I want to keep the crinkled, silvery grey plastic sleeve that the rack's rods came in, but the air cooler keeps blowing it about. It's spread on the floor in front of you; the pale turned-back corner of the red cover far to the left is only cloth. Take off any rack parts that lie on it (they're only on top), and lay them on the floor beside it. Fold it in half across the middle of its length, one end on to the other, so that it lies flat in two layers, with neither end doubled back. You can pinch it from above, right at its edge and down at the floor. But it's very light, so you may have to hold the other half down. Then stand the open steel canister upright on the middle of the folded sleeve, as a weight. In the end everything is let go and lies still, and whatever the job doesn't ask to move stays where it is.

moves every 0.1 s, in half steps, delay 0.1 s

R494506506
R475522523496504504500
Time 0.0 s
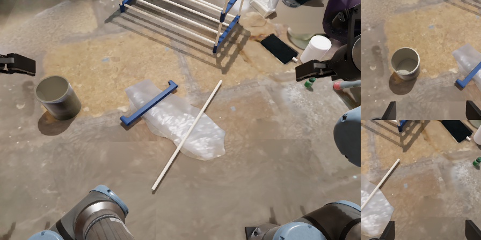C561 R587613348498590543600500505088 L408606340497587549600501504088

R443550545490510507500
R408586569483516513500
R371624589477522517500
R336662599471530518500
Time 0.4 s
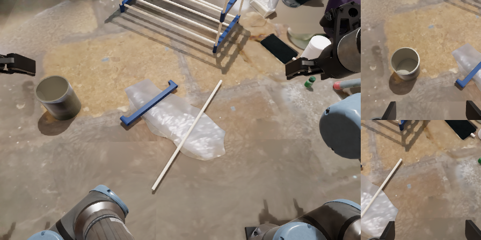C561 R582618353497591540600502501088 L408606340497587549600501504088

R364636577475524515500
R344664571471528512500
R328690559469532512500
R361656542473528509500
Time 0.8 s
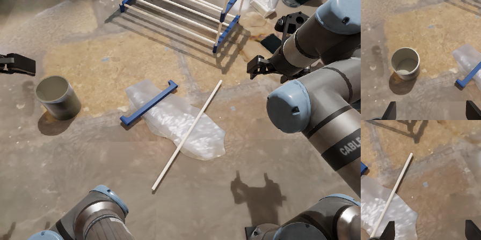C561 R564635363495595530599509490088 L408606340497587549600501504088

R344686531472532506500
R337708515468536504500
R369670507474528503500
R362692492472532500500
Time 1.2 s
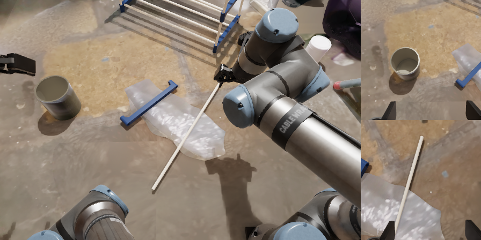C561 R545657368495598519596510476088 L408606340497587549600501504088

R367700477472534498500
R368712463472536496500
R378706453474536495500
R401680450478530493500
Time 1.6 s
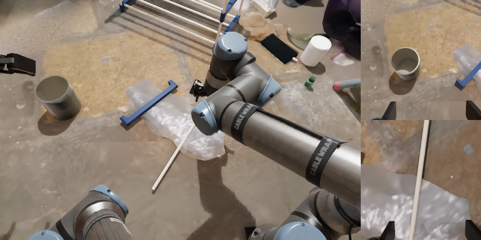C561 R528681367497600508592506462088 L408606340497587549600501504088

R428636458484524493500
R456590469490516495500
R475552481494508498500
R489528489
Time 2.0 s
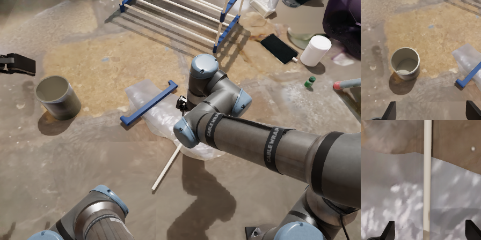C561 R519698362500600501588501452088 L408606340497587549600501504088

R494514494
R498508498
R498504498
hold
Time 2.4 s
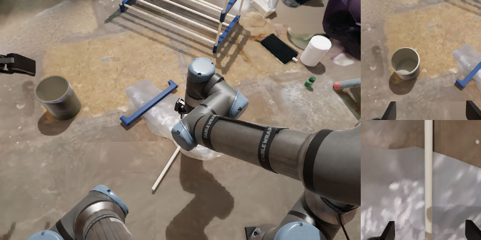C561 R518701361500600500587500451088 L408606340497587549600501504088

hold
hold
hold
R500506500500502500467
R500510500500504500467
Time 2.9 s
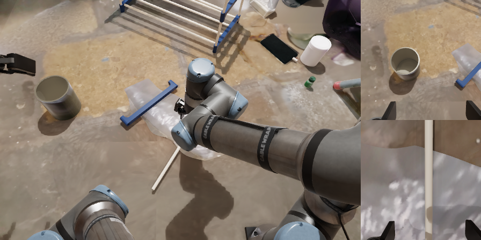C561 R517701360500600500587500451088 L408606340497587549600501504088

R500516502500504500467
R500518502
R500518502500504500481
R500516500
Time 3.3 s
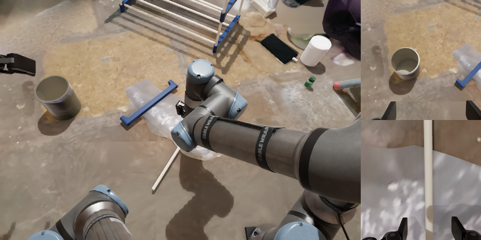C561 R517703361500600500586500450057 L408606340497587549600501504088

R500516500
R500514500
R500512500
R500512500
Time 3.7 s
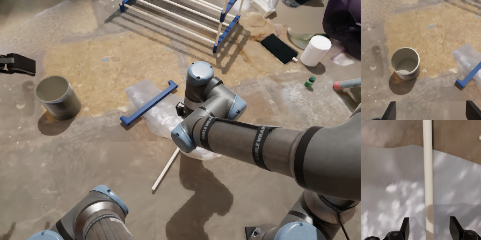C561 R517705361500600500586500449055 L408606340497587549600501504088

R500510500
R500508500
R500508500
R500508500
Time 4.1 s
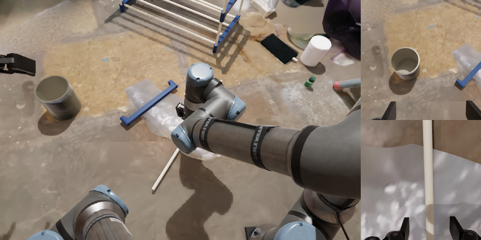C561 R517706361500600500586500448055 L408606340497587549600501504088

R500508502
R500508502
R500508502
R500508500
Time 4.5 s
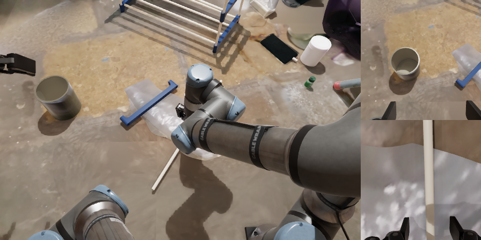C561 R517707361500600500586500448055 L408606340497587549600501504088

R502508500
R502508500
R502508500
R500506500
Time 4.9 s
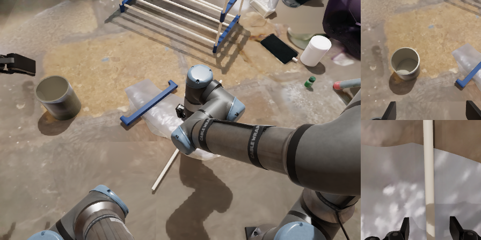C561 R517708361500600500586500448055 L408606340497587549600501504088

R500504500
hold
hold
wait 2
R500500500500500500460
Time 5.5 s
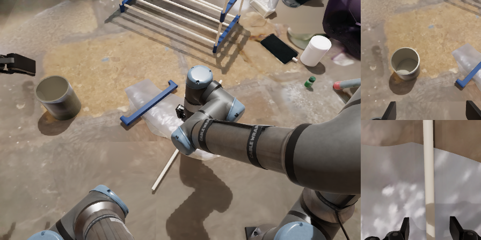C561 R517708361500600500586500448055 L408606340497587549600501504088

R500500500500500500460
R500500500500500500460
hold
R500500500500500500460
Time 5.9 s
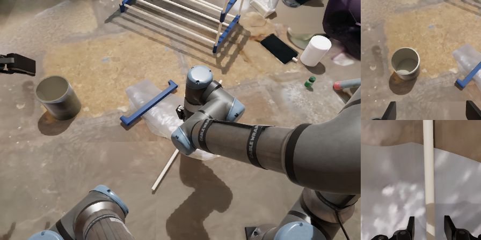C561 R517708361500600500586500448034 L408606340497587549600501504088

R500500500500500500473
R500500500500500500485
R500500500500500500485
R500500500500500500489
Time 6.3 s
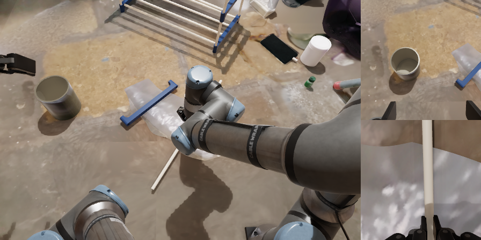C561 R517708361500600500586500448011 L408606340497587549600501504088

R500500500500500500489
R500500500500500500489
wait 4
R500454500
R500410500
R500410502
R500426502
R500454502
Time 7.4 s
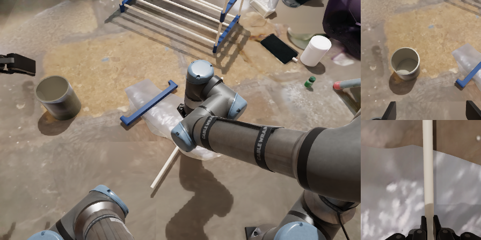C561 R517702360500600500586500448011 L408606340497587549600501504088

R500474502
R500486502
R500492502
R500494502
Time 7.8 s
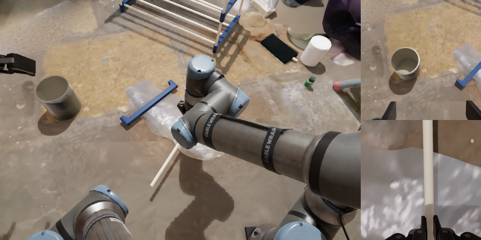C561 R517698360500600500586500448011 L408606340497587549600501504088

hold
hold
hold
hold
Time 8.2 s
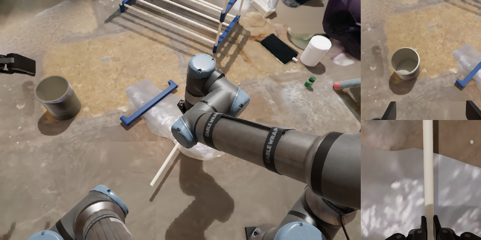C561 R518697361500600500586500448011 L408606340497587549600501504088

hold
R528506502
R602512506
R700524499
R792534478500496500490
R754530476
R779534447
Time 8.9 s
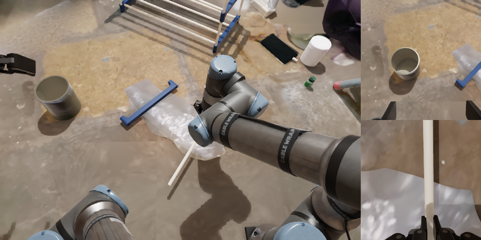C561 R537699361500600500586500449011 L408606340497587549600501504088

R701526453
R702528435
R668524435
R623520449
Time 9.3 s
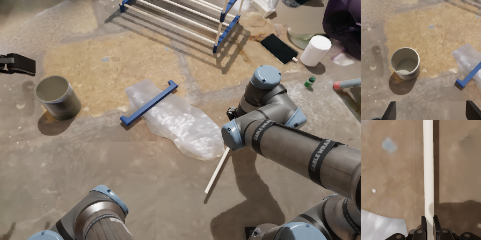C561 R565703356500600500587500450011 L408606340497587549600501504088

R578514464
R543508478
R521504489
R510502493
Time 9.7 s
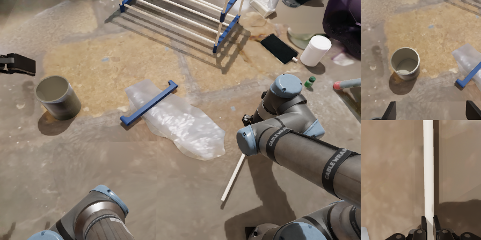C561 R577704351500600500587500450011 L408606340497587549600501504088

R504502496
hold
hold
hold
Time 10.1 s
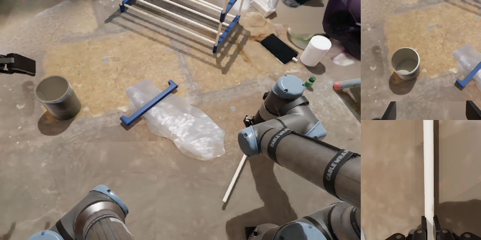C561 R578705350500600500587500450011 L408606340497587549600501504088

hold
R498512500
R498524500
R498536500
R500544500
R500536500500498500524
R500524500500498500524
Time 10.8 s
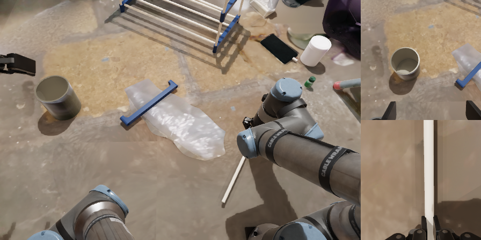C561 R578708350500600500587500450011 L408606340497587549600501504088

R500514500500498500524
R500508500498500500524
R500504500498500500515
hold
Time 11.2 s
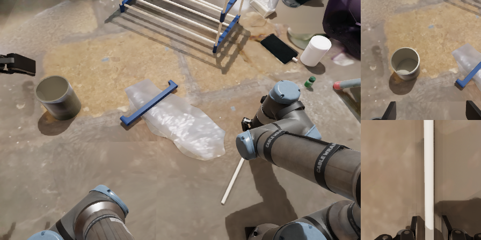C561 R578710350500600500587500451035 L408606340497587549600501504088

hold
hold
hold
hold
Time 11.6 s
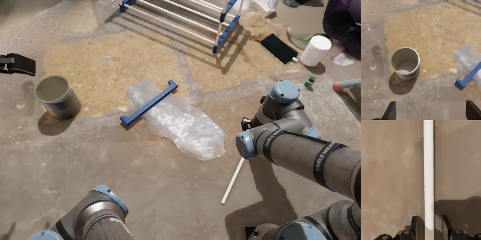C561 R578711350500600500587500450035 L408606340497587549600501504088

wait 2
R500454500
R500410500
R529380488502500500530
R559364475502500500530
R588360463502500500530
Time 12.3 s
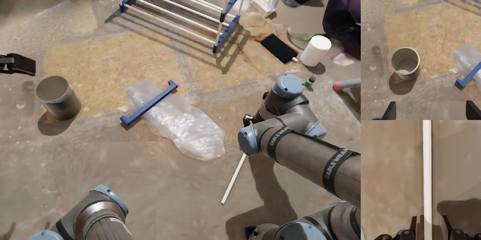C561 R579703350500600499587500450035 L408606340497587549600501504088

R607360456500500500530
R586394463500500500517
R590396461
R594394459
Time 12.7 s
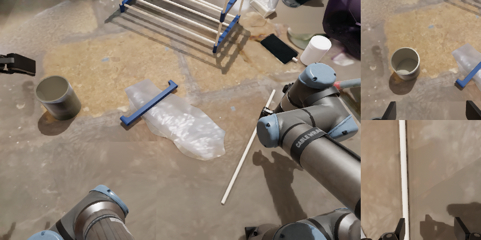C561 R590687346500600500587500450065 L408606340497587549600501504088

R605384456
R613374452
R619368449
R590398459
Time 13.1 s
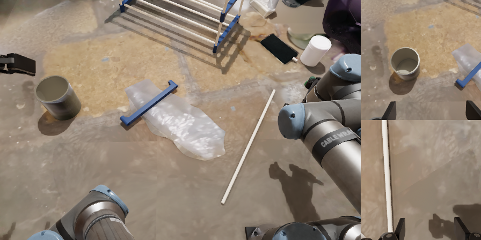C561 R602673341500600500587500450065 L408606340497587549600501504088

R592398459
R594394459
R605384456
R584406465
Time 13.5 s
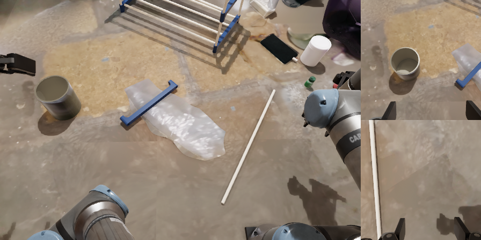C561 R613661336500600500587500450065 L408606340497587549600501504088

R560434473
R533462484
R517480491
R508490496
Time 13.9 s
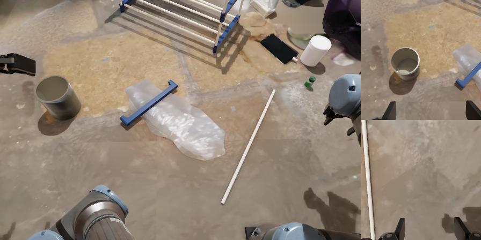C561 R622651332500600500587500450065 L408606340497587549600501504088

R504496498
hold
hold
hold
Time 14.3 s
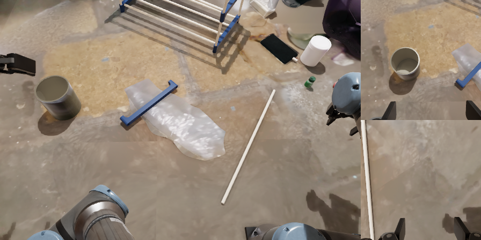C561 R623650332500600500587500450065 L408606340497587549600501504088

hold
L500504506498502500500
L501516524496508500500
L503538552490516499500
L511566589482526499500
L527602626476538499500
L553640657470548500500
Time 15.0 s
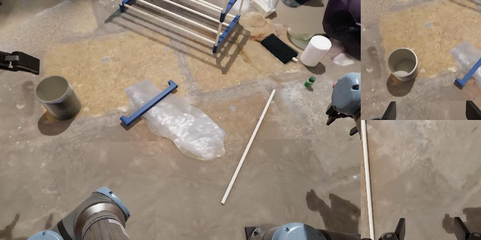C561 R622651332500600500587500450065 L409610346501589545600500498088

L590682683464556504500
L582652647472546504500
L616682651470550506500
L654714647467554510500
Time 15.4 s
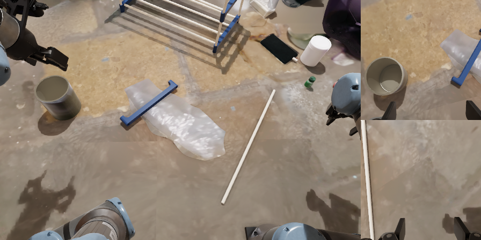C561 R622651332500600500587500450065 L416627365508594532597499478088

L632676613475544509500
L668712609473548513500
L630658575481536509500
L664692569477542513500
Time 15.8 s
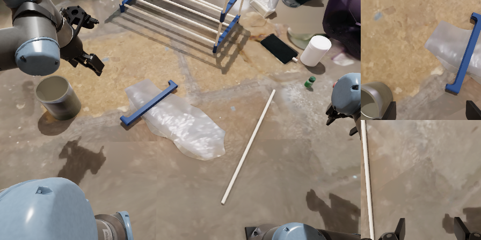C561 R622651332500600500587500450065 L433650380510598519591499459088

L628646547483532511500
L660682539481538513500
L679702524481542515500
L645666514485534513500
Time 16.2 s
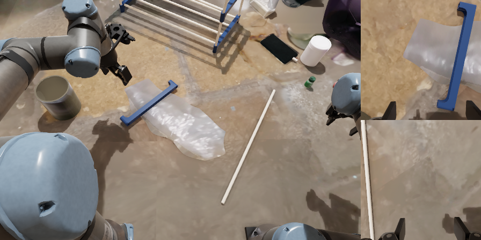C561 R622651332500600500587500450065 L450671387507599510584499445088

L650672502485534513500
L635654491487530513500
L611628490489524511500
L579590490494518508500
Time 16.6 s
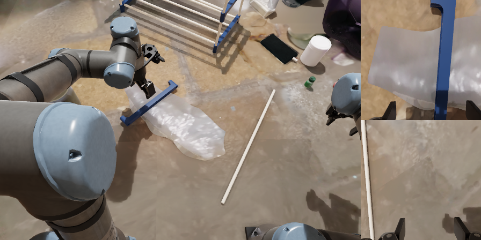C561 R622651332500600500587500450065 L468691388503600503575500434088

L548556493496510506500
L526530495498506502500
L512516499
L506508500
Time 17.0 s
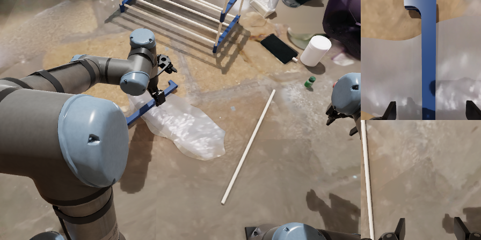C561 R622651332500600500587500450065 L476700387500600500571500430088

L504504500
hold
hold
hold
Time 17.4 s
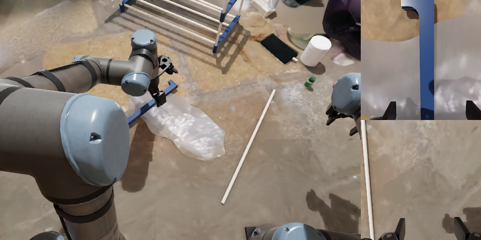C561 R622651332500600500587500450065 L476701387500600500571500429088

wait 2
L498504500500500500477
L498510500500500500477
L498516500500500500477
L498520500
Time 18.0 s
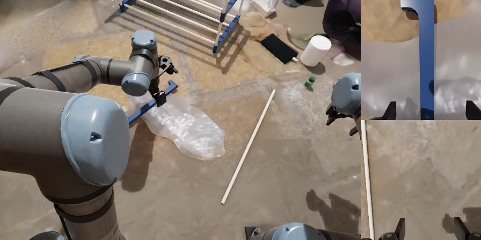C561 R622651332500600500587500450065 L476701387500600500571500429083

L498520498500498500487
L498518498
L498518498
L498516498
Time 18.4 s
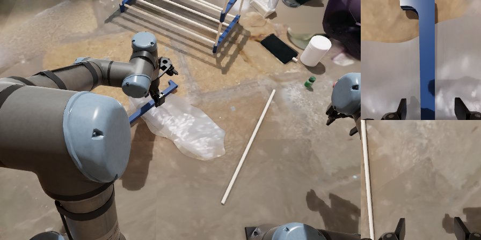C561 R622651332500600500587500450065 L477703387500600500571500429064

L498516498
L498514498
L498514498
L498512498
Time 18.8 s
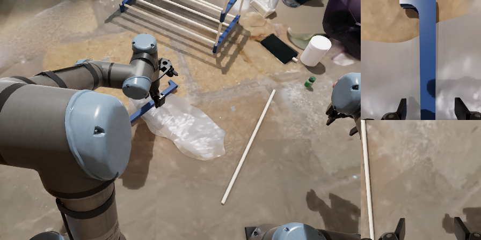C561 R622651332500600500587500450065 L477704387500600501571500430064

L498510498
L498510498
L498510498
L498510498
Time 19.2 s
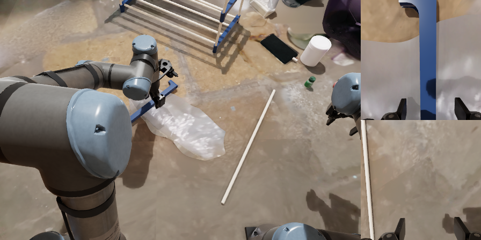C561 R622651332500600500587500450065 L477705387500600501571500430064

L498510498
L498510498
L498510498
L498510498
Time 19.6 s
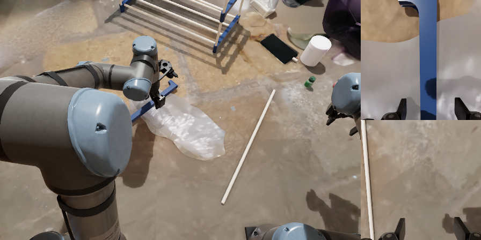C561 R622651332500600500587500450065 L477706387500600501571500430064

L498510498
L498508498
L498508498
L498506498
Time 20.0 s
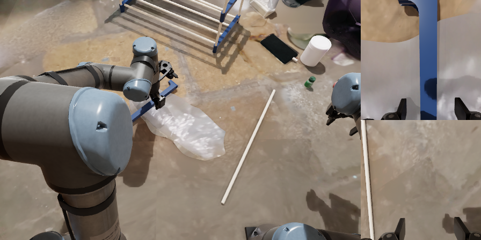C561 R622651332500600500587500450065 L477707387500600501571500430064

L498504498
L498502498
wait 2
L498502498498500502460
L498502498500500502460
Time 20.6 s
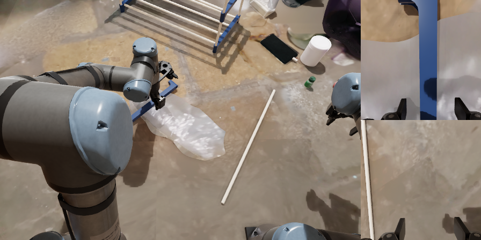C561 R622651332500600500587500450065 L476708387500600500571500430064

L498502500500500502460
L500500500
L502500502500500500460
L502498500500500500460
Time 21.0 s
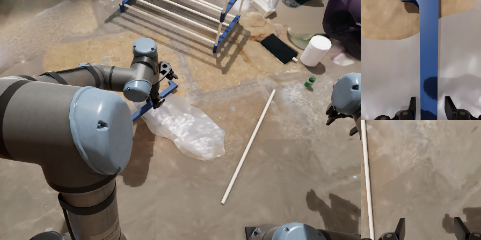C561 R622651332500600500587500450065 L476708387500600500571500430034

L502498502500500500473
L502498502500500498476
L502498500500500500479
L500500500500500500479
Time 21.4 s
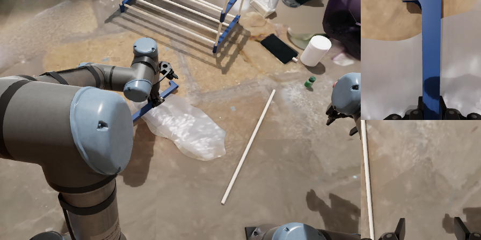C561 R622651332500600500587500450065 L476708387500600500571500430021

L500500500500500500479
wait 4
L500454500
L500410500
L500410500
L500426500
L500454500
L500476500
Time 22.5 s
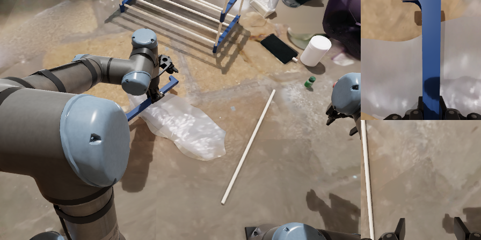C561 R622651332500600500587500450065 L476699387500600500571500430020

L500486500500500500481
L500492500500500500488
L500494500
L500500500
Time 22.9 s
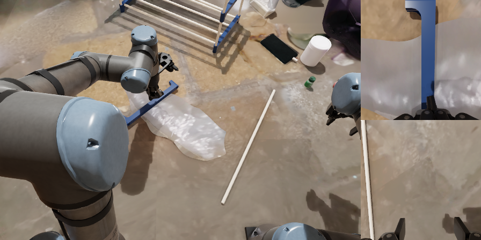C561 R622651332500600500587500450065 L476697387500600500571500430000

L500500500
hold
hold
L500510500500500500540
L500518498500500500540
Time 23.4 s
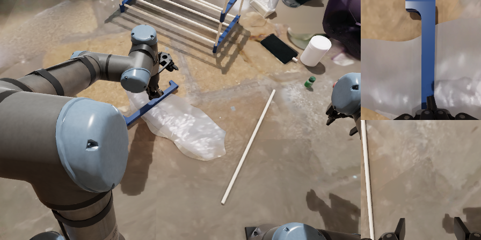C561 R622651332500600500587500450065 L476696387500600500571500430000

L502522498500502500540
L502530496500502500540
L502534496500502500540
L502532496500502500531
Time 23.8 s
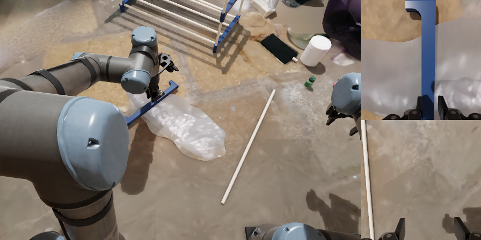C561 R622651332500600500587500450065 L476698387500600500571500430031

L500532498498502500517
L500530498498502500515
L500528498498500500509
L500528498
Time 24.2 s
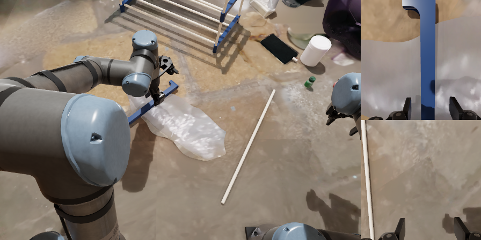C561 R622651332500600500587500450065 L477701387500600500571500429054

L500526498
L500524498
L500522498
L500520498
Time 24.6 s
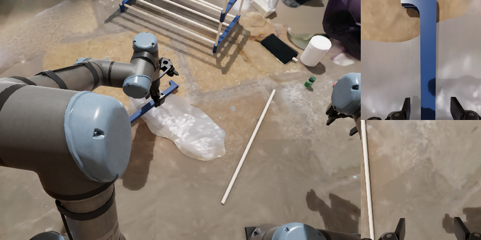C561 R622651332500600500587500450065 L477703387500600500571500429055

L500518498
L500518498
L500516496
L498516496
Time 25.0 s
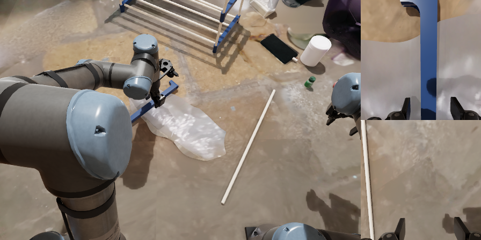C561 R622651332500600500587500450065 L477705387500600500571500429055

L498516496
L500516498
L500516498
L500514498
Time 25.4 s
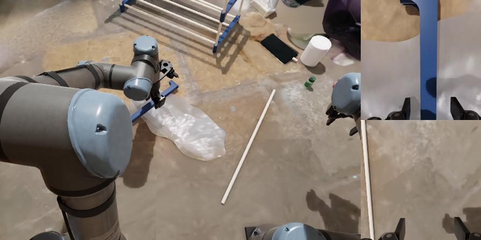C561 R622651332500600500587500450065 L477706387500600500571500429055

L500514498
L500514498
L500514498
L500516498
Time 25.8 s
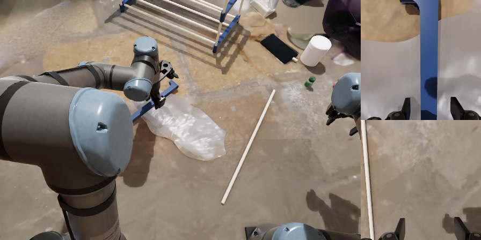C561 R622651332500600500587500450065 L477707387500600500571500429055

L500514498
L498512496
L498510496
L498508496
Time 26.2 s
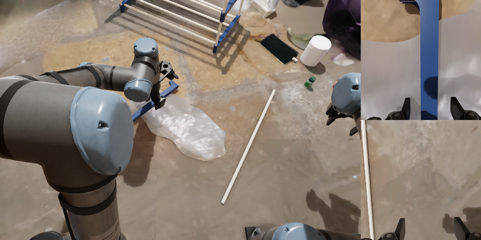C561 R622651332500600500587500450065 L477708387500600500571500429055

L500508498
L500506498
L500506498
L500504498
hold
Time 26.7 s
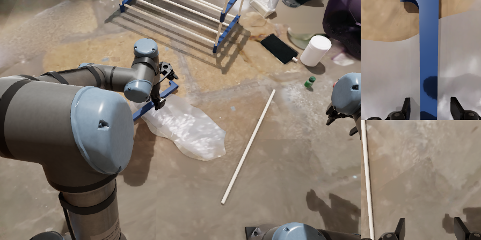C561 R622651332500600500587500450065 L477709387500600500571500429055

hold
hold
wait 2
L500500502500500500460
L500500502500500500460
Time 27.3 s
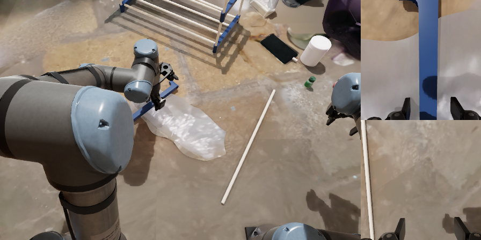C561 R622651332500600500587500450065 L477709387500600500571500429055

L500500502500500500460
hold
L500500500500500500460
L498500498500500500469
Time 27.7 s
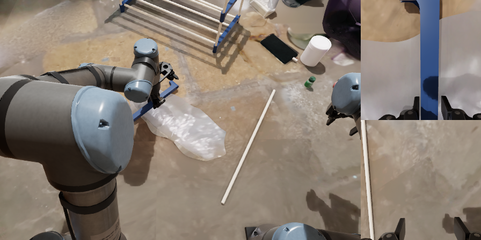C561 R622651332500600500587500450065 L477709387500600500571500429026

L498496496500500500479
L498496496500500500479
L498496496500500500479
L498496498
hold
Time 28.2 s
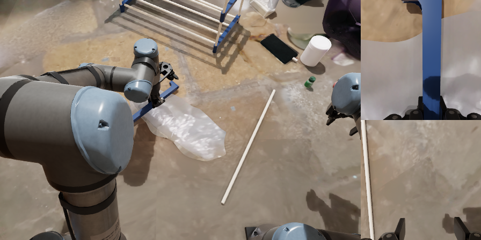C561 R622651332500600500587500450065 L477709387500600500571500429021

hold
hold
hold
hold
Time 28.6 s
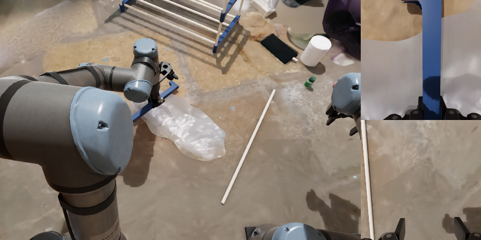C561 R622651332500600500587500450065 L477708387500600500571500429021

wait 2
L500486500
L500472500
L500442500
L502416502
L502426502
L502444502
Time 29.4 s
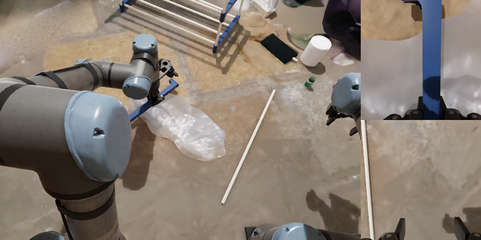C561 R622651332500600500587500450065 L476703386500600500571500429021

L500466502
L500482502
L500492502
hold
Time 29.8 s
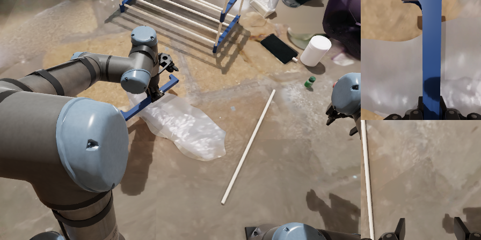C561 R622651332500600500587500450065 L476697386500600500571500429021

L500504500
L500506500
L500506500
L500506500
L500508498
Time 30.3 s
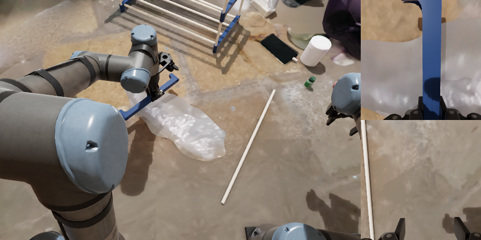C561 R622651332500600500587500450065 L477696387500600500571500429021

L500508498
L500506498
hold
hold
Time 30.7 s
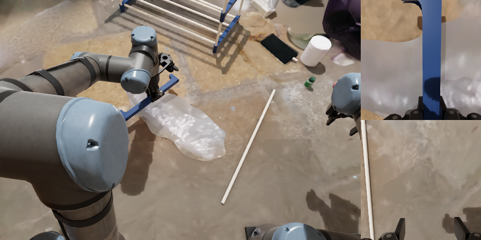C561 R622651332500600500587500450065 L476697387500600500571500429021

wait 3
L482498493
L435498476
L369500445
L303502407
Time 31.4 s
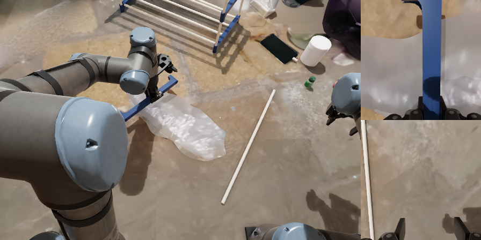C561 R622651332500600500587500450065 L474698385500600499571500429021

L257510360
L301510377
L298518347
L313526323
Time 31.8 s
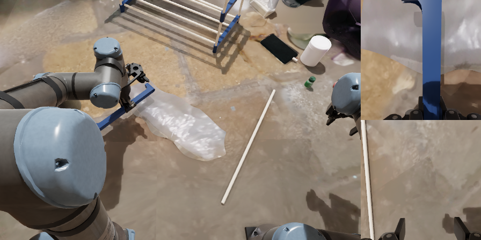C561 R622651332500600500587500450065 L449698373500600499571500429021

L358522356
L371528343
L396530352
L421528373
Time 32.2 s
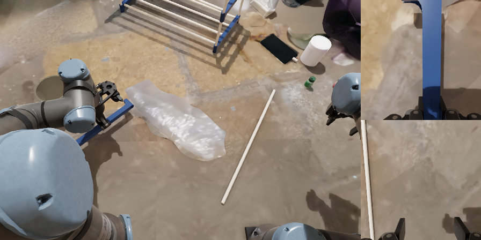C561 R622651332500600500587500450065 L430701354500600499571500429021

L447520409
L469514444
L484506471
L491502485
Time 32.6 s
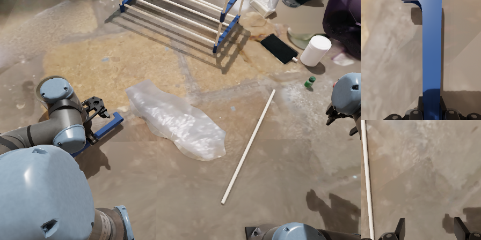C561 R622651332500600500587500450065 L422704341500600500571500429021

L494500494
hold
hold
hold
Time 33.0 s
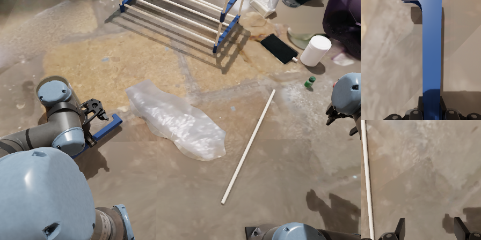C561 R622651332500600500587500450065 L421705340500600500571500429021

hold
L502512502
L502524502
L502536500
L502544500
L502536500500500500524
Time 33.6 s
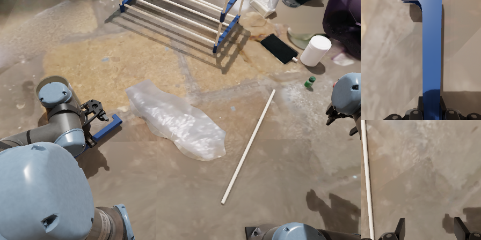C561 R622651332500600500587500450065 L421706340500600500571500429021

L502526500500500500524
L502516498498500500524
L502510498498500500524
L502506498498500500521
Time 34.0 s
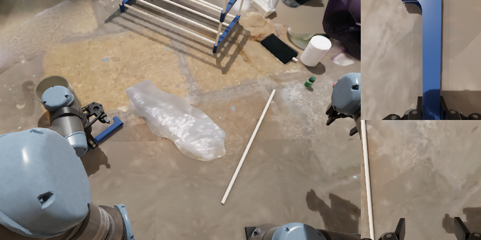C561 R622651332500600500587500450065 L421710340500600500571500429031

L502504500500500500507
hold
hold
hold
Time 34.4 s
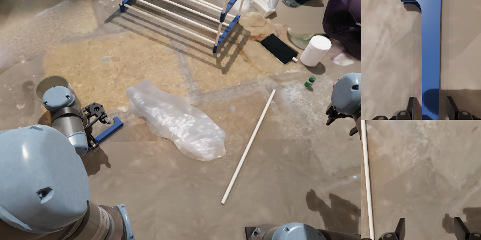C561 R622651332500600500587500450065 L421711340500600500571500429045

hold
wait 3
L500458500
L500418500
L511396527500500500495
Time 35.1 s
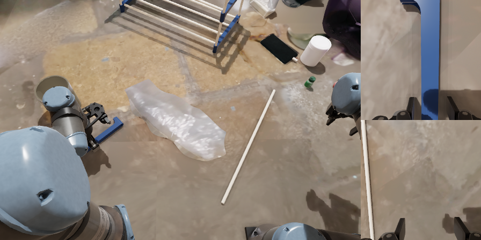C561 R622651332500600500587500450065 L422709340500600500571500429045

L523388555500500500495
L523414553500500500495
L518442543
L511466527
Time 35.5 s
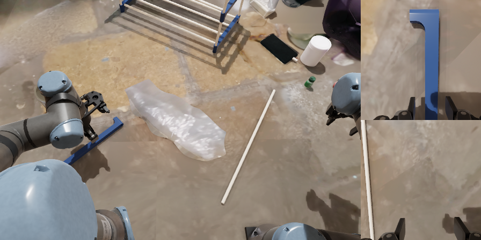C561 R622651332500600500587500450065 L423698345500600500571500429041

L505482514
L504490508
L502494504
hold
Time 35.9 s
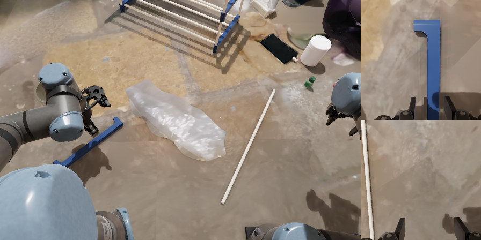C561 R622651332500600500587500450065 L424695347500600500571500429040

hold
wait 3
L499500510
L504496540500504500500
L511492585500508500500
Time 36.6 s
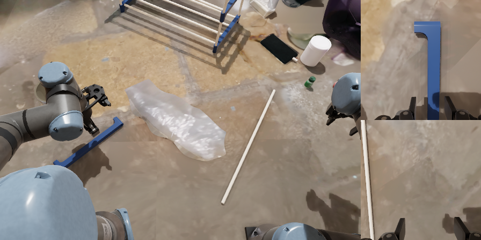C561 R622651332500600500587500450065 L424694348500600500571500429040

L522490637500512500500
L540492684498516500500
L562502722498520500500
L587516745500524500500
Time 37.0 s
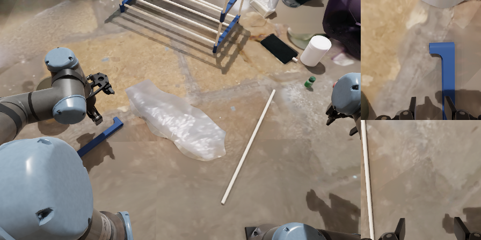C561 R622651332500600500587500450065 L427693362500600500567500426040

L573518694500518500500
L589532693500520500500
L602544684500518500500
L612552678500518500500
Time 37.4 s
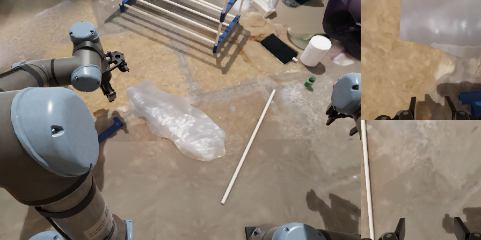C561 R622651332500600500587500450065 L436694388500600500561500421040

L611556660500518500500
L593548623498514500500
L566536580498510500500
L540524546
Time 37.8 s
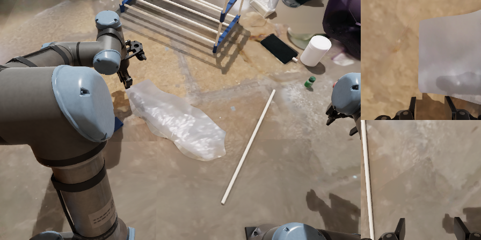C561 R622651332500600500587500450065 L448700407500600500555500417040

L521514523
L509508511
L506506504
L502504500
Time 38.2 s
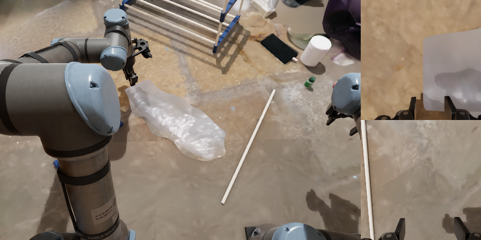C561 R622651332500600500587500450065 L452702412500600500553500415040

L502504500
hold
hold
hold
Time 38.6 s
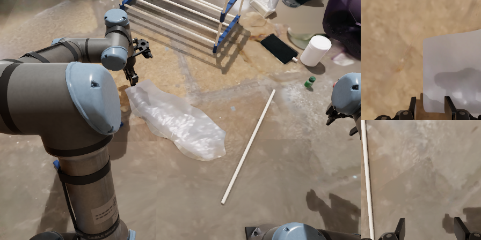C561 R622651332500600500587500450065 L452702412500600500553500415040

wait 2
L498506500
L498510502
L496516502
L496520502
L496520502
L496518502
L496518502
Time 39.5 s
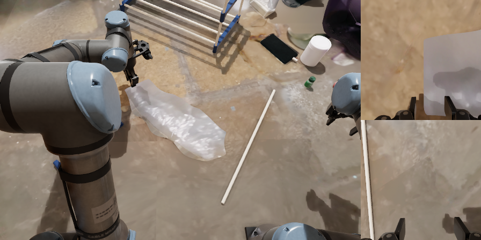C561 R622651332500600500587500450065 L452704412500600500553500415040

L498516500
L498514500
L498514500
L498512500
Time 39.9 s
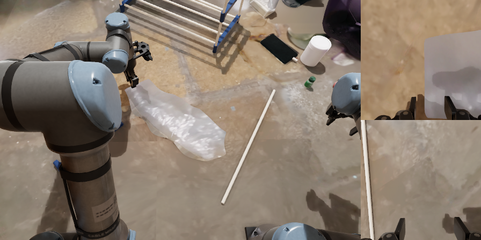C561 R622651332500600500587500450065 L452706412500600500553500415040

L498510500
L498510500
L498510500
L498510500
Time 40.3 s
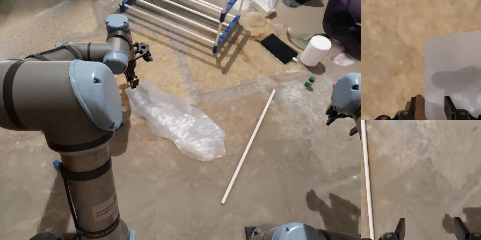C561 R622651332500600500587500450065 L452707412500600500553500415040

L498510500
L498510500
L498510500
L498510500
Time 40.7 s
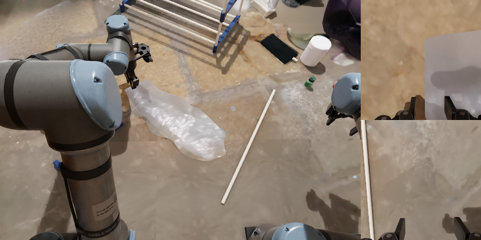C561 R622651332500600500587500450065 L452708412500600500553500415040

L498510498
L498510498
L498508498
L498506500
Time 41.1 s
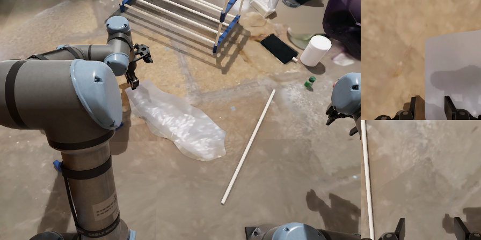C561 R622651332500600500587500450065 L452709412500600500553500415040

L498504500
hold
hold
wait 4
L500500500500500500460
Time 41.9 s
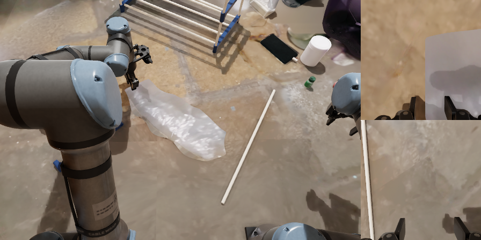C561 R622651332500600500587500450065 L452710412500600500553500415040

L500500500500500500460
L500500500500500500460
hold
L500500500500500500470
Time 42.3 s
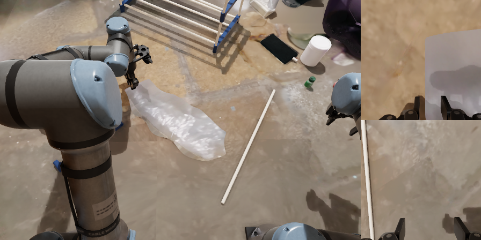C561 R622651332500600500587500450065 L452710412500600500553500415023

L500500500500500500484
L500500500500500500491
L500500500500500500491
L500500500500500500491
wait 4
L506468496489498511491
L512436493479494523491
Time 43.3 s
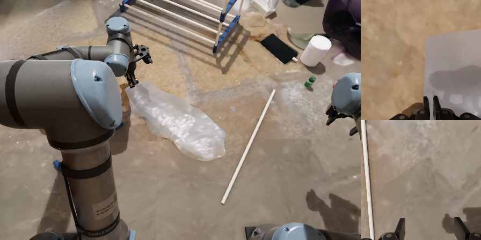C561 R622651332500600500587500450065 L452710412500600499553500415009

L527396483470488532491
L543366474466480538491
L560354459466472538491
L577352448468464536491
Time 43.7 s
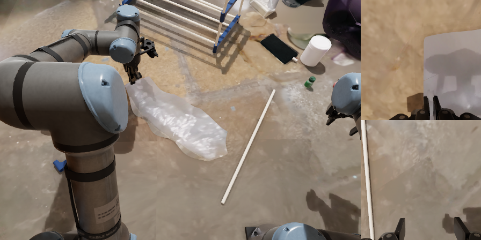C561 R622651332500600500587500450065 L454700410489599488558497418009

L594358435474456533491
L577394446483466525491
L585400441487462523491
L596406433493458520491
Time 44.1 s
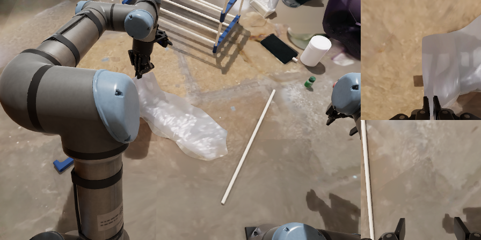C561 R622651332500600500587500450065 L464684404479594474570496429009

L612404424499454516491
L623398415503454514491
L600416433506466508491
L602414430508468506491
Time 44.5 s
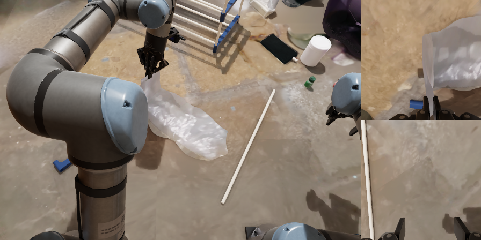C561 R622651332500600500587500450065 L476673396477592469582501442009

L604408430508476504491
L612396422508482504491
L600412431508488504491
L583430443506492504491
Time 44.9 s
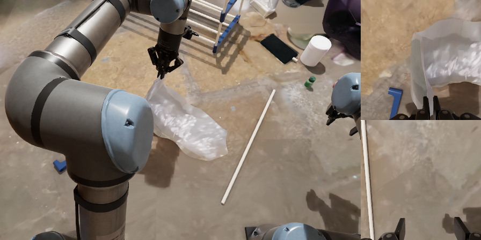C561 R622651332500600500587500450065 L488663387478592469587504452009

L565450456506494502491
L552464463504496502491
L546472468
L544476470504498502491
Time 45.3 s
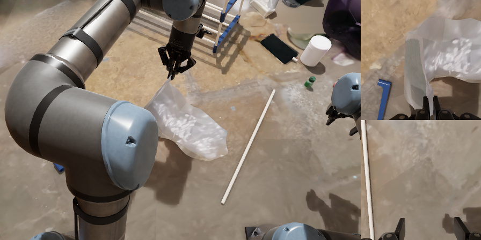C561 R622651332500600500587500450065 L497657381478593470589506454009

L542476472
L537478474
L535482476504498500491
L533486478
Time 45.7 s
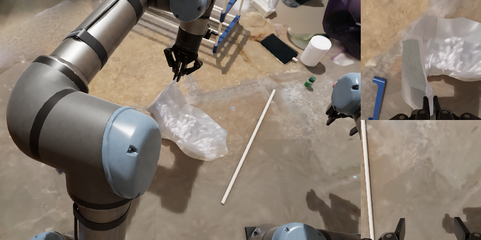C561 R622651332500600500587500450065 L501655378477593471589508455009

L533490478506496500491
L531494480506496500491
L527496479506496500491
L525496481
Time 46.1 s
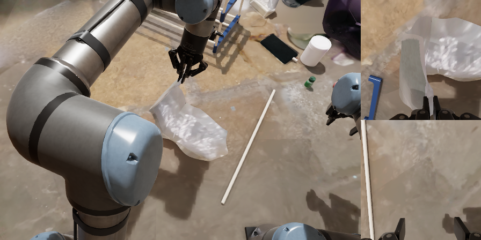C561 R622651332500600500587500450065 L505654376477593472589509456009

L523496483
L521496485
L519496487
L517496489504498500491
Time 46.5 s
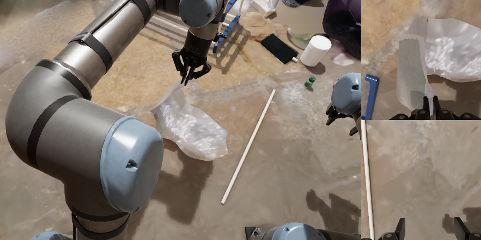C561 R622651332500600500587500450065 L507654374477594473590509457009

L517496489
L515496491
L515496491
L513496491
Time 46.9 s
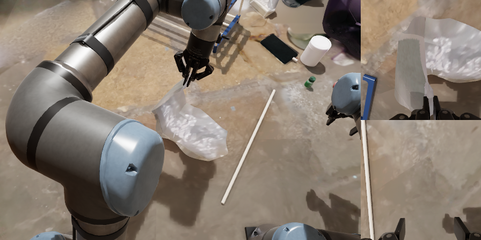C561 R622651332500600500587500450065 L509654373477594474590510458009

L510496493
L510494493
L510494493
L510494493502500500491
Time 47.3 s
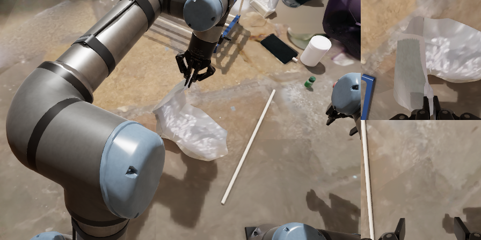C561 R622651332500600500587500450065 L510654372477594474590510458009

L510494493
L508494492
L508496494
L508496494502498500491
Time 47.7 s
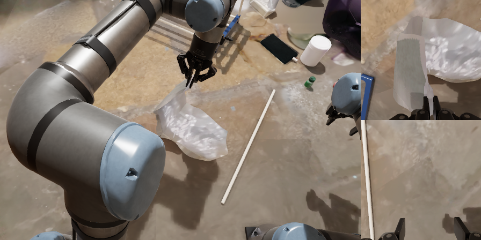C561 R622651332500600500587500450065 L511654371477594474590510458009

L508496494
L508496492
L508496494
L506496494
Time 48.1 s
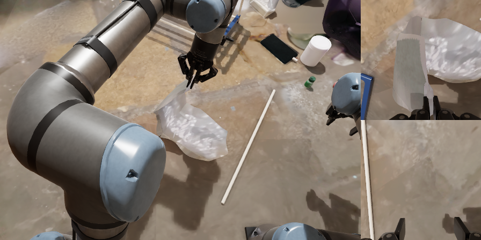C561 R622651332500600500587500450065 L512654371477594474590511459009

L506496496
L504496496
L504496498
L502496498
L502496498
L502496498
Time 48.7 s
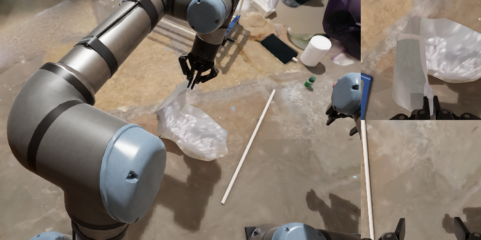C561 R622651332500600500587500450065 L513654370477594475590511459009

hold
hold
hold
hold
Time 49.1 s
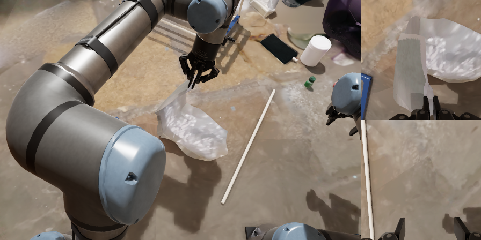C561 R622651332500600500587500450065 L513654370477594475590511459009

hold
L510512499504498502491
L543546488510496505491
L590592471520490509491
L635642447529484512491
L673684417539478512491
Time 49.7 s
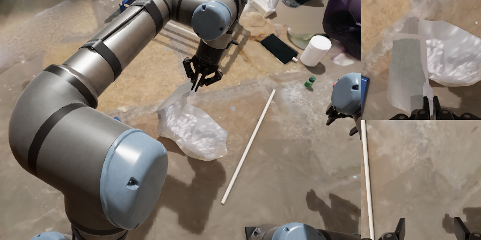C561 R622651332500600500587500450065 L518658369476595478591514461009

L642654428534482510491
L650664404536478506491
L642662392536478504491
L633656383534478500491
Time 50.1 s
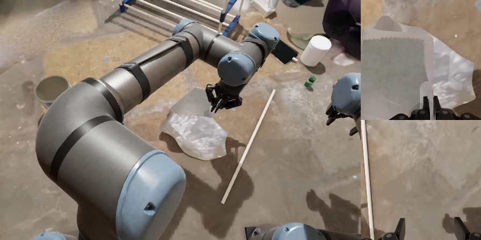C561 R622651332500600500587500450065 L536677360474596490593523472009

L608630398530482500491
L572592426520488499491
L541558452512492499492
L519532475506496500491
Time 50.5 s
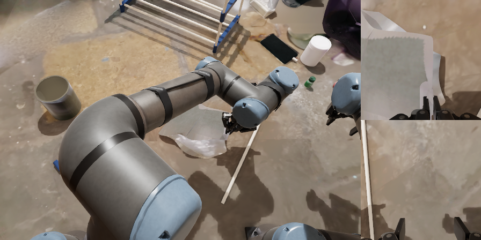C561 R622651332500600500587500450065 L550693348474597500595526482009

L509518488
L502510494
L500508498
L500506500
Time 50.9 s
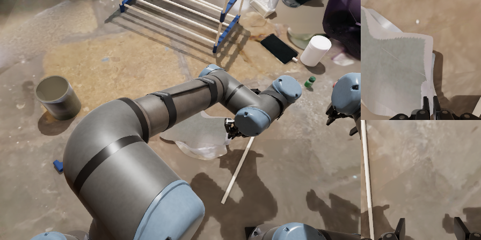C561 R622651332500600500587500450065 L552695345474597502595526484009

hold
hold
hold
hold
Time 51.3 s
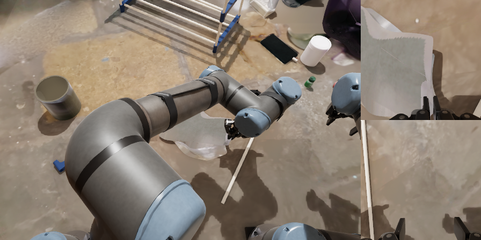C561 R622651332500600500587500450065 L552696345474596502595526484009

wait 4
L502510498
L504522496
L506534494
L508544492
L509548490
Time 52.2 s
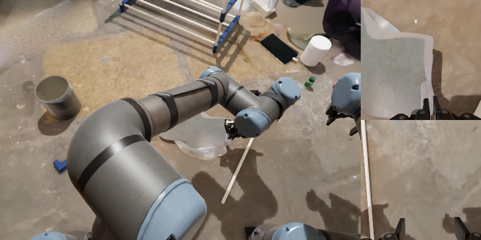C561 R622651332500600500587500450065 L552698345474597502595526484009

L511550491
L509542490498500502492
L506530492498500502531
L504520494498500502531
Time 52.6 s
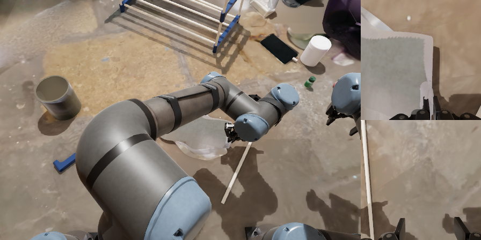C561 R622651332500600500587500450065 L553703345474596502595526483009

L504512496500500500531
L502506498500500500532
L502504496500500500525
L502502498500500500510
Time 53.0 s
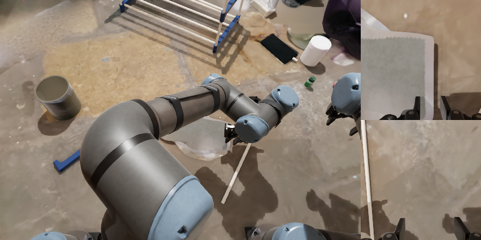C561 R622651332500600500587500450065 L554704344473596501595527483035

hold
hold
hold
hold
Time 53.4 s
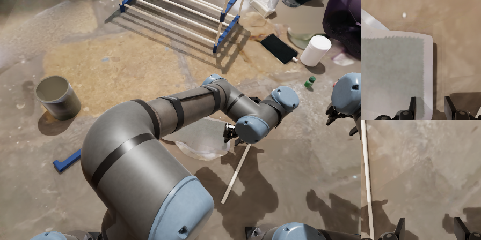C561 R622651332500600500587500450065 L554705344473596501595527483040

hold
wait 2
L498454500
L498410500
L481368513
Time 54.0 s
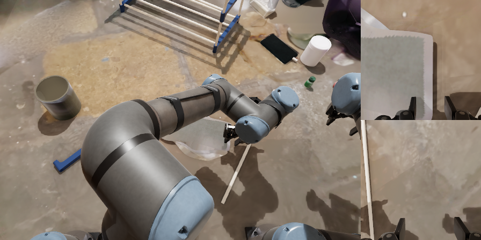C561 R622651332500600500587500450065 L554704344473596501595527483040

L463340526
L433340544
L440376541
L421384550
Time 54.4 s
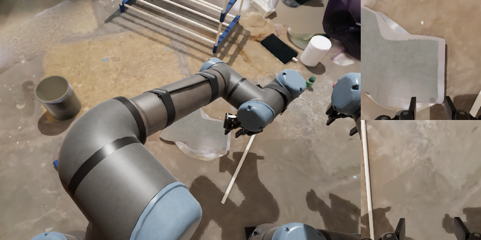C561 R622651332500600500587500450065 L550688346473596501595527483040

L440420539
L456444530
L473466519
L485480511
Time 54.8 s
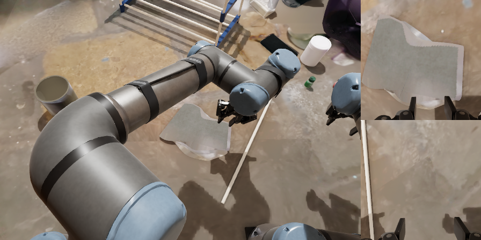C561 R622651332500600500587500450065 L543677351473596501595527483040

L492488506
L496492504
L498494504
hold
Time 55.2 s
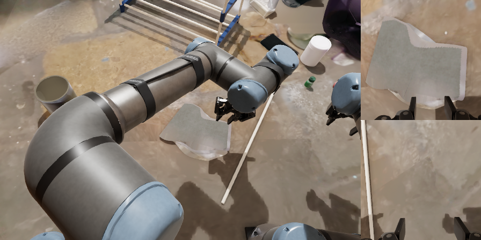C561 R622651332500600500587500450065 L542676352473596501595527483040

hold
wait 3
L494502506
L471500524498500498500
L433500552494500496500
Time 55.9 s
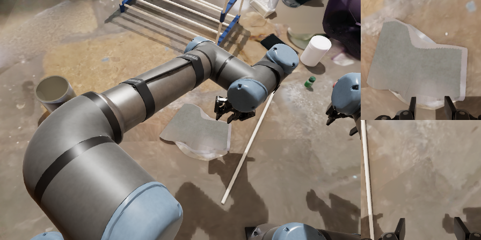C561 R622651332500600500587500450065 L541675352473596501595527483040

L385498584492500494500
L335496613489500489500
L286496632489500485500
L322496606491500487500
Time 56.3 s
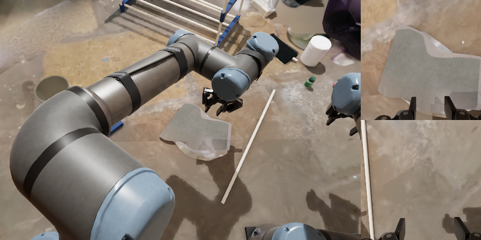C561 R622651332500600500587500450065 L529675361476597499596524483040

L288496610491500485500
L254496609491500483500
L297496585495500488500
L257496583495502484500
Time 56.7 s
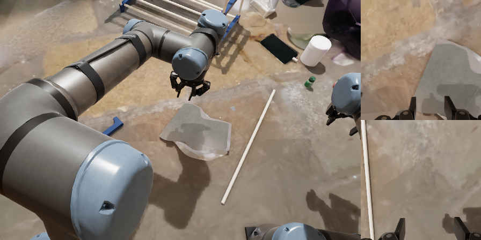C561 R622651332500600500587500450065 L504674376481598495597517482040

L226496571497502482500
L275498552499502486500
L243498542499502484500
L222498527503502484500
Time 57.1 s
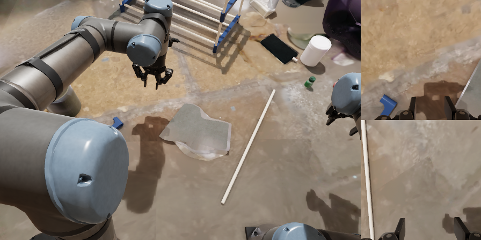C561 R622651332500600500587500450065 L474673385488599493598511481040

L277500516503502486500
L258500501505502486500
L252500484505504486500
L241500470507504488500
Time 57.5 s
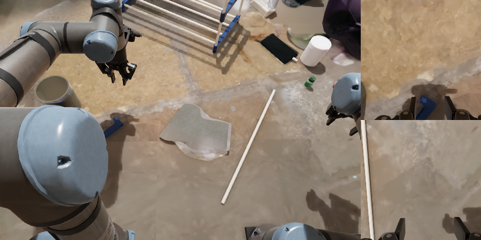C561 R622651332500600500587500450065 L445673388494600494598505480040

L299500471507504490500
L312500464506502492500
L334500459506502492500
L354502460506502494500
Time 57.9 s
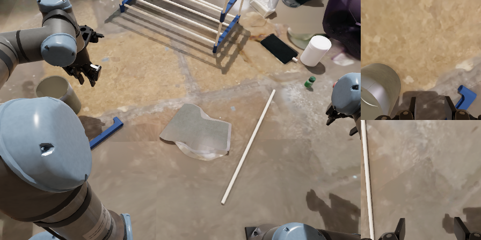C561 R622651332500600500587500450065 L418673385498600497598502479040

L384502466506502496500
L423502474
L455502483
L478502491
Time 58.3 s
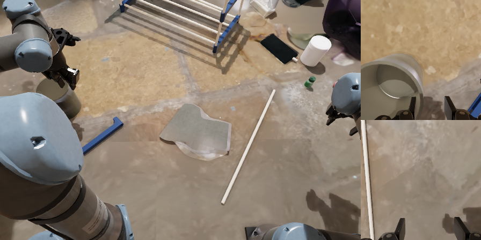C561 R622651332500600500587500450065 L403672381499600500598500478040

L490502495
L496502498
hold
hold
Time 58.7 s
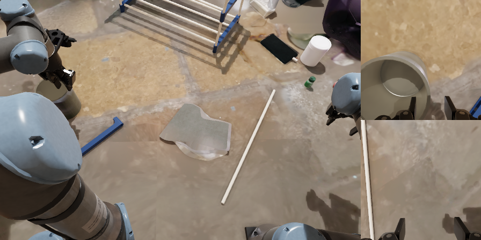C561 R622651332500600500587500450065 L401673380500600500598500478040

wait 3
L502508500500500500505
L500516500500500500505
L500518500500500500505
L500524500500500500505
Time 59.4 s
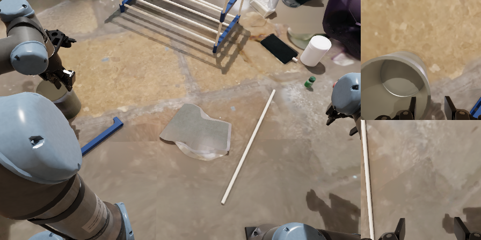C561 R622651332500600500587500450065 L400673380500600500598500478041

L498526500
L498526500
L498526500
L498524500
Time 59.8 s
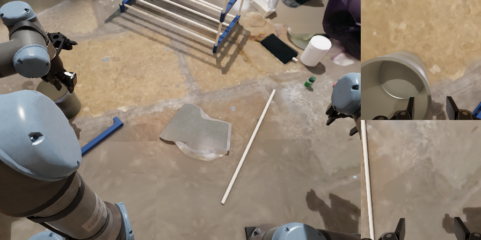C561 R622651332500600500587500450065 L400676380500600501598501478045

L498524500
L498522500
L498520500
L500518500
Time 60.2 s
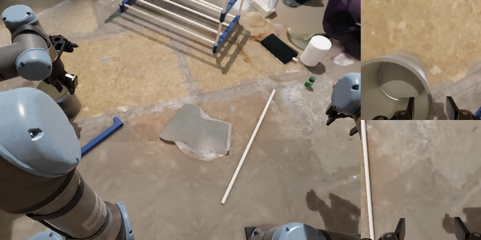C561 R622651332500600500587500450065 L400678380500600501598501478045

L500516500
L500514500
L500514500
L500514500
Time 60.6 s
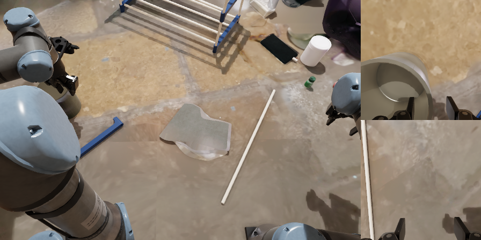C561 R622651332500600500587500450065 L400680380500600501598501478045

L500512500
L500512500
L500512500
L500512500
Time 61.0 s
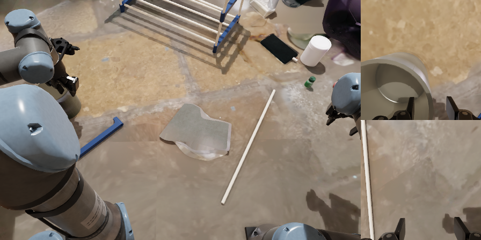C561 R622651332500600500587500450065 L400681380500600501598501478045

L500512500
L500512500
L500510498
L500510498
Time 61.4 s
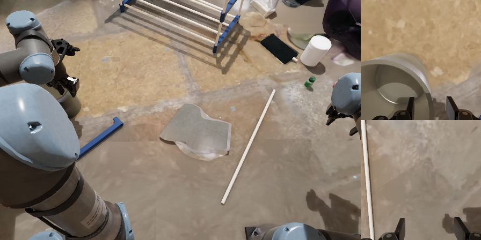C561 R622651332500600500587500450065 L400682380500600501598501478045

L500510498
L500510500
L500510500
L500508500
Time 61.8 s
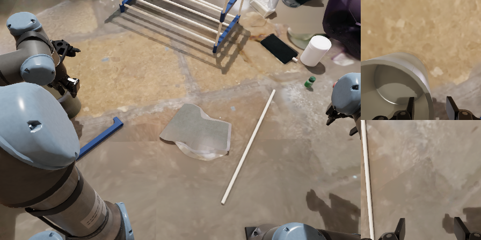C561 R622651332500600500587500450065 L400683380500600501598501478045

L500506500
hold
hold
hold
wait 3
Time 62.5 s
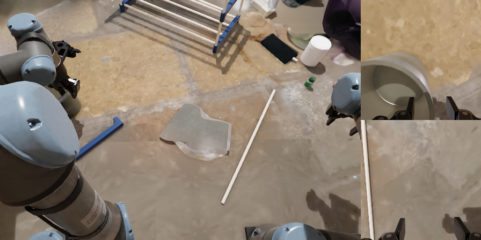C561 R622651332500600500587500450065 L400684380500600500598500478045

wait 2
L500498500500500500460
L500498500500500500460
L498498500500500500460
hold
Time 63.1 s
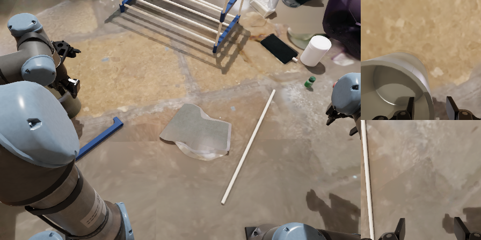C561 R622651332500600500587500450065 L400684380500600500598500478040

L500498500500500500465
L500498500500500500480
L498498500500500500491
L498498500500500500491
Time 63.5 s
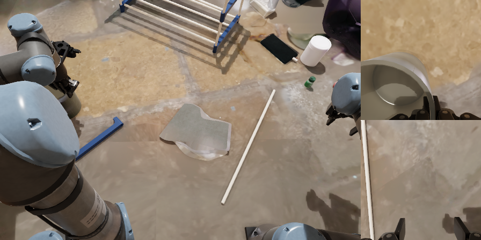C561 R622651332500600500587500450065 L400684380500600500598500478009

L498498502500500500491
L500498502
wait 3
L500482500
L500462500
L500422500
L500388500
L500404500
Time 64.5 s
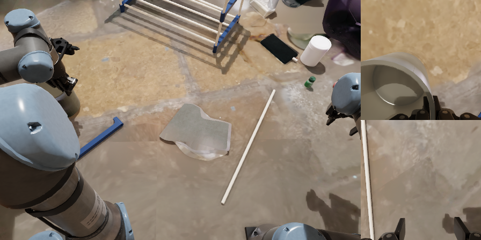C561 R622651332500600500587500450065 L400680380500600500598500478009

L500428498
L502458498
L502478498
L500490500
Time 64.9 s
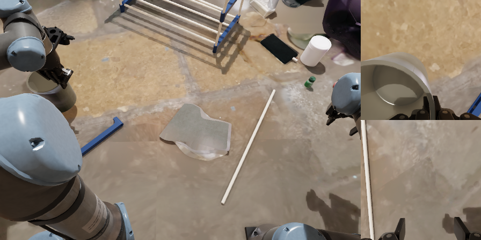C561 R622651332500600500587500450065 L400670380500600500598500478009

L500494500
hold
hold
hold
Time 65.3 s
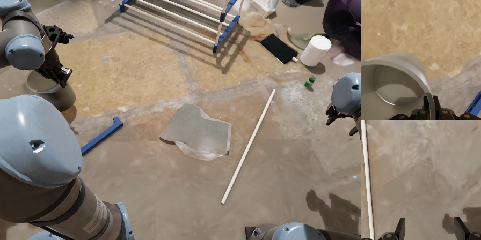C561 R622651332500600500587500450065 L400669380500600500598500478009

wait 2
L512502503
L547504511500508500491
L601504520500518500491
L667506527500530500491
L735508527500542500491
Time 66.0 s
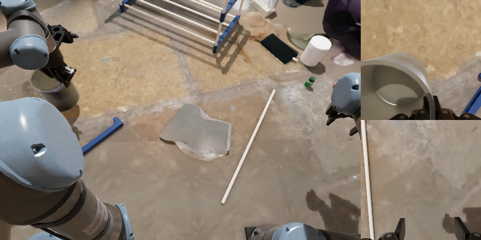C561 R622651332500600500587500450065 L405669381500600500597500475009

L699506521500536500491
L744508508500544500491
L785508488500552500491
L735508485500542500491
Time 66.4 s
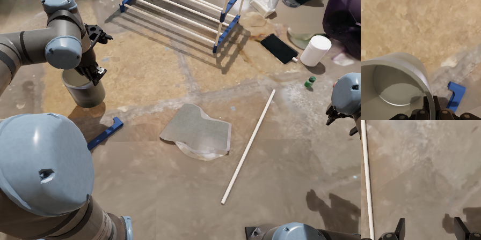C561 R622651332500600500587500450065 L431669383500600500591500460009

L781510459500550500491
L708508463498536500491
L752508436498546500491
L786510404498552500491
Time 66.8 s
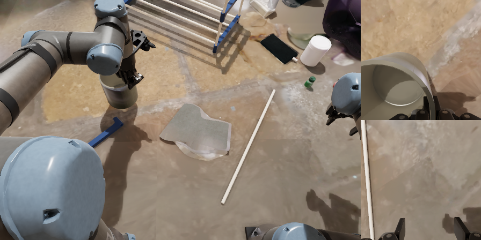C561 R622651332500600500587500450065 L462670380500600500582500443009

L735508413500544500491
L759510384500550500491
L687508408500536500491
L705508383500540500491
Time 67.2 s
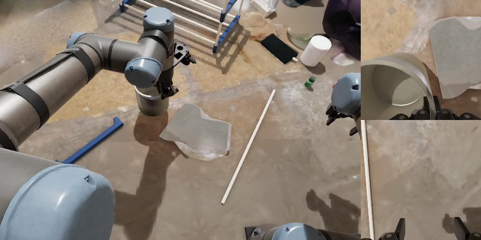C561 R622651332500600500587500450065 L493671370500600500569500428009

L710510363500542500491
L667508387500534500491
L661508377500534500491
L639508385500532500491
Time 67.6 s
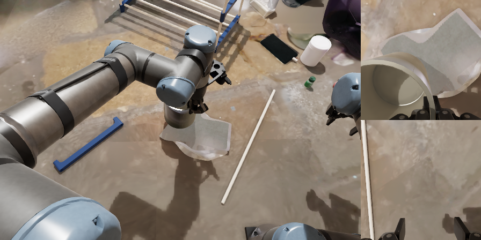C561 R622651332500600500587500450065 L516672356500600500557500418009

L610506402500526500491
L576506430500518500491
L546504457500510500491
L525504477
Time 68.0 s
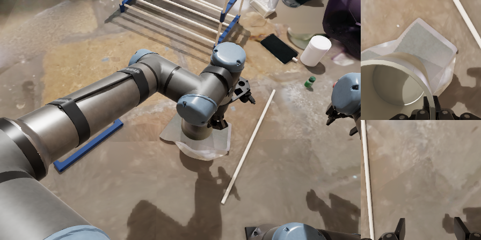C561 R622651332500600500587500450065 L530672344500600500547500412009

L513502491
L506502496
hold
hold
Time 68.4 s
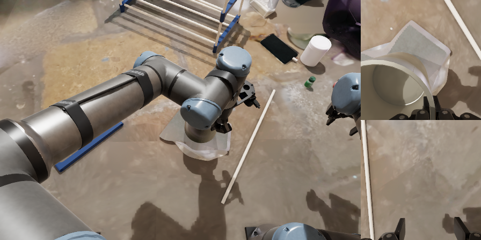C561 R622651332500600500587500450065 L532672342500600500546500411009

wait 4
L498512500
L498524500
L498536500
L498544498
L498536498498500500536
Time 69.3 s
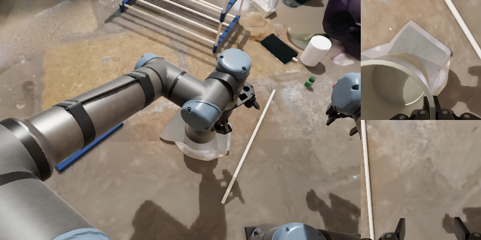C561 R622651332500600500587500450065 L532674342500600501546500411009

L498526498498500500536
L498516498498500500536
L498510500500500500536
L498506500500500500530
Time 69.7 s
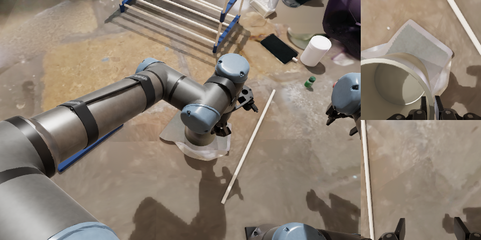C561 R622651332500600500587500450065 L532678342500600500546500411022

L498504500500500500515
hold
hold
hold
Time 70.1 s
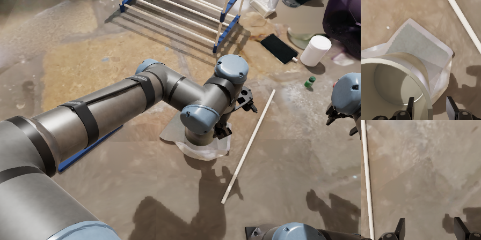C561 R622651332500600500587500450065 L532678342500600500546500411045

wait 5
L500452500
L500406500
L516372473500500500525
L529354448500500500525
L527384447500500500525
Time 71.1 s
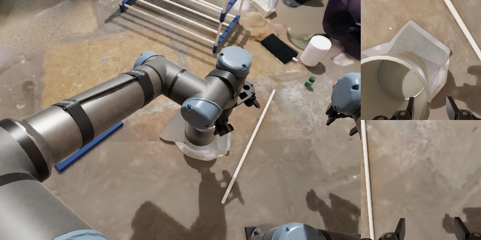C561 R622651332500600500587500450065 L532670341500600500546500411045

L522418457500500500525
L514452473500500500516
L507476484
L504488492
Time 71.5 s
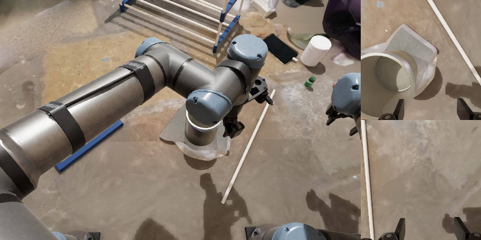C561 R622651332500600500587500450065 L535659336500600500546500411070

L502494496
L502496498
hold
hold
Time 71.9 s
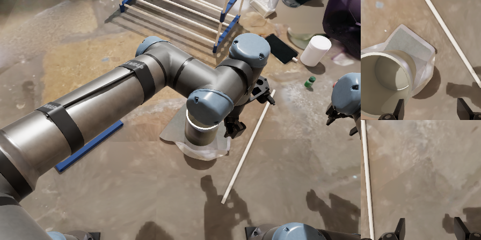C561 R622651332500600500587500450065 L536658335500600500546500411070

hold
hold
hold
hold
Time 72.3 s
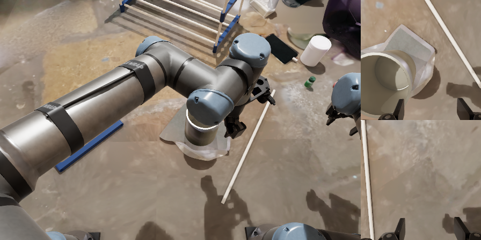C561 R622651332500600500587500450065 L536658335500600500546500411070

hold
hold
hold
hold
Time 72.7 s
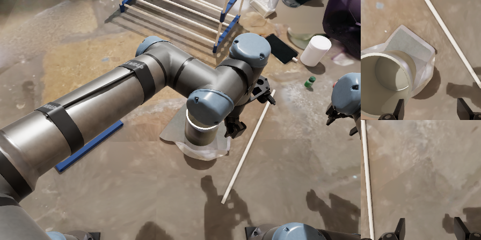C561 R622651332500600500587500450065 L536658335500600500546500411070

hold
hold
hold
hold
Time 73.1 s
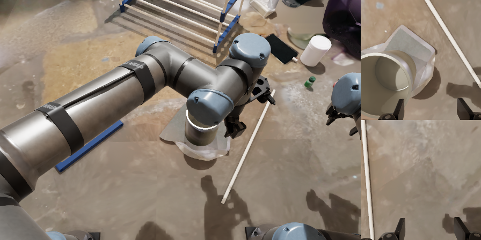C561 R622651332500600500587500450065 L536658335500600500546500411070

done
